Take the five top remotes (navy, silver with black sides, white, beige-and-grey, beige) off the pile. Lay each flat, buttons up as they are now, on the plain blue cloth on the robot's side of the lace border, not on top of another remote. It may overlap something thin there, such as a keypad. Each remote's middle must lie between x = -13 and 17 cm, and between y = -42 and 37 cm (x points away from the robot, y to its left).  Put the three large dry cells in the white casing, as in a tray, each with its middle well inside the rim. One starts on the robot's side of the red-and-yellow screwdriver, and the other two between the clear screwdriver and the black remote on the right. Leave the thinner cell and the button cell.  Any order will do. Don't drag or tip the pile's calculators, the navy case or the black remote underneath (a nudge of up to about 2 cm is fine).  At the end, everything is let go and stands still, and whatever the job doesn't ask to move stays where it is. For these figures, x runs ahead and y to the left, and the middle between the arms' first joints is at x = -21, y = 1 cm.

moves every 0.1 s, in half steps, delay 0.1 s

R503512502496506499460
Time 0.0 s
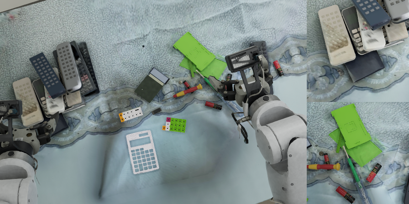C578 R545740324468556576593504537121e581737205 L425743295494562578600503505121e441733174

R505526504490512500460
R505544504484518501460
R508556506480524500460
R507562508477528500460
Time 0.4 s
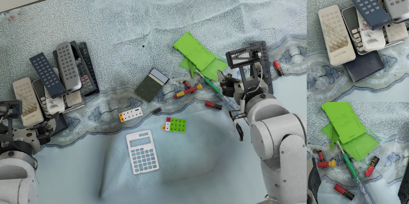C578 R548748325479564574597506523065e577738207 L425743295494562578600503505121e441733174

R506560509477528500463
R504560508477526500478
R504560508477526500490
R504560508477526500500
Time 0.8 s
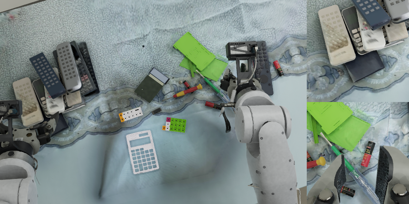C578 R551761326494575565600507501028e570738212 L425743295494562578600503505121e441733174

R503556510480524500500
R500536507487516500500
R499528504489512502500
R502528504490514500500
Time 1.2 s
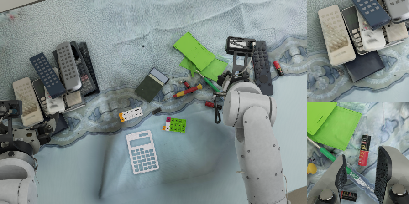C578 R552769327502582557599507487027e565738217 L425743295494562578600503505121e441733174

R505528504490512500500
R500524503490510500500
R503514502494506501500
R500510503497504500500e476496505
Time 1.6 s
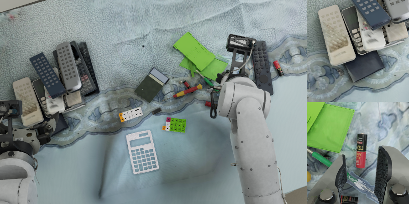C578 R553774328506585552598505480027e562737220 L425743295494562578600503505121e441733174

R502512501496506499500e474496505
R497516500493508502500
R499514502494506501500
R503514502494506501500
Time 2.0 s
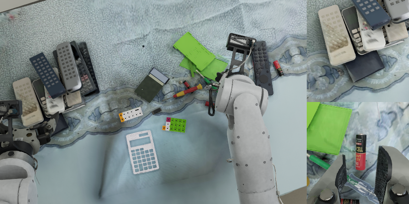C578 R554777328508587549597504475027e559737222 L425743295494562578600503505121e441733174

R500510500
R499504502e483498502
Re484498498
hold
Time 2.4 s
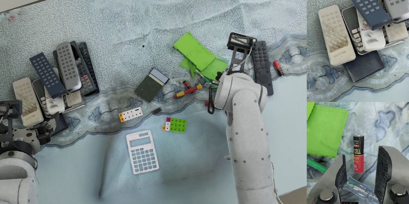C578 R554778328509588547596504474027e558736223 L425743295494562578600503505121e441733174

hold
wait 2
R498520499494500501500
R500538497488500503500
R498548496485500504500
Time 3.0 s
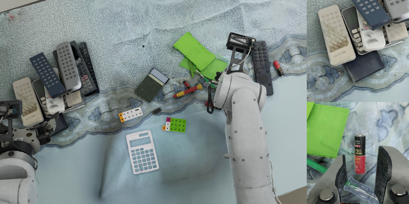C578 R553782328508590544596504474027e557736224 L425743295494562578600503505121e441733174

R498548499485502504500
R500536500488500503500
R502522501493500502500
R502512501e488496506
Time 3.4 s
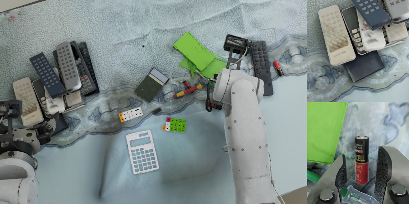C578 R553789327506593536596504473027e556735227 L425743295494562578600503505121e441733174

R500510500497500500500e486496505
R497504498496500502472
R498502499499500502473
R500500500500500500485
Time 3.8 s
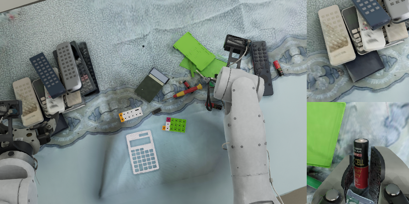C578 R553790327506593535596504473013e555734228 L425743295494562578600503505121e441733174

R498500499500500500488
R498502499500500500488
R498500499500500500488
R500480500504500498490
R500460500510500497490
R499442502515500496490
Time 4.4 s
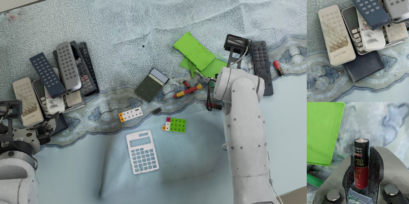C578 R553786328507592538596504473013e555735227 L425743295494562578600503505121e441733174

R498440499515500496490
R497464500510500497490
R498488499
hold
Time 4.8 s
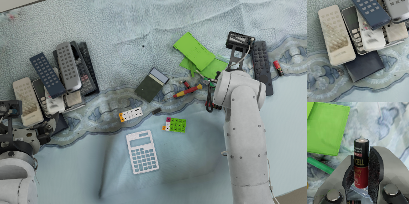C578 R553779328509589544596504473013e555735224 L425743295494562578600503505121e441733174

hold
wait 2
R489498492500492500490
R477498480500482500490
R461500466497470500490
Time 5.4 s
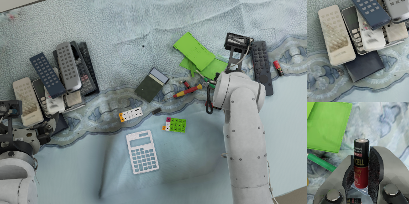C578 R551778326506589545598504479013e555736222 L425743295494562578600503505121e441733174

R454502455497464500490
R452502451498462499490
R451502448497462498490
R450500450497460498490
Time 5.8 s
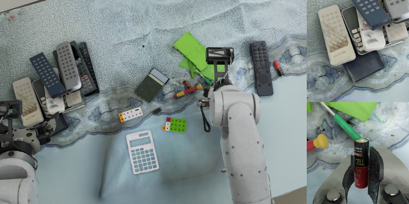C578 R540779317495590543600503506013e557737215 L425743295494562578600503505121e441733174

R449500452498460499490e504502465
R450502450497460498490e502502467
R446502449497462498490
R447500450498460499490
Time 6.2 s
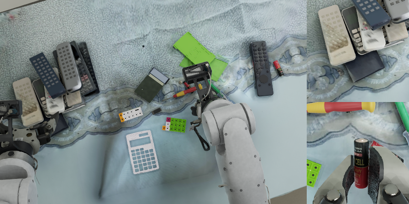C578 R529778307484591538594502534013e559738209 L425743295494562578600503505121e441733174

R448500449498460499490
R450500450497460498490
R449500452497460498490
R450500453498460499490
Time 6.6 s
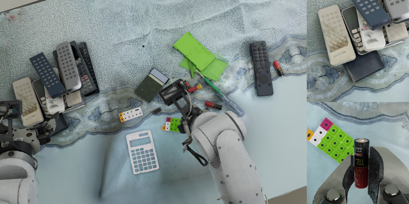C578 R518778297475592531580502560013e561738206 L425743295494562578600503505121e441733174

R450500450498460499490e503500490
R450500450497462498490e500500493
R447500450496462499490
R447500450498460499490
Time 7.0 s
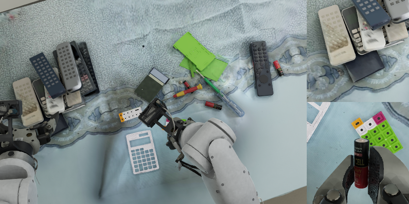C578 R506778287467592521561504579013e566738208 L425743295494562578600503505121e441733174

R456500455499458494490
R463502460500456493490e578486596
R463504462500458493490
R459508462501462496490
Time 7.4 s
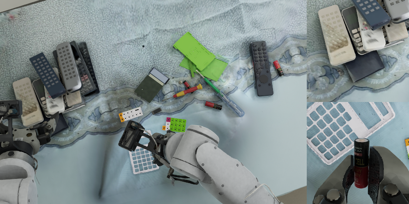C578 R496778276464593509535504594013e577737220 L425743295494562578600503505121e441733174

R461512466500466497490
R474512475498478499490e508490539
R486520489500490500490e518488539
R503530502502496497490
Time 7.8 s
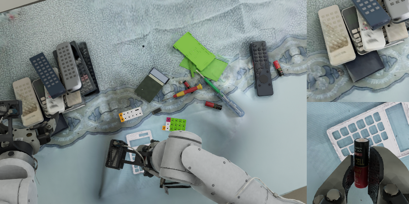C578 R489780271463593503519504598013e578735226 L425743295494562578600503505121e441733174

R504534501
R500526500500498497490
R501522498e515490524
R500514500e518488529
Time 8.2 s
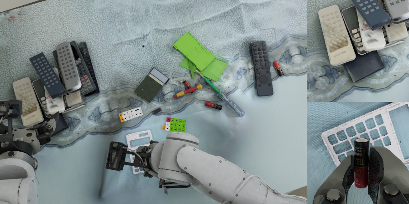C578 R488786270464593502518505598013e580734229 L425743295494562578600503505121e441733174

R508514506
R505514504
R503516502
R503518502e511492516
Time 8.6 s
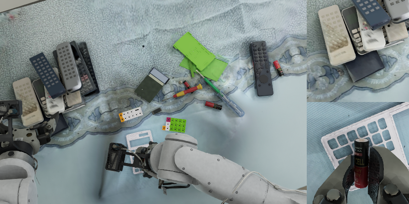C578 R489788270464593502518504598013e582733232 L425743295494562578600503505121e441733174

R504512501e514490521
R508506503501498498514
R505502504500498500508
R503500502500500500506
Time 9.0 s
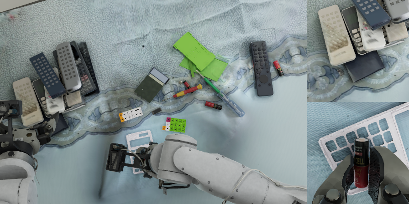C578 R489789270464593502517504598021e583732234 L425743295494562578600503505121e441733174

R502500504
R502500504
hold
hold
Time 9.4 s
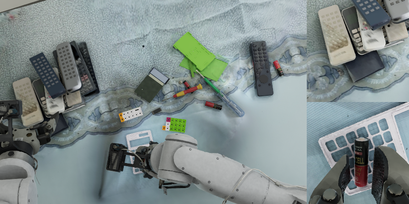C578 R489789270464593502517504598021e584732234 L425743295494562578600503505121e441733174

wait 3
R502476501502500504500
R500452500501500508500
R514438511502504514506
R533436522502510514506e558478509
R555462534501514508500e564474511
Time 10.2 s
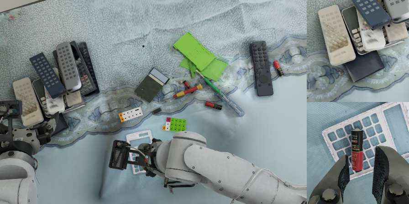C578 R492779272458590504521505598025e589730234 L425743295494562578600503505121e441733174

R562486541502514504500
R564500541499516502500
R561502536499518502500
R560500537499518502500
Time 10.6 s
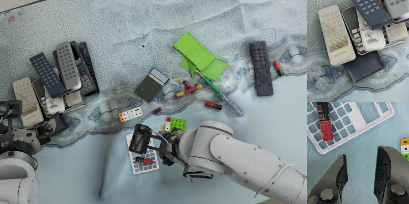C578 R504777281456589510531505595026e600726234 L425743295494562578600503505121e441733174

R559502534499516502500e546472502
R561500538499516502500e548470503
R564500541500514500500
R562500541500516500500
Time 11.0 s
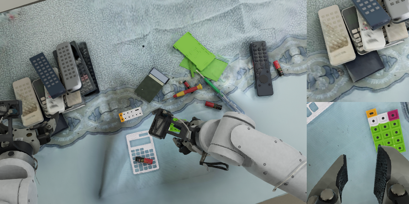C578 R516776289456589514541506591026e608721233 L425743295494562578600503505121e441733174

R562504537499518502500
R562504537499518502500
R564504538497516500500
R561504538497516500500
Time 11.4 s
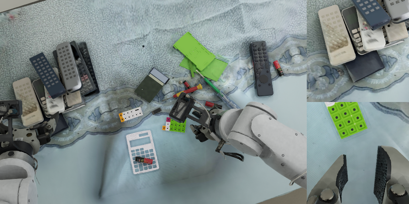C578 R528777296457588518551508585026e614717232 L425743295494562578600503505121e441733174

R563502540499518502500
R562504537499518502500
R562504537499516502500
R562504537499516502500
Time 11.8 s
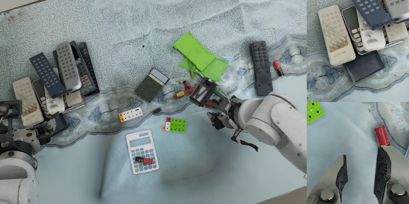C578 R539777304458588522561509579026e618714231 L425743295494562578600503505121e441733174

R561502538499516502500
R561502538499516502500
R561502538499518502500
R562504537497518500500
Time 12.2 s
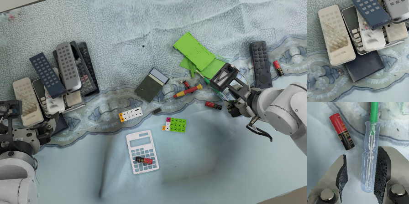C578 R552777312460587527569510571026e621711230 L425743295494562578600503505121e441733174

R562504537499516502500
R561502538499516502500
R561502538499518502500e498502499
R560500540499518502500e497504500
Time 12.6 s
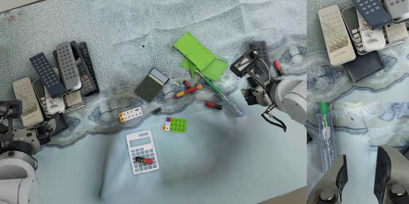C578 R564777320462587531577511563026e622709230 L425743295494562578600503505121e441733174

R557502538499516502500
R557502538499516502500
R556500539500516503500
R534498525500510503500
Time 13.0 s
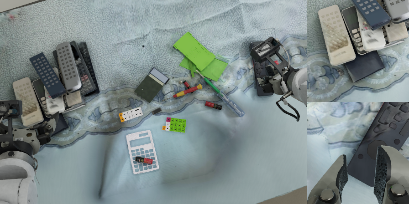C578 R576777328465587534583512554026e622709231 L425743295494562578600503505121e441733174

R529500522500510503500
R530500523499510502500
R532500524499510502500
R516498515500506503500
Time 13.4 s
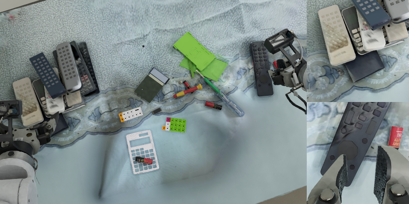C578 R583777332467587536587513548026e621709232 L425743295494562578600503505121e441733174

R513500512500504503500
R513500512499504502500
R513500512499506502500
R508500509
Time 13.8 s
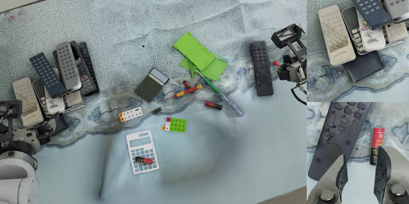C578 R586777335468587537588513545026e621709234 L425743295494562578600503505121e441733174

R508502506500504503500
R508500509
R508500509499504502500
R505500506
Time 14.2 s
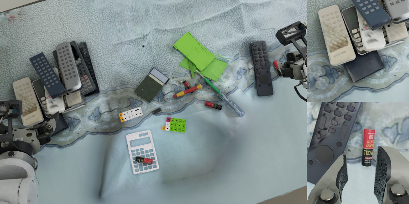C578 R589777336468587538589514543026e621709234 L425743295494562578600503505121e441733174

hold
R496504499
R496504499
R496502499
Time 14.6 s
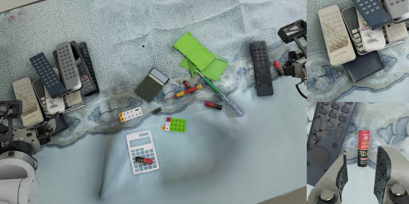C578 R589777337468587537589514543026e620709235 L425743295494562578600503505121e441733174

hold
hold
R500520497494502498500
R500540493489504494500
R502550491486506495500
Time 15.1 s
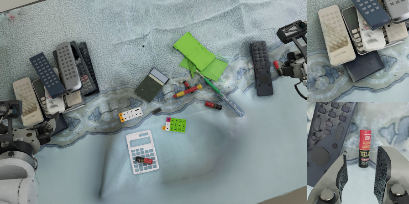C578 R589781336470589535590514541026e618710236 L425743295494562578600503505121e441733174

R500550493486506495500
R501536496489504494500
R500524497492502497500
R501512498
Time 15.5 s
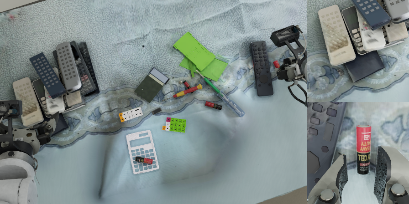C578 R589789335474592528592515537026e615712239 L425743295494562578600503505121e441733174

R501510498
R501506498498502499474
R503504500498502499474
R502500501500500500485
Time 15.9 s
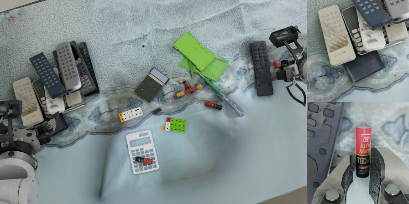C578 R589790334474592528592515536013e614712240 L425743295494562578600503505121e441733174

R503500500500500500488
R503500500501500498488
R503500500501500498488
R502480501504500501490
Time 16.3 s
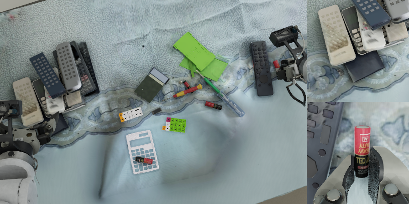C578 R589790334474592528592515536013e615712239 L425743295494562578600503505121e441733174

R502458501509502504490
R502442501514502505490
R504440498515500504490
R504464498509500502490
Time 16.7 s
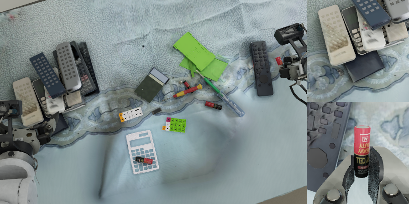C578 R589780335471589536592515536013e618710236 L425743295494562578600503505121e441733174

R504488498
hold
hold
hold
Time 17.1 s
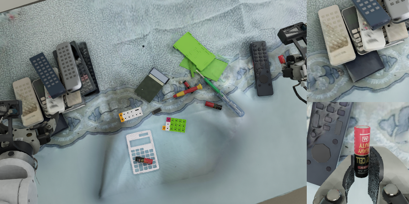C578 R589778335471589537592515536013e620709234 L425743295494562578600503505121e441733174

R481500488501494498490
R461500478501488498490
R447502468500484497490
R442502464500482497490
R439500462500480497490
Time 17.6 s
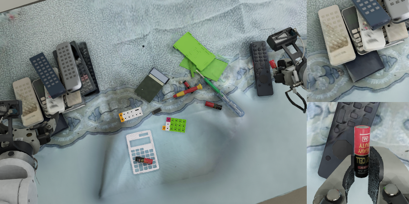C578 R580778330469589534588513545013e621710232 L425743295494562578600503505121e441733174

R439502462500480497490
R439502462501482496490
R437502460500482497490
R433502460500480497490
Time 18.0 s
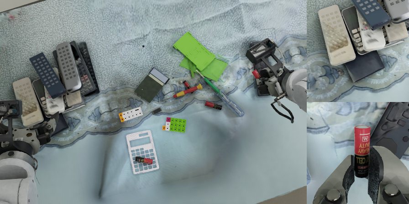C578 R568778322467589530582511556013e621710231 L425743295494562578600503505121e441733174

R436502462500480497490
R433500462500482497490
R434498465501482498490e481520498
R432498464501480498490e480522500
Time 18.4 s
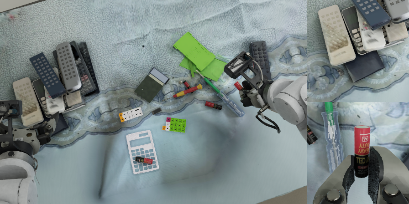C578 R556778315466590526574509566013e619713231 L425743295494562578600503505121e441733174

R432500461500480500490
R432500461498482499490
R434498465500482497490
R431496466501480498490
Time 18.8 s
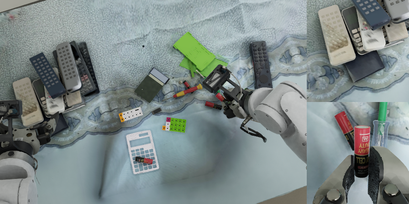C578 R543778307464591521566508575013e615716232 L425743295494562578600503505121e441733174

R432496464501480498490
R432498464501482498490
R432498464501482498490
R432496464500480500490
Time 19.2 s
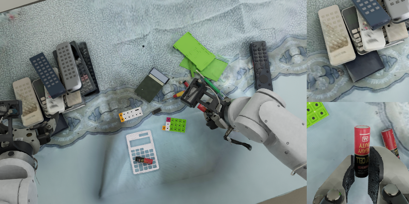C578 R531778300464592517556507583013e610719234 L425743295494562578600503505121e441733174

R432496464501480498490
R434496465501482498490e474506525
R432496464500482500490e474504528
R435496466501480498490
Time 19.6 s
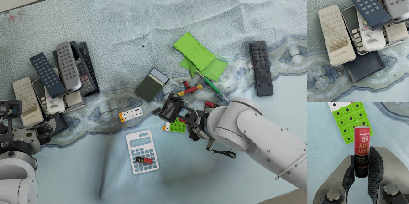C578 R518778292463592512545506589013e604722237 L425743295494562578600503505121e441733174

R434496465501480498490
R432496464501480498490
R434498465501482498490e462504531
R434498465500482497490e461500536
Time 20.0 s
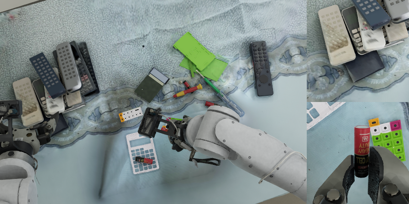C578 R506778285463593508533505594013e597723241 L425743295494562578600503505121e441733174

R435498466501480496490
R437506468501482498490
R444514471501484498490
R463514480501490498490e475494524
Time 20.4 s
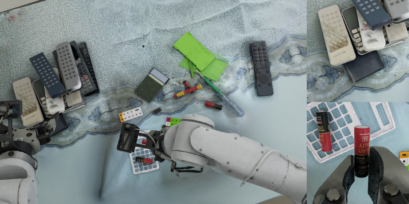C578 R494780278465593503521504598013e591724246 L425743295494562578600503505121e441733174

R477518490e490488523
R493526500501496498490
R500530500
R497524500
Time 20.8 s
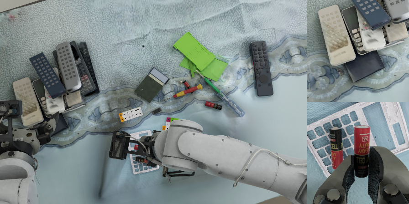C578 R492784277465594503518504598013e588723248 L425743295494562578600503505121e441733174

R494518498
R497512498e500492510
R498512499e503490512
R502514504
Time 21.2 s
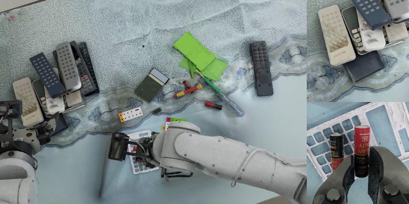C578 R490786276464593502518504598013e587723248 L425743295494562578600503505121e441733174

R503516502
R502514501
R502510501500500500514
R500504500500498500508
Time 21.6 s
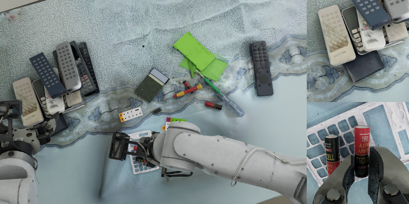C578 R491789277465593503518504598014e588723249 L425743295494562578600503505121e441733174

R500502500500498500506
hold
hold
hold
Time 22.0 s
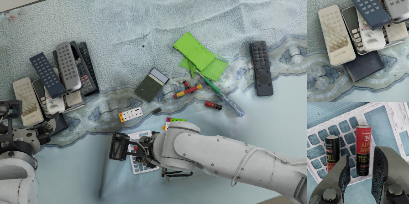C578 R491789277464593502517504598021e588723249 L425743295494562578600503505121e441733174

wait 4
R500476500502500504500
R500452500501500508500
R516436515504502511506
R536434529508504509506
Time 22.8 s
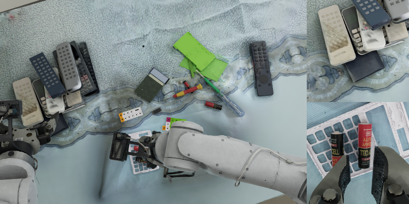C578 R491782277460592503517504598022e592721249 L425743295494562578600503505121e441733174

R553460540512506501500
R559486544511506496500
R561500546510506493500
R561498546510506493500
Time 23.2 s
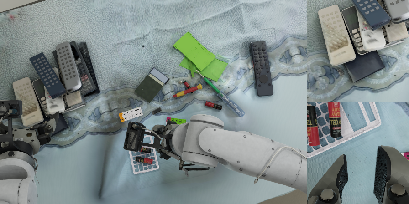C578 R502777285462592511521497598026e600717249 L425743295494562578600503505121e441733174

R559498544510506493500
R561498546510506493500
R561498546508504493500e533472502
R561498546508506493500e532472501
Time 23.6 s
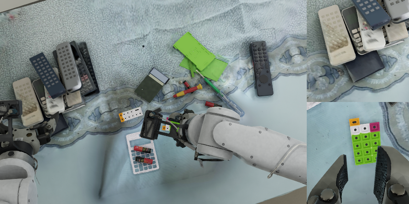C578 R514777294466592518524490597026e606713248 L425743295494562578600503505121e441733174

R562500547510506493500
R562500544510506493500
R541500528506504495500
R534500525506504495500
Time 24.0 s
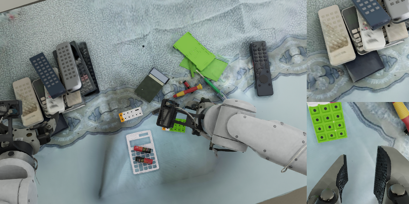C578 R524777301471593524527484595026e611709247 L425743295494562578600503505121e441733174

R532500527505502496500
R537500528505504496500
R527498520504504495500
R519498514
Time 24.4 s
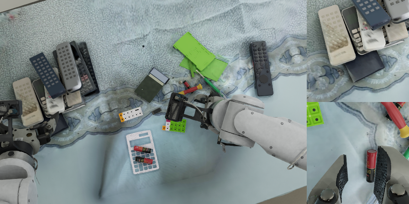C578 R530777306474593527528480594026e614707247 L425743295494562578600503505121e441733174

R518498516504502498500
R519500514
R516500512
R516502509502502497500
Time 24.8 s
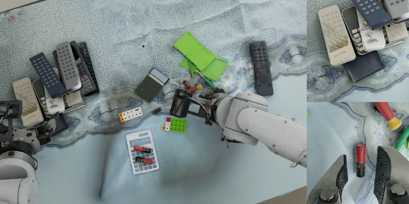C578 R533777308474592529528478593026e615706247 L425743295494562578600503505121e441733174

R516500509
R514500508
R511500508
R506500505
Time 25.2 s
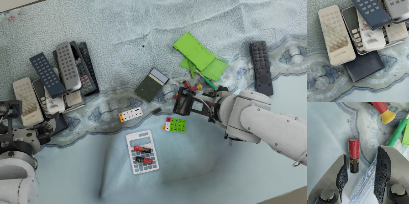C578 R535777310476592530529477593026e615706246 L425743295494562578600503505121e441733174

R503498502
hold
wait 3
R500518500499504494500
R500540500498506489500
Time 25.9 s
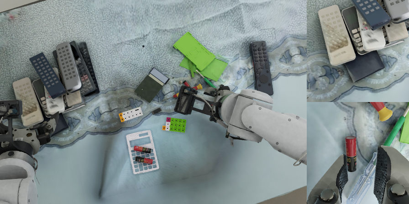C578 R536778310478593531530477593026e614706247 L425743295494562578600503505121e441733174

R497552498496506485500
R497552498494504485500
R494538498496504489500
R496526499498502493500
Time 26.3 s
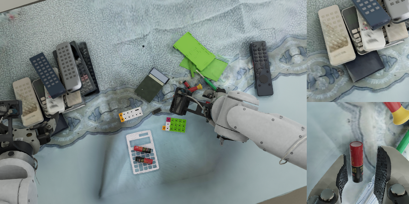C578 R537787310488595528531476592026e609710249 L425743295494562578600503505121e441733174

R496514499
R500510500
R499506502501502498474
R498504499500500497474
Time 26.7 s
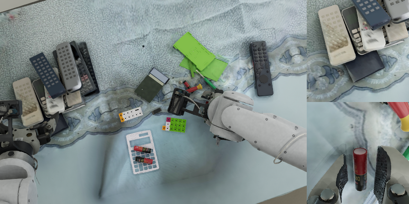C578 R536789310490595528531476592015e607711249 L425743295494562578600503505121e441733174

R497502498498500499485
R498502499500500500489
R498502499500500500489
R498502499500500500489
R498480499501498506490
R498460499503496510490
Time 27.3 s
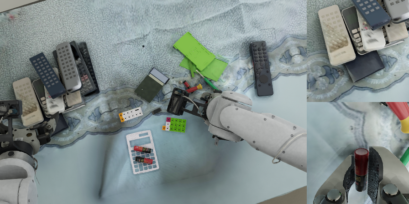C578 R536788310488595528531477592012e608710249 L425743295494562578600503505121e441733174

R503442502505496514490
R503438502506496515490
R505462504504498508490
R504488501
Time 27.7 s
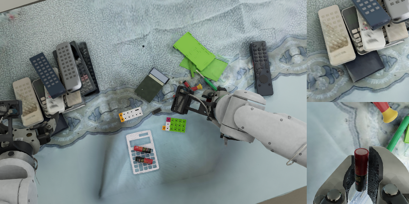C578 R536778310480593530531477592012e613707248 L425743295494562578600503505121e441733174

hold
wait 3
R480498490497498500490
R460498480493498500490
R436496472492496501490
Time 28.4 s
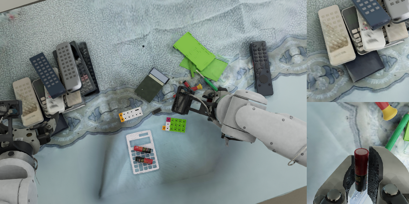C578 R533778308480594528530479593012e611708248 L425743295494562578600503505121e441733174

R429498472490496500490
R427498470490494500490
R427496470490494500490
R428498469490496500490
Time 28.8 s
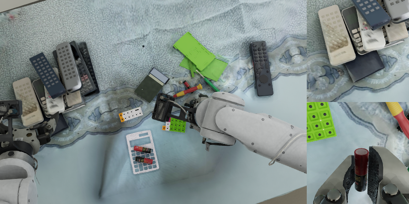C578 R520778302481596520527485595012e602712252 L425743295494562578600503505121e441733174

R427498470490496500490
R427498470490494500490e446500532
R427496470490494500490e446494535
R432496474491494498490
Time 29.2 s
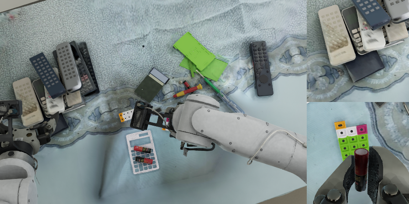C578 R507778295480597512524493597012e592714257 L425743295494562578600503505121e441733174

R429496472491496498490
R428498469490496500490
R427498468490494500490e441486528
R434506471491496498490e444478531
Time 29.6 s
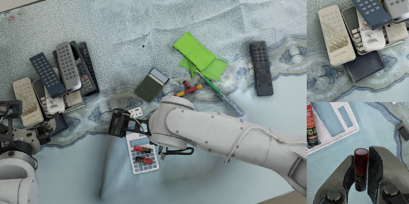C578 R493778288481598503521501598012e581714261 L425743295494562578600503505121e441733174

R444508481496496499490
R460510487496496499490
R476520492 L500500500500500500460
R488526496e488486513 L500500500500500500460
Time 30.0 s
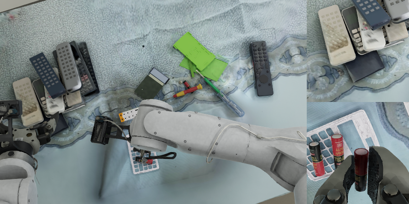C578 R485781285481598500519504598012e573712264 L425743295494562578600503505109e441733174

R495528496e494482515 L500500500500500500461
R499522504 L500500500500500500481
R498518503 L500500500500500500492
R496512499
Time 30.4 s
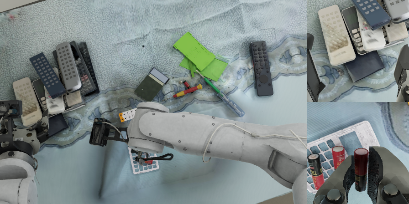C578 R484785285481598500519504598012e572711265 L425743295494562578600503505070e441733174

R498512499
R499512502e497486510
R500516500e496484512
R501512506
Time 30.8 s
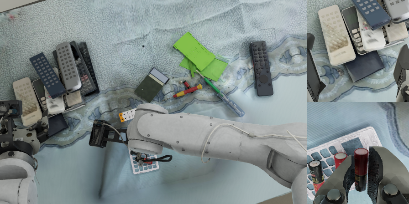C578 R484788284481598500519504598012e571710266 L425743295494562578600503505070e441733174

R499508504500500500514
R499502502500500500509
R499500502500500500507
hold
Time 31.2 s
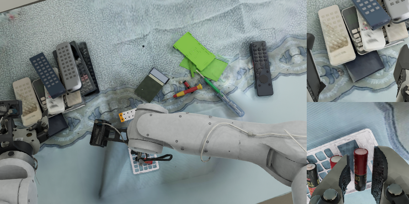C578 R484789284481598500519504598020e571709266 L425743295494562578600503505070e441733174

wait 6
R500478500501500506500
R498458499501500508500
R515430506504508515540
R530416513504516521540
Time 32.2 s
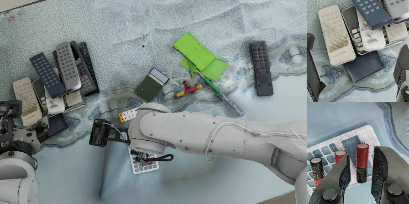C578 R484781284475597501521505598032e576708266 L425743295494562578600503505070e441733174

R548430519504522518540
R555450516504526515540
R558460513502528514540
R559462512500528513540e577480480
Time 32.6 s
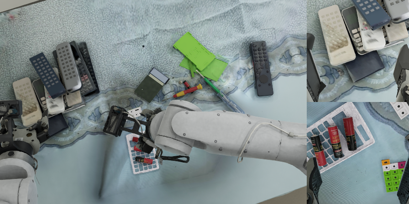C578 R493769288464593509537506593093e592705264 L425743295494562578600503505070e441733174

R559460514502528514527e575478476
R560458517503526512514
R559460514503526512500
R558460513503528512500
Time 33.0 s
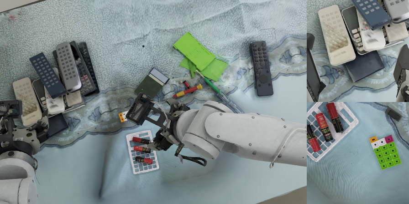C578 R504760291458589518553509584119e605701259 L425743295494562578600503505070e441733174

R559460512500528513500
R559460514500526513500
R561460516503528512500
R559462514503528512500
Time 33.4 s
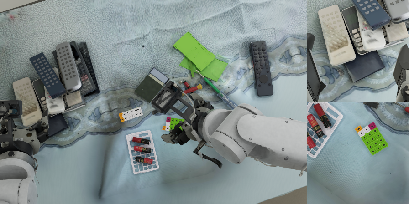C578 R514752294453584527568514572119e617697252 L425743295494562578600503505070e441733174

R550468510500522510500
R546472509501520508500
R526484505502512504500
R513496500
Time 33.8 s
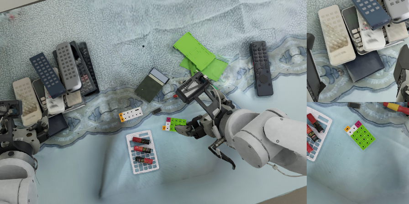C578 R522746296452581535576518563119e624693246 L425743295494562578600503505070e441733174

hold
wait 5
L496508505498498499500e497500508
L488526519491494496500e488502529
L480550537482488494500e478502556
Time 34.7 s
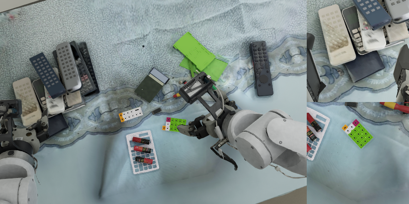C578 R522746296452581534576518563119e625692245 L424745296493564576600502507070e440733178

L472562551476484492500e468498579
L464566555472480491500e464492591
L456558555470478493500e461484596
L456548549472476494500e462476594
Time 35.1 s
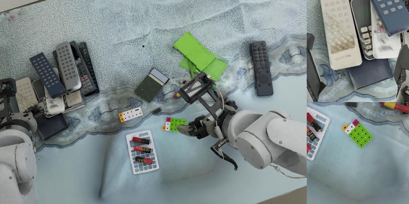C578 R522746296452581534576518563119e625692245 L417759306488579561598498522070e434731192

L456534539475478496500e466472582
L464520528480482497500e474474565
L475508516488488499500e484482541
L488502509496496499500e492492517
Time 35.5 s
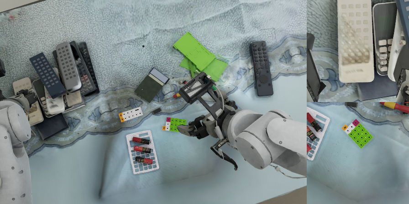C578 R522746296452581534576518563119e625692245 L411764311483587547594500535070e429727205

L496502502
hold
hold
hold
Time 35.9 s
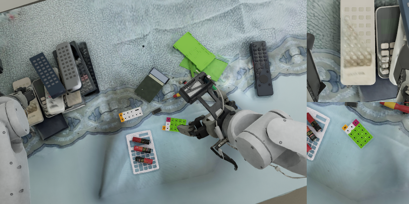C578 R522746296452581534576518563119e625692245 L410764312483587546594500535070e428726207

L500522500496500499500
L500542500491500498500
L501560498488500496500
L504566501488500493500
L506566499486500495500
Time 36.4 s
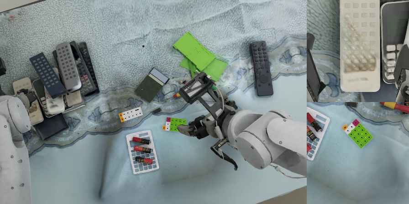C578 R522746296452581534576518563119e625692245 L410774311485590540594500535070e429726209

L506562499488500496500
L504544501492500497500
L503530500495500496500e492492511
L503516502e491492508
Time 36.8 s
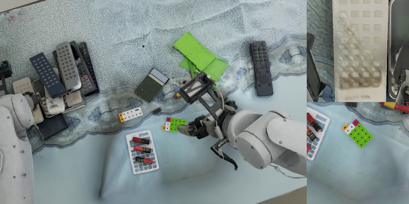C578 R522746296452581534576518563119e625692245 L411784311487593534594500535070e429725212

L497510500497500500500
L499504502497500500460
L502502501498500499460
L502502501500500500460
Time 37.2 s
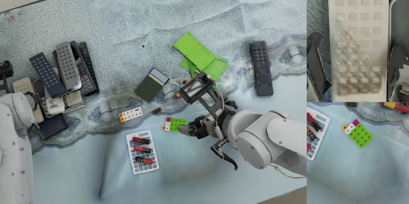C578 R522746296452581534576518563119e625692245 L410785311487594533594500535056e428724213

L501502498500500500460
L501502498500500500460
L503502500500500500460
L502480497507500500490
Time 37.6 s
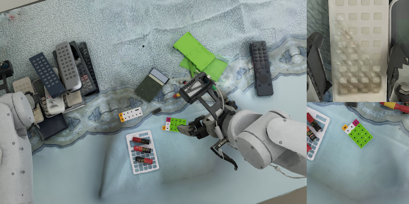C578 R522746296452581534576518563119e625692245 L410785311487594533594500535056e428724211

L502460497513500502490
L498432496521500506490
L496416495525500506490
L498420493524500505490
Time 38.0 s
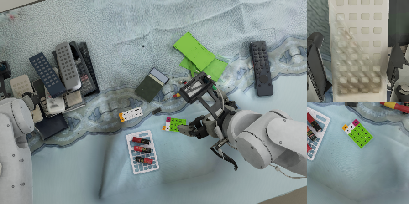C578 R522746296452581534576518563119e625692245 L411773311485588545594498535056e428727206

L498432493521500506490
L498462496512500504490
L496486499e487498490
L496498499e487496498
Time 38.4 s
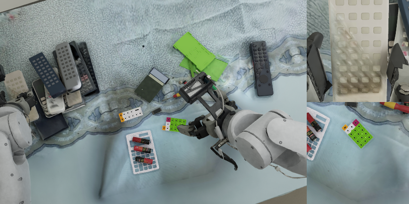C578 R522746296452581534576518563119e625692245 L411766310483584552594497535056e427728200

L497496500
L499496502
L499496502
hold
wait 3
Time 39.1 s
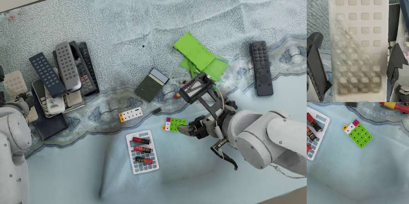C578 R522746296452581534576518563119e625692245 L411765310483583552594497535056e426728199

hold
L518498489
L537498478500502500490
L557502468500506500490
L563504462
L564506461497506500490
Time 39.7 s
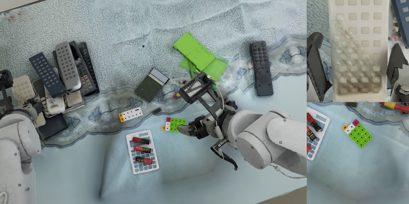C578 R522746296452581534576518563119e625692245 L419765304483583553594498533056e428729194

L564506461497506500490e504506468
L563506462499506502490e502504467
L562508461499506502490
L563510460497506500490
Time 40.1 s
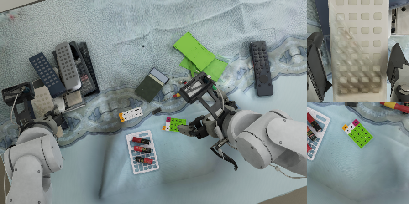C578 R522746296452581534576518563119e625692245 L431765297484583553595499530056e430731188

L564512461
L564514461497504500490
L564516461497506500490
L566516462497506500490
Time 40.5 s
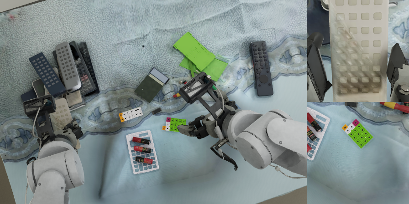C578 R522746296452581534576518563119e625692245 L443768289485584552596500527056e433732182

L563516462497506500490e508502476
L564518461496506499490e510500477
L560520460496506499490
L562522461496504499490
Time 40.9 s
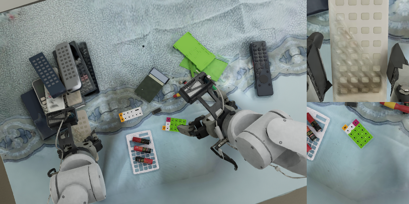C578 R522746296452581534576518563119e625692245 L455771282487585551597501524056e435732177

L563520462497504500490
L563522462496506499490
L562524461494506498490
L552532461494504498490
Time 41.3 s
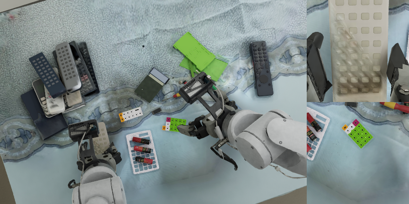C578 R522746296452581534576518563119e625692245 L466775274488586549598502521056e440732173

L542536464492504497490e533500472
L527530470493502500490e532500477
L515528476493500500490
L509528482493500500490
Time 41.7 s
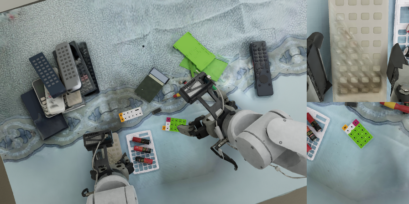C578 R522746296452581534576518563119e625692245 L472781269489588546598502519056e444732169

L508526483494500498490
L507520488494500498490
L506518489
L505512494e518500493
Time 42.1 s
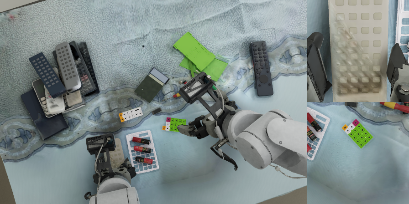C578 R522746296452581534576518563119e625692245 L473785266490590543598502519056e445732168

L503512492497500498490e519500492
L503514490
L502516491496498499490
L503514492
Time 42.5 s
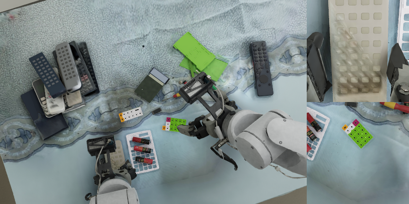C578 R522746296452581534576518563119e625692245 L473787265491591541598501519056e446732167

L504508495497500500514
L501504498497500500511
L501502498498500499509
hold
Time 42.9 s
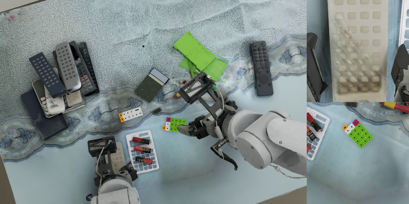C578 R522746296452581534576518563119e625692245 L473788264491591540598501519066e447732167

hold
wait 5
L498480516506500502500
L494458531510500503500
L489430554518500503500
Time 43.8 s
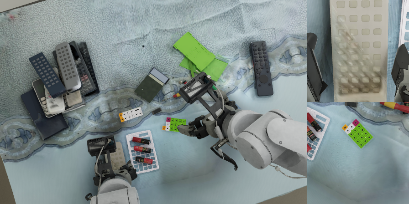C578 R522746296452581534576518563119e625692245 L473784267490590543598502520066e447732169

L484416568522500504500
L477428568518498503489
L472448561510494503489e517506540
L463464560505492504493e524506545
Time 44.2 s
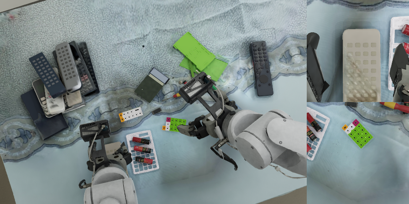C578 R522746296452581534576518563119e625692245 L468771279487584552598502521057e447733175

L461476558500490503500
L453486560499490502500
L452488561497490500500
L450492560496490502500
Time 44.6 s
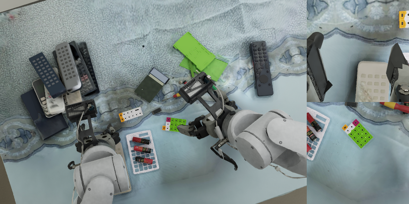C578 R522746296452581534576518563119e625692245 L460768290483585549596504527056e450734186

L453490560496490502500e520494563
L452492557494488501500e523492562
L452492557494488501500
L450492560496490502500
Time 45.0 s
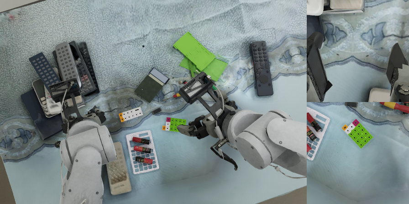C578 R522746296452581534576518563119e625692245 L450767301478587544594506534056e451732198

L451490558496490502500
L453490560496488502500e505478566
L453490560496488502500e505474566
L454490558496490499500
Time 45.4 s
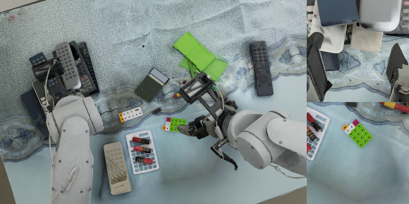C578 R522746296452581534576518563119e625692245 L441766313474588540591508541056e451728211

L452490557494490501500
L470492537499494502500
L476492532499494502500
L473496532497494500500
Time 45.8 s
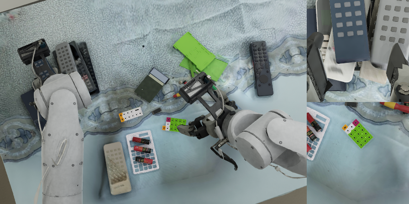C578 R522746296452581534576518563119e625692245 L434765321471589536589510545056e449723221

L471492536497494500500
L480494523
L484496518499496502500
L484498518
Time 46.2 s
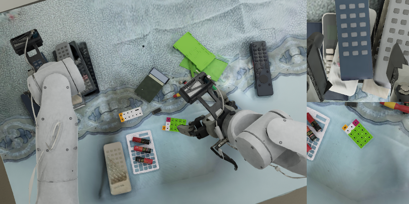C578 R522746296452581534576518563119e625692245 L430765326470589533587511548056e448719227

L484496518500496500500
L486496515
L488496513500496500500
L489496512
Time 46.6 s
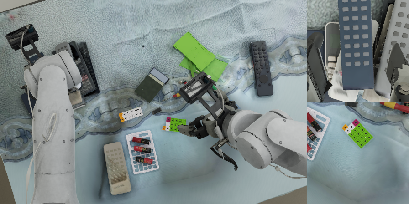C578 R522746296452581534576518563119e625692245 L427764329469589532586511550056e447716230

L489496512499498502500
L489498512
L492498507
L495498504
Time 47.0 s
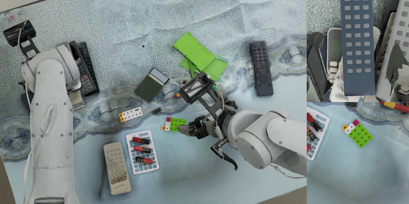C578 R522746296452581534576518563119e625692245 L426764331469590532586512550056e447715232

L496498502
L497498500
hold
hold
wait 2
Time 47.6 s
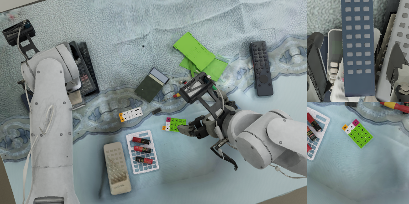C578 R522746296452581534576518563119e625692245 L426764331469589532586512550056e447714233

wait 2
L498522499492498497500
L497546498488496493500
L496560495486496492500
L499562494483496492500
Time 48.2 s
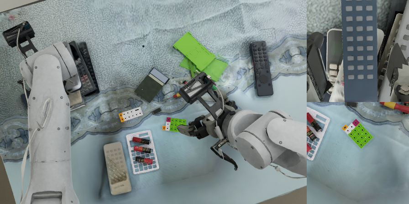C578 R522746296452581534576518563119e625692245 L425771330471592525585513551056e446711236

L499548494486498495500
L501528498491498496500
L502516501495498496500
L504510501
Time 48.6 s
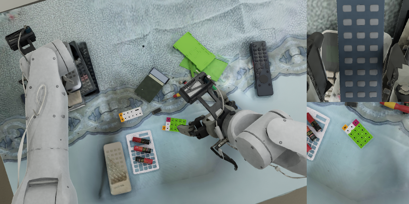C578 R522746296452581534576518563119e625692245 L424779329473595518584514552056e446706240

L504504501498500499460
L504502501498502499460
L503500502500502500460
L504500501501500498460
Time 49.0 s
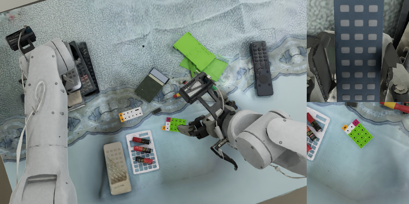C578 R522746296452581534576518563119e625692245 L424779329474595517584514552046e446705241

L504500501500500500460
L503476500507500500490
L502454497515500504490
L498440496521500506490
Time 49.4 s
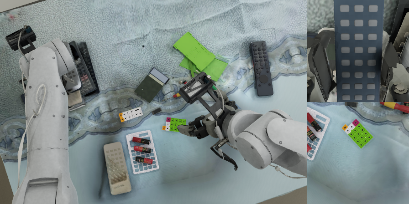C578 R522746296452581534576518563119e625692245 L425774329473594522584512552045e446709238

L498438493521500506490
L498462496512500504490
L498488496
L498502496
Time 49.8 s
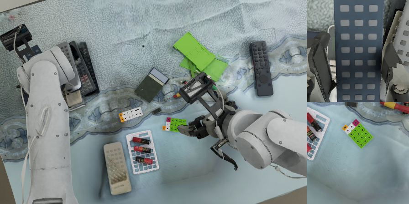C578 R522746296452581534576518563119e625692245 L425767328471591530584509553045e447716231

hold
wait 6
L508496483504504501490
L519494464509508504490
L528498446511510506490
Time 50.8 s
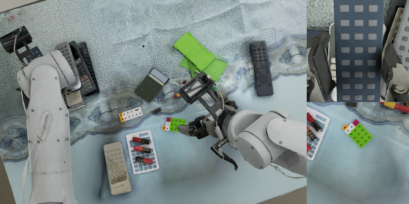C578 R522746296452581534576518563119e625692245 L426765326470589534585509552045e447719226

L533498440511510506490
L531498438509510504490
L532500437509512504490
L532504437508512503490
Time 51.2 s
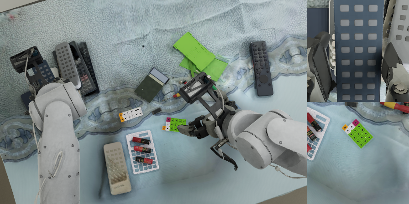C578 R522746296452581534576518563119e625692245 L432764314470585543588508546045e450728210

L534506435508510503490e526526419
L532508437505510504490e529520422
L536512435503510500490
L534514438503510500490
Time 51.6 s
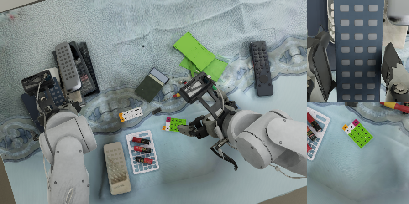C578 R522746296452581534576518563119e625692245 L438766301471583549591509540045e453733195

L534516438502510501490
L534520438498510499490
L531520438497510498490
L530522440496510499490e524496435
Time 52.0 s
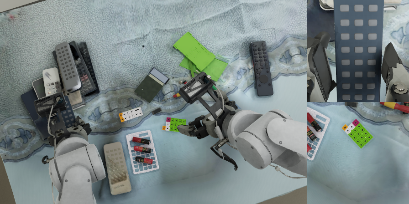C578 R522746296452581534576518563119e625692245 L444769289475582551594508534045e454733181

L533524440496510499490e525492436
L534526438495508496490
L531524438495508496490
L530526440494510498490
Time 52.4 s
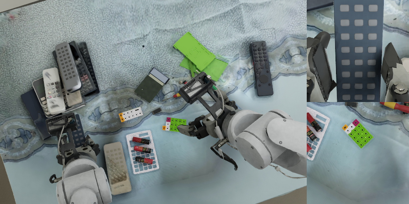C578 R522746296452581534576518563119e625692245 L450773278478584550596508528045e457732169

L532530441494510498490
L526536445496506499490e511482446
L520536453497504498490e513482452
L516528465
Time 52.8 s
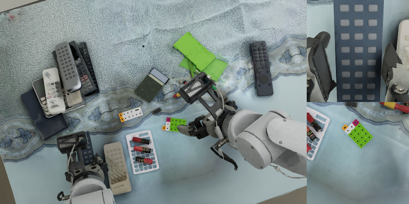C578 R522746296452581534576518563119e625692245 L455779267481585549597509522045e457729159

L511526476
L506526482
L505526484
L504522485
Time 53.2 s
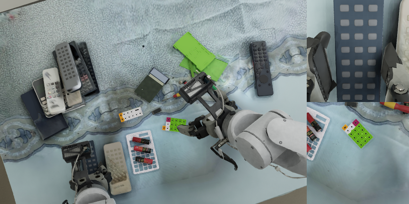C578 R522746296452581534576518563119e625692245 L456783264482585549597508522045e458727155

L504518488
L503514490
L503512492
L503514492
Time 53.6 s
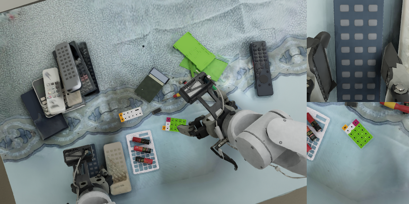C578 R522746296452581534576518563119e625692245 L457786262482585549597508522045e458727153

L503516490
L502514491
L502510494497502500514
L501506498497502500511
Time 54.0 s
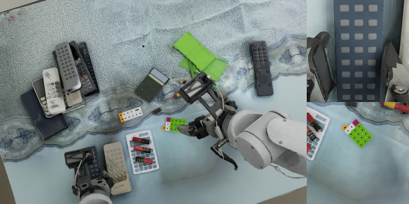C578 R522746296452581534576518563119e625692245 L457788261482586548597508522046e458726152

L500502500500502500509
hold
hold
hold
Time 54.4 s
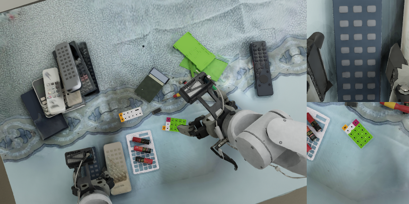C578 R522746296452581534576518563119e625692245 L457788261482586549597508521055e458727153

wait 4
L498480516
L494460531
L488434559507498500500
L487424570507498500500
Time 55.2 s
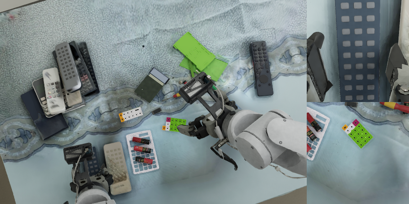C578 R522746296452581534576518563119e625692245 L456782265482586548597508521055e458729158

L485434574506498499505
L483450572505498496505
L482468571502496494500
L480474573502496494500
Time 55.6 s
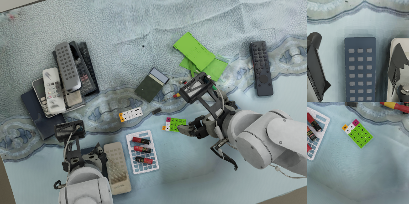C578 R522746296452581534576518563119e625692245 L453772279484585550597506523060e458732171

L480480573502496494500
L480484573500494493500
L480486573500494493500
L479484574500496493500
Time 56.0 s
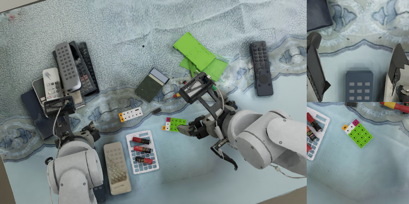C578 R522746296452581534576518563119e625692245 L449769293486586549597501526060e457733186

L479486574500496493500
L479484574500496493500
L480486573500496493500
L480484573500496493500
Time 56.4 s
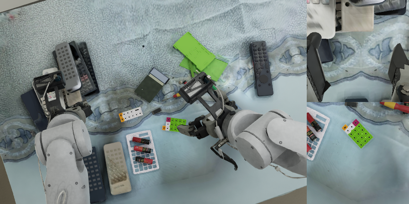C578 R522746296452581534576518563119e625692245 L445767307489587549596496528060e455731201

L482486574500496493500e475478574
L482484574500496493500e472474571
L484490545
L487490538500496497500
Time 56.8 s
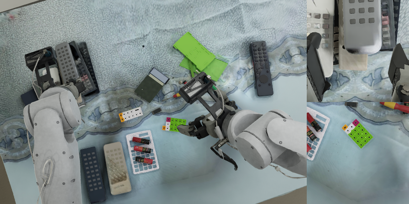C578 R522746296452581534576518563119e625692245 L442764320492587548595492530060e452727213

L487494540
L488490543500498497500
L494492528
L495494524500498497500
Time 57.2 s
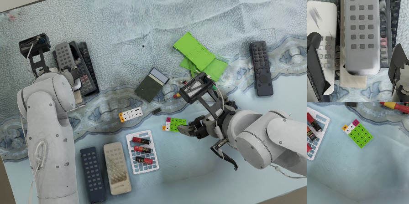C578 R522746296452581534576518563119e625692245 L440764326493588547594490532060e450724220

L496496522e483488520
L496494522e482488517
L494496518500500500500
L496496515
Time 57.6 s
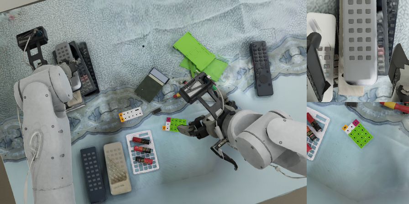C578 R522746296452581534576518563119e625692245 L439763330494588547594489533060e448722223

L495496514501498498500
L495496516
L496498515
L498498509
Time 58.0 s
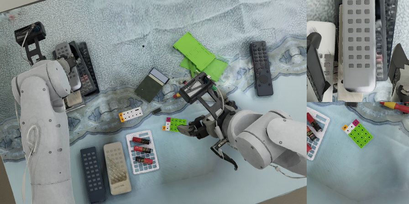C578 R522746296452581534576518563119e625692245 L438762333494588548594488533060e447720225

hold
hold
hold
L504522501494500495500
L507544500489502492500
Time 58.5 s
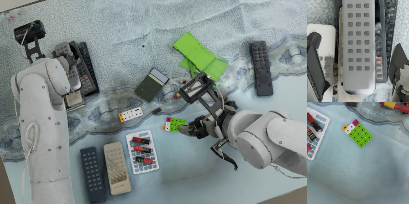C578 R522746296452581534576518563119e625692245 L438764333495588546593488534060e447719227

L509560502484502491500
L509562502484502491500
L509546502488502493500
L504532501492502494500
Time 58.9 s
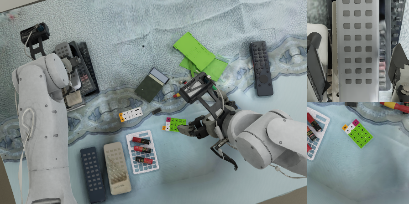C578 R522746296452581534576518563119e625692245 L439775333501593537593485534060e446715231

L503516502
L503510500497500498500
L500504500497500500460
L500500500500500500460
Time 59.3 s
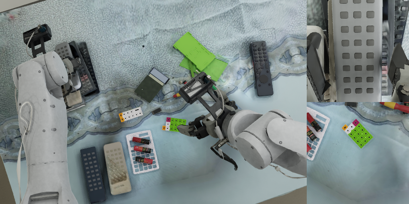C578 R522746296452581534576518563119e625692245 L440778334503594535593484533048e446713233

L500500500500500500460
L500500500500500500460
L500500500500500500460
L500500500500500500460
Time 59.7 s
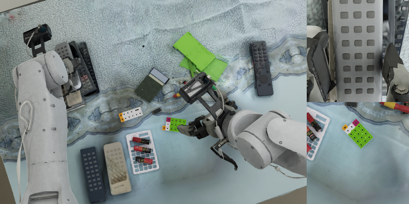C578 R522746296452581534576518563119e625692245 L440778334503594535593484533047e446714233

L500476500508500503490
L501452498515500504490
L502438497519500504490
L503438492519500504490e494534458
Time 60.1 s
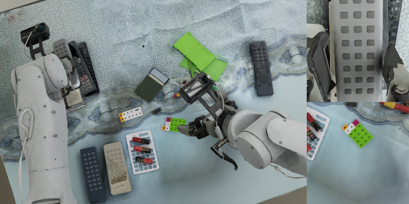C578 R522746296452581534576518563119e625692245 L440770333501590543593483532047e446717229

L504462495513500502490e490520473
L498490496
L498502496
hold
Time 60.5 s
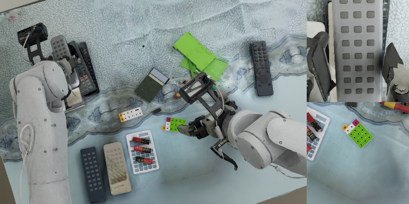C578 R522746296452581534576518563119e625692245 L440765333501588548593482531047e446720225

hold
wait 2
L500498480500502503490
L501494458502502507490
L500496440504502508490
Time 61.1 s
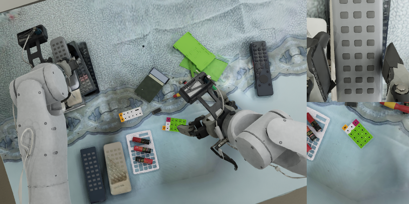C578 R522746296452581534576518563119e625692245 L440764329499587549594484530047e446723221

L502496431506502509490
L500498427504502508490
L502500427503504510490
L501504428501504508490
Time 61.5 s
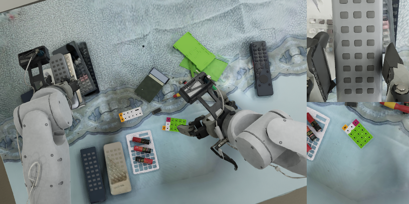C578 R522746296452581534576518563119e625692245 L440763315495586551595489528047e446729207

L503506430501504508490
L500508430500504507490
L501510428498504506490e484512431
L501514428497504508490e483508432
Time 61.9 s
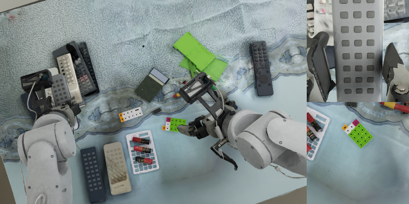C578 R522746296452581534576518563119e625692245 L441765301492585552596494526047e445733194

L501516428497504508490
L503520430495504506490
L500522430494504505490
L502524431494504505490
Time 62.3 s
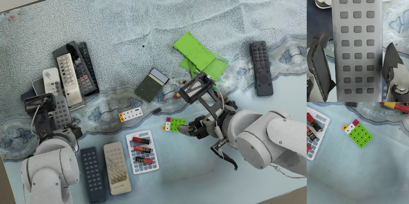C578 R522746296452581534576518563119e625692245 L441768287490586549597498523047e443733181

L502524431492504507490
L502526431491504506490
L500526433492504504490
L500528433492504504490
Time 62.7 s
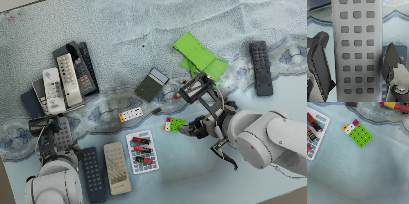C578 R522746296452581534576518563119e625692245 L441773274488588545598503521047e442732169

L502530434491504506490
L503536440492502504490
L503536450495502504490
L502528461
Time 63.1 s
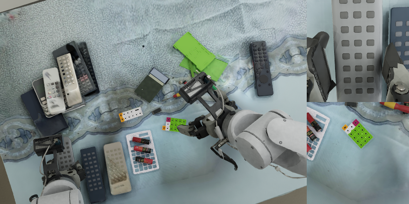C578 R522746296452581534576518563119e625692245 L442779262486590541598507519047e442729160

L502524474497500500490
L502524481497500500490
L503526482
L504522485496500499490
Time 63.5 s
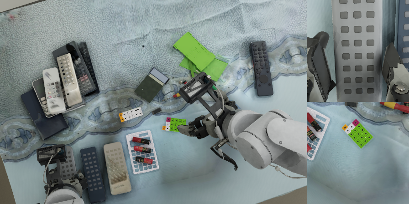C578 R522746296452581534576518563119e625692245 L442784258486591540598507518047e442728155

L501518488
L500512493
L500512493
L500514493
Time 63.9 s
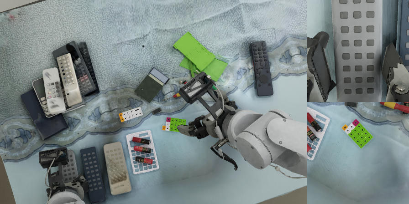C578 R522746296452581534576518563119e625692245 L443786257486591539598507518047e442727154

L502516491
L502514491
L502508494497500500514
L500504497497500500511
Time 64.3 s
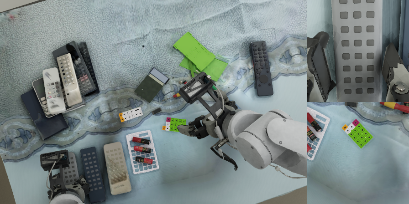C578 R522746296452581534576518563119e625692245 L443788255486592538598507518048e443727153

L499500502500500500509
hold
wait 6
L496482515504500501500
L494462531510500503500
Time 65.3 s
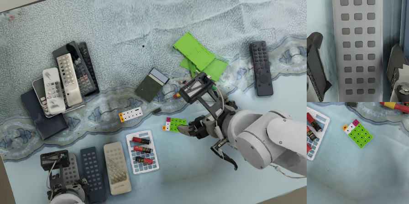C578 R522746296452581534576518563119e625692245 L443788256486591538598507518057e442727154

L491436556518502503500
L490426567518502503500
L486436569516500502500
L485450566512500501500
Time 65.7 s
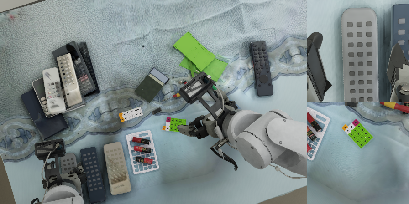C578 R522746296452581534576518563119e625692245 L440776267485586548598507518057e441729160

L486464565506500499500
L486472569
L483478572
L483482572501498498500
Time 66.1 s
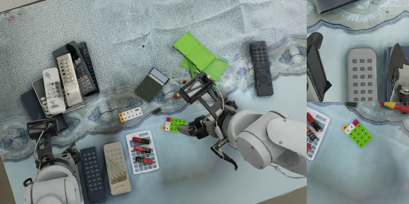C578 R522746296452581534576518563119e625692245 L438771280485586550598507518057e440732172

L483482572
L483482572500498497500
L483484572
L483484572500498497500
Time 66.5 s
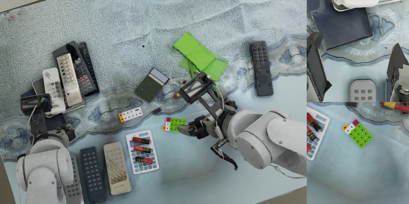C578 R522746296452581534576518563119e625692245 L434768294486586549598505519057e439733186

L491488546
L491488538
L493492540
L492488541
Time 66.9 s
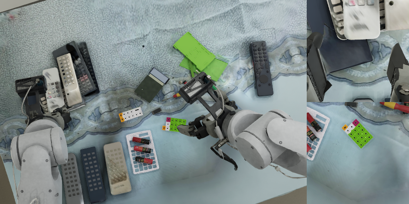C578 R522746296452581534576518563119e625692245 L432767302486586548598505520057e438732196

L496490529501498498500
L495494524
L496494522e488492523
L497494520e486492522
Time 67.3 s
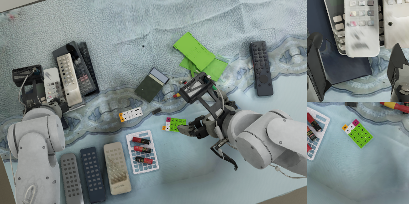C578 R522746296452581534576518563119e625692245 L431766308487587548598503521057e438731201

L494494518500500500500
L496496515
L496494515
L496496515
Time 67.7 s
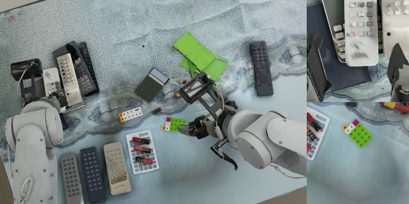C578 R522746296452581534576518563119e625692245 L430765310486587548598504521057e436729204

L498496513
L498496509
L501496506
hold
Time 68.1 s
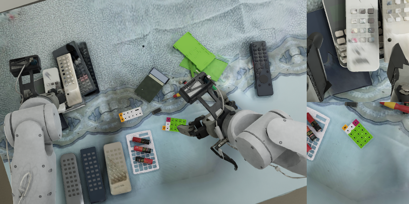C578 R522746296452581534576518563119e625692245 L430765312486587548598504521057e436729206

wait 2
L503516500494500498500
L503534500488500499500
L501550498486498499500
L503556500486498499500
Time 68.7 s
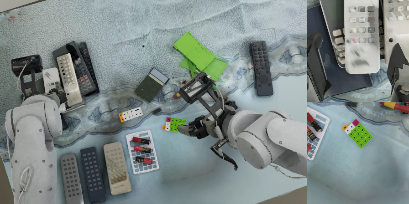C578 R522746296452581534576518563119e625692245 L430770312487590542598504521057e437728208

L501550498486498499500
L501540498488498499500
L500526500493500500500
L503518500494500501500
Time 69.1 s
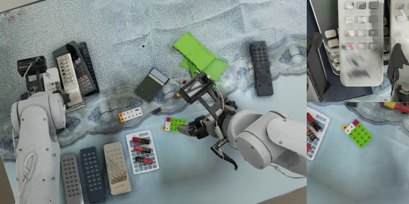C578 R522746296452581534576518563119e625692245 L430779311487593535597505522057e438727211

L502510501
L502506501
L500504500498500499460
L500502500498500499460e489496502
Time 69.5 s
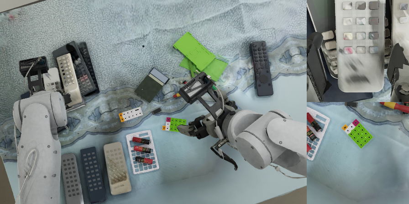C578 R522746296452581534576518563119e625692245 L430781312487593533597505522048e438727212

L500500500500500500460e489498502
L497500500500500503460
L497500500499500502460
L497476498508500503490
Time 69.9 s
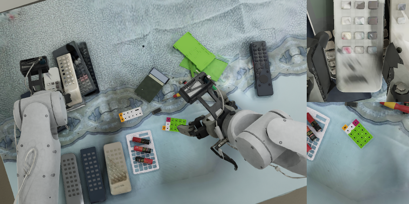C578 R522746296452581534576518563119e625692245 L430781312488594533597505522048e436727211

L498452496515500504490
L499438494519500504490
L500434493519500504490
L501460496513500502490
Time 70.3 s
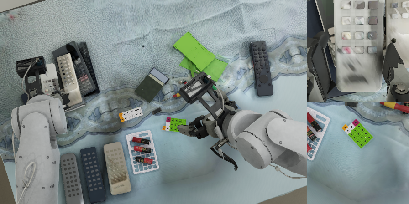C578 R522746296452581534576518563119e625692245 L431770311485589544597505522048e436728207

L500486497
hold
hold
hold
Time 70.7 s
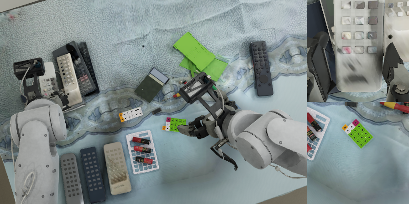C578 R522746296452581534576518563120e625692245 L430768311485587546597505522048e435729203

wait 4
L500500480
L498500459
L496502442501500498490
L495502434504500498490
L496504429
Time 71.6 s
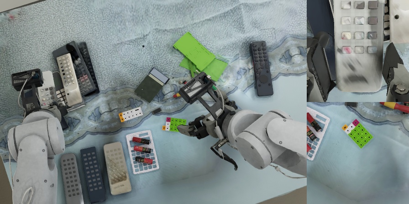C578 R522746296452581534576518563119e625692245 L430768301486587547597504522048e434731195

L496504429500500497490
L494506431e479498432
L493508430500500497490e476494429
L494510431498502499490
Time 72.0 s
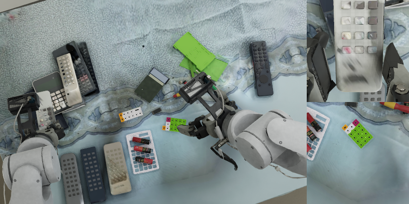C578 R522746296452581534576518563119e625692245 L429769287487587548598502522048e432731181

L494512431497502498490
L494514431495500496490
L494514431495500496490
L494516431495500496490e482478437
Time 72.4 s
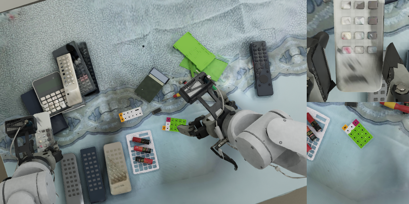C578 R522746296452581534576518563120e625692245 L429771273490588546598500521048e430729168

L494518431492500497490e478474439
L493520432492502497490
L496522435
L497530438496500499490
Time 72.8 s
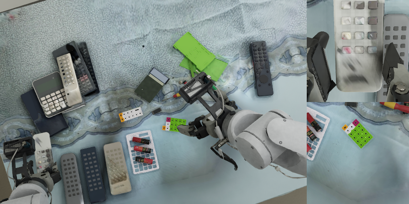C578 R522746296452581534576518563120e625692245 L428774260492590543598498521048e428725156

L501532446494500498490
L499524462e491480468
L499524474e492484477
L502526481
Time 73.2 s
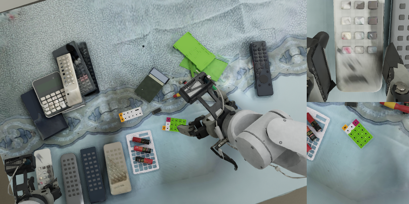C578 R522746296452581534576518563120e625692245 L428779253493591541598498521048e428721148

L503526482
L504522485
L503518490
L503514492
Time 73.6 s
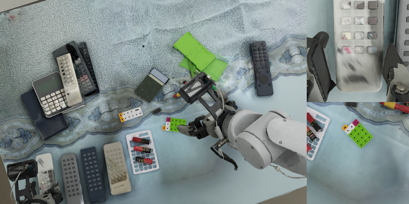C578 R522746296452581534576518563120e625692245 L428783250493591541598498521048e428720146

L502512494
L503514492
L503514490
L502512491
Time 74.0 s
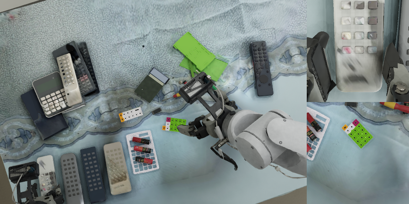C578 R522746296452581534576518563120e625692245 L428785249493591541598498521048e429719145

L501508496498500499514
L501506498498500499511
L500502500500500500509
hold
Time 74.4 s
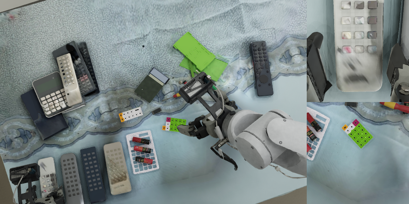C578 R522746296452581534576518563120e625692245 L428786248493591540598498521057e429719145

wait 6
L498482513504500501500
L494464528509498502500
L489440552516498502500
L489428564518500503500
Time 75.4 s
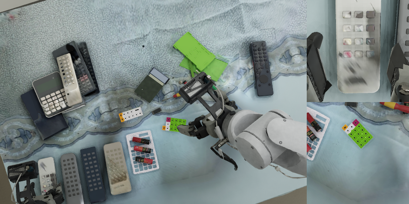C578 R522746296452581534576518563120e625692245 L428781253492589545598498521057e429720147

L494438568514500501500
L497452568510498500500
L502470567507498498500
L507478570
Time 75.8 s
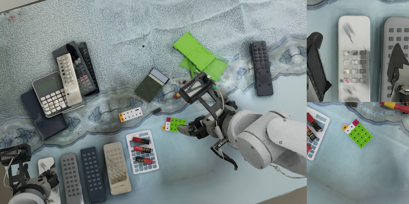C578 R522746296452581534576518563120e625692245 L427771266492585551598496522057e427724156

L510486570501498496500
L512490574500498493500
L512492574500498493500
L513492572499498494500
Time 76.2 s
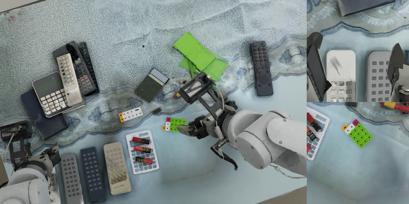C578 R522746296452581534576518563120e625692245 L429770279495586551597493523057e427728170

L515492574499500494500e486504579
L513494572499500494500e484500578
L509494572498498496500
L512492571499498494500
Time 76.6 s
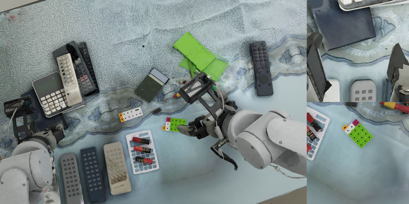C578 R522746296452581534576518563120e625692245 L431769293497587549596489524057e426730185

L514492571499500494500
L514494571498500493500
L514492571498498493500e495482574
L513492570499498494500e493478570
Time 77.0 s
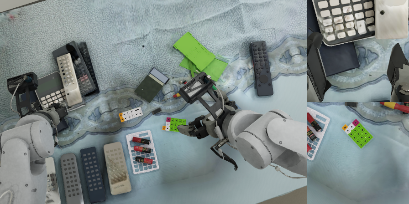C578 R522746296452581534576518563120e625692245 L434769307501588548595485526057e427728199

L505494544
L505494536500500497500
L510496540499498494500
L508494543
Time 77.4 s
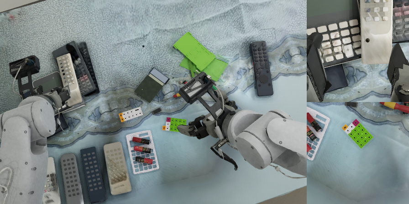C578 R522746296452581534576518563120e625692245 L435768316503588547595483526057e427726208

L507496528e491486528
L506496522500500497500e488486523
L500498520
L499496522
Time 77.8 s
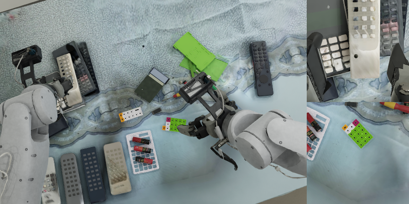C578 R522746296452581534576518563120e625692245 L436768321504588547594482527057e427723213

L504496518
L505496516498500499500
L504498515
L504496515
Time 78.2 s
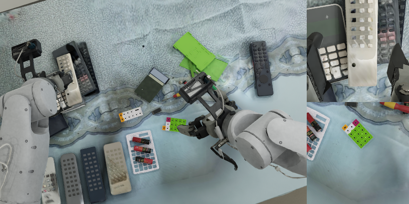C578 R522746296452581534576518563120e625692245 L437767324504588547594481527057e428722216

L503498512
L504498508e490492507
L503498502e488494503
L494498501
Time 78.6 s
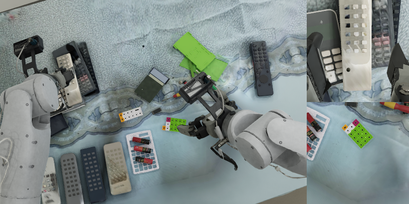C578 R522746296452581534576518563120e625692245 L438767325504588546594481527057e427721218

L496498502
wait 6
L504522501494500498500
L509544502488502496500
L516558502484504495500
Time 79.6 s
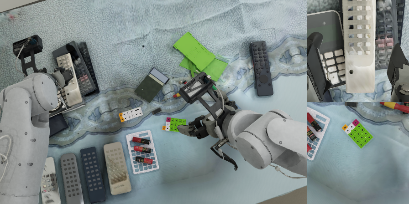C578 R522746296452581534576518563120e625692245 L438771325505590543594481527057e428719220

L518560503482504497500
L515546504485502496500
L512530501490502497500
L508516503
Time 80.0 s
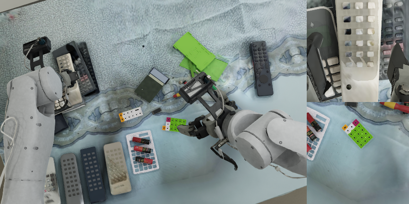C578 R522746296452581534576518563120e625692245 L439781326508594533594482528057e431717226

L506510502
L506504502498502499460
L506500499498500499460
L506498499500500500460
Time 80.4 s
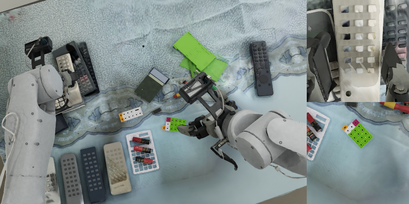C578 R522746296452581534576518563120e625692245 L440782326508594532594482528043e431716227

L504500501500502500460
L504500501500502500460
L504500501500500500460
L503476500509500502490
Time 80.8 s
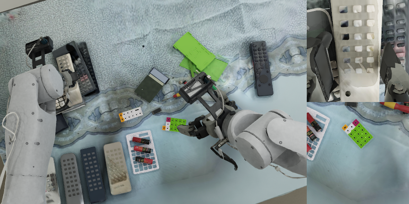C578 R522746296452581534576518563120e625692245 L440782326508594532595482527043e431717226

L502452497515500504490
L498438493519500504490
L498436493519500504490
L496462495512500501490e478506476
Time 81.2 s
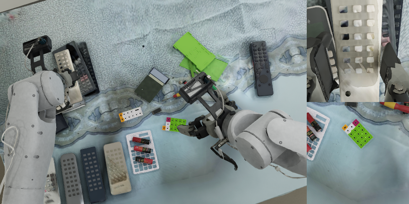C578 R522746296452581534576518563120e625692245 L441771325506590543595481525043e429719221

L497490498e484500491
L495502496
hold
hold
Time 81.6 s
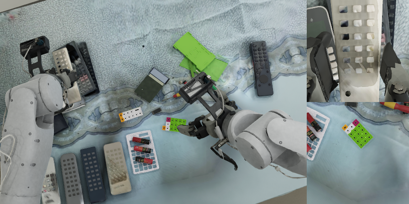C578 R522746296452581534576518563120e625692245 L441770325506589545595481525043e426721217

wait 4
L492498481502500504490
L483496460504500508490
L475496444504502508490
L472494437504502508490
L469494434504500508490
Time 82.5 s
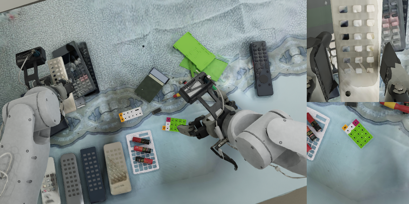C578 R522746296452581534576518563120e625692245 L436768315502588547596485524043e421723208

L470498433504500508490
L470500433504500508490e459498432
L470502433501502508490e458492433
L470504433498504509490
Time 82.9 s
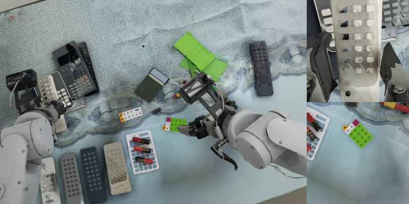C578 R522746296452581534576518563120e625692245 L431768302497587550597490523043e415723194

L470506433500502507490
L470506433500500507490
L470510433498502506490
L471512436496502505490
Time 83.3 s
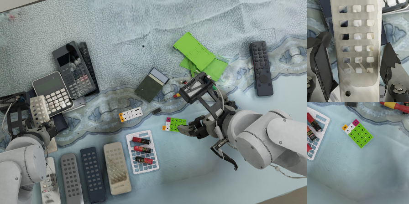C578 R522746296452581534576518563120e625692245 L425769288494587549598494521043e409721182

L469514434495502506490
L472514434495502506490e474472445
L472516434494502505490e475468446
L469518434492502507490
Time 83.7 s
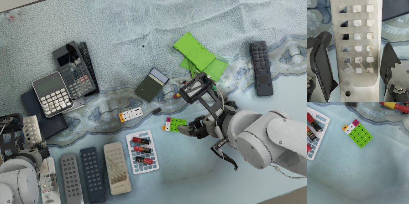C578 R522746296452581534576518563120e625692245 L420772275492589546598499520043e405716170

L469518434492502507490
L472520434492502504490
L474522435492502504490
L478528439489502504490
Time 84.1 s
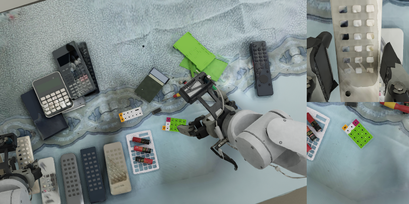C578 R522746296452581534576518563120e625692245 L414776262489591541598503519043e402711161

L485530446489500502490
L489524464492500501490
L494524475492500501490
L496526482492500501490
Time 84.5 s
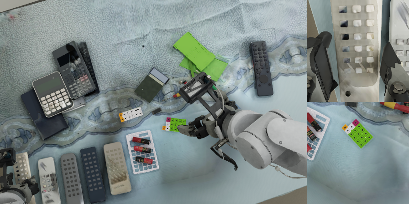C578 R522746296452581534576518563120e625692245 L412781254488593535598505518043e401708157

L499526484491500498490
L500520490494500498490
L502516491
L502510494497500500490
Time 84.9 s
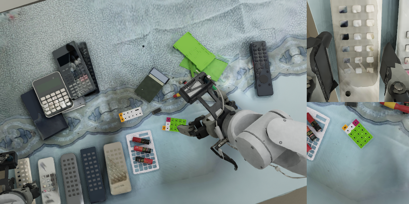C578 R522746296452581534576518563120e625692245 L412785252489595531598506518043e401708158

L500512493496500499490
L501512496496498499490
L501514496
L501512496496500499490
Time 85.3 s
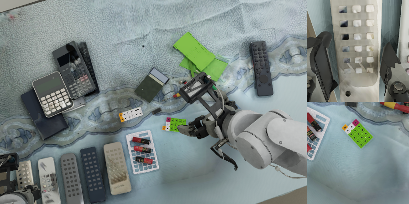C578 R522746296452581534576518563120e625692245 L413788250489595528598506518043e402709158

L500508497497500500514
L499502502500500500511
L499500502500500500509
hold
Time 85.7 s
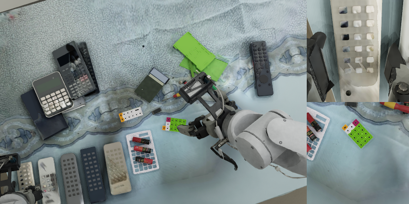C578 R522746296452581534576518563120e625692245 L413788250490596527598506517053e402709158

hold
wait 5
L497480518507500500500
L494460535513500502500
L498430556520502503500
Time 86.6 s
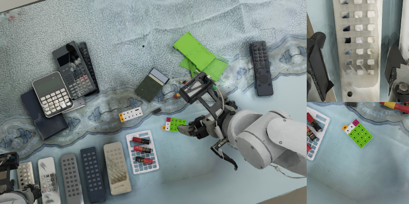C578 R522746296452581534576518563120e625692245 L412785253489595530598506518053e401709159

L503412570525502504500
L520406573523500502540
L538412566517500500540
L553422560512500497540
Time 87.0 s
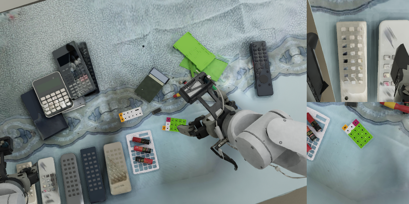C578 R522746296452581534576518563120e625692245 L415768266488589543598505519084e400710163

L558430553510500497535
L554438545508500496524
L549444542508502496511
L528466526e489496534
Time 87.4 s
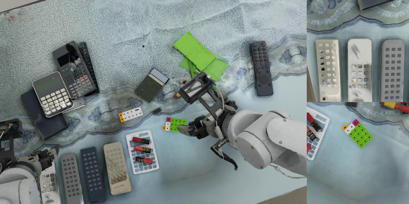C578 R522746296452581534576518563120e625692245 L425756275489587548598501520119e400713172

L513488510e486490515
hold
hold
hold
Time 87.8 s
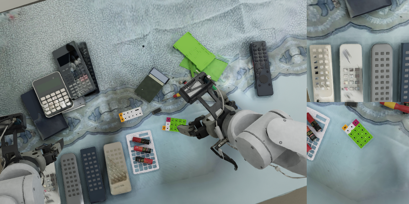C578 R522746296452581534576518563120e625692245 L427755276490587549598501519119e399712175

hold
hold
hold
hold
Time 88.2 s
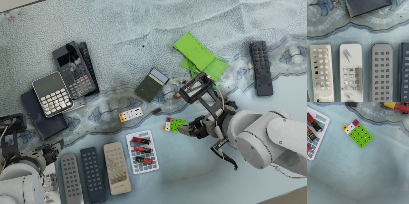C578 R522746296452581534576518563120e625692245 L427755276490587549598501519119e399712175

hold
hold
hold
hold
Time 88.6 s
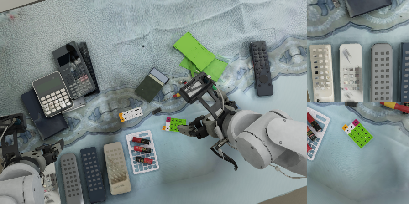C578 R522746296452581534576518563120e625692245 L427755276490587549598501519119e399712175

hold
hold
hold
hold
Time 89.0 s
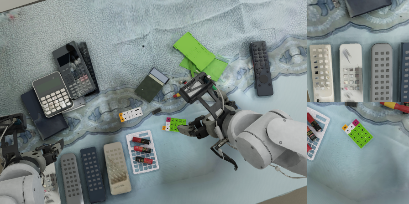C578 R522746296452581534576518563120e625692245 L427755276490587549598501519119e399712175

done
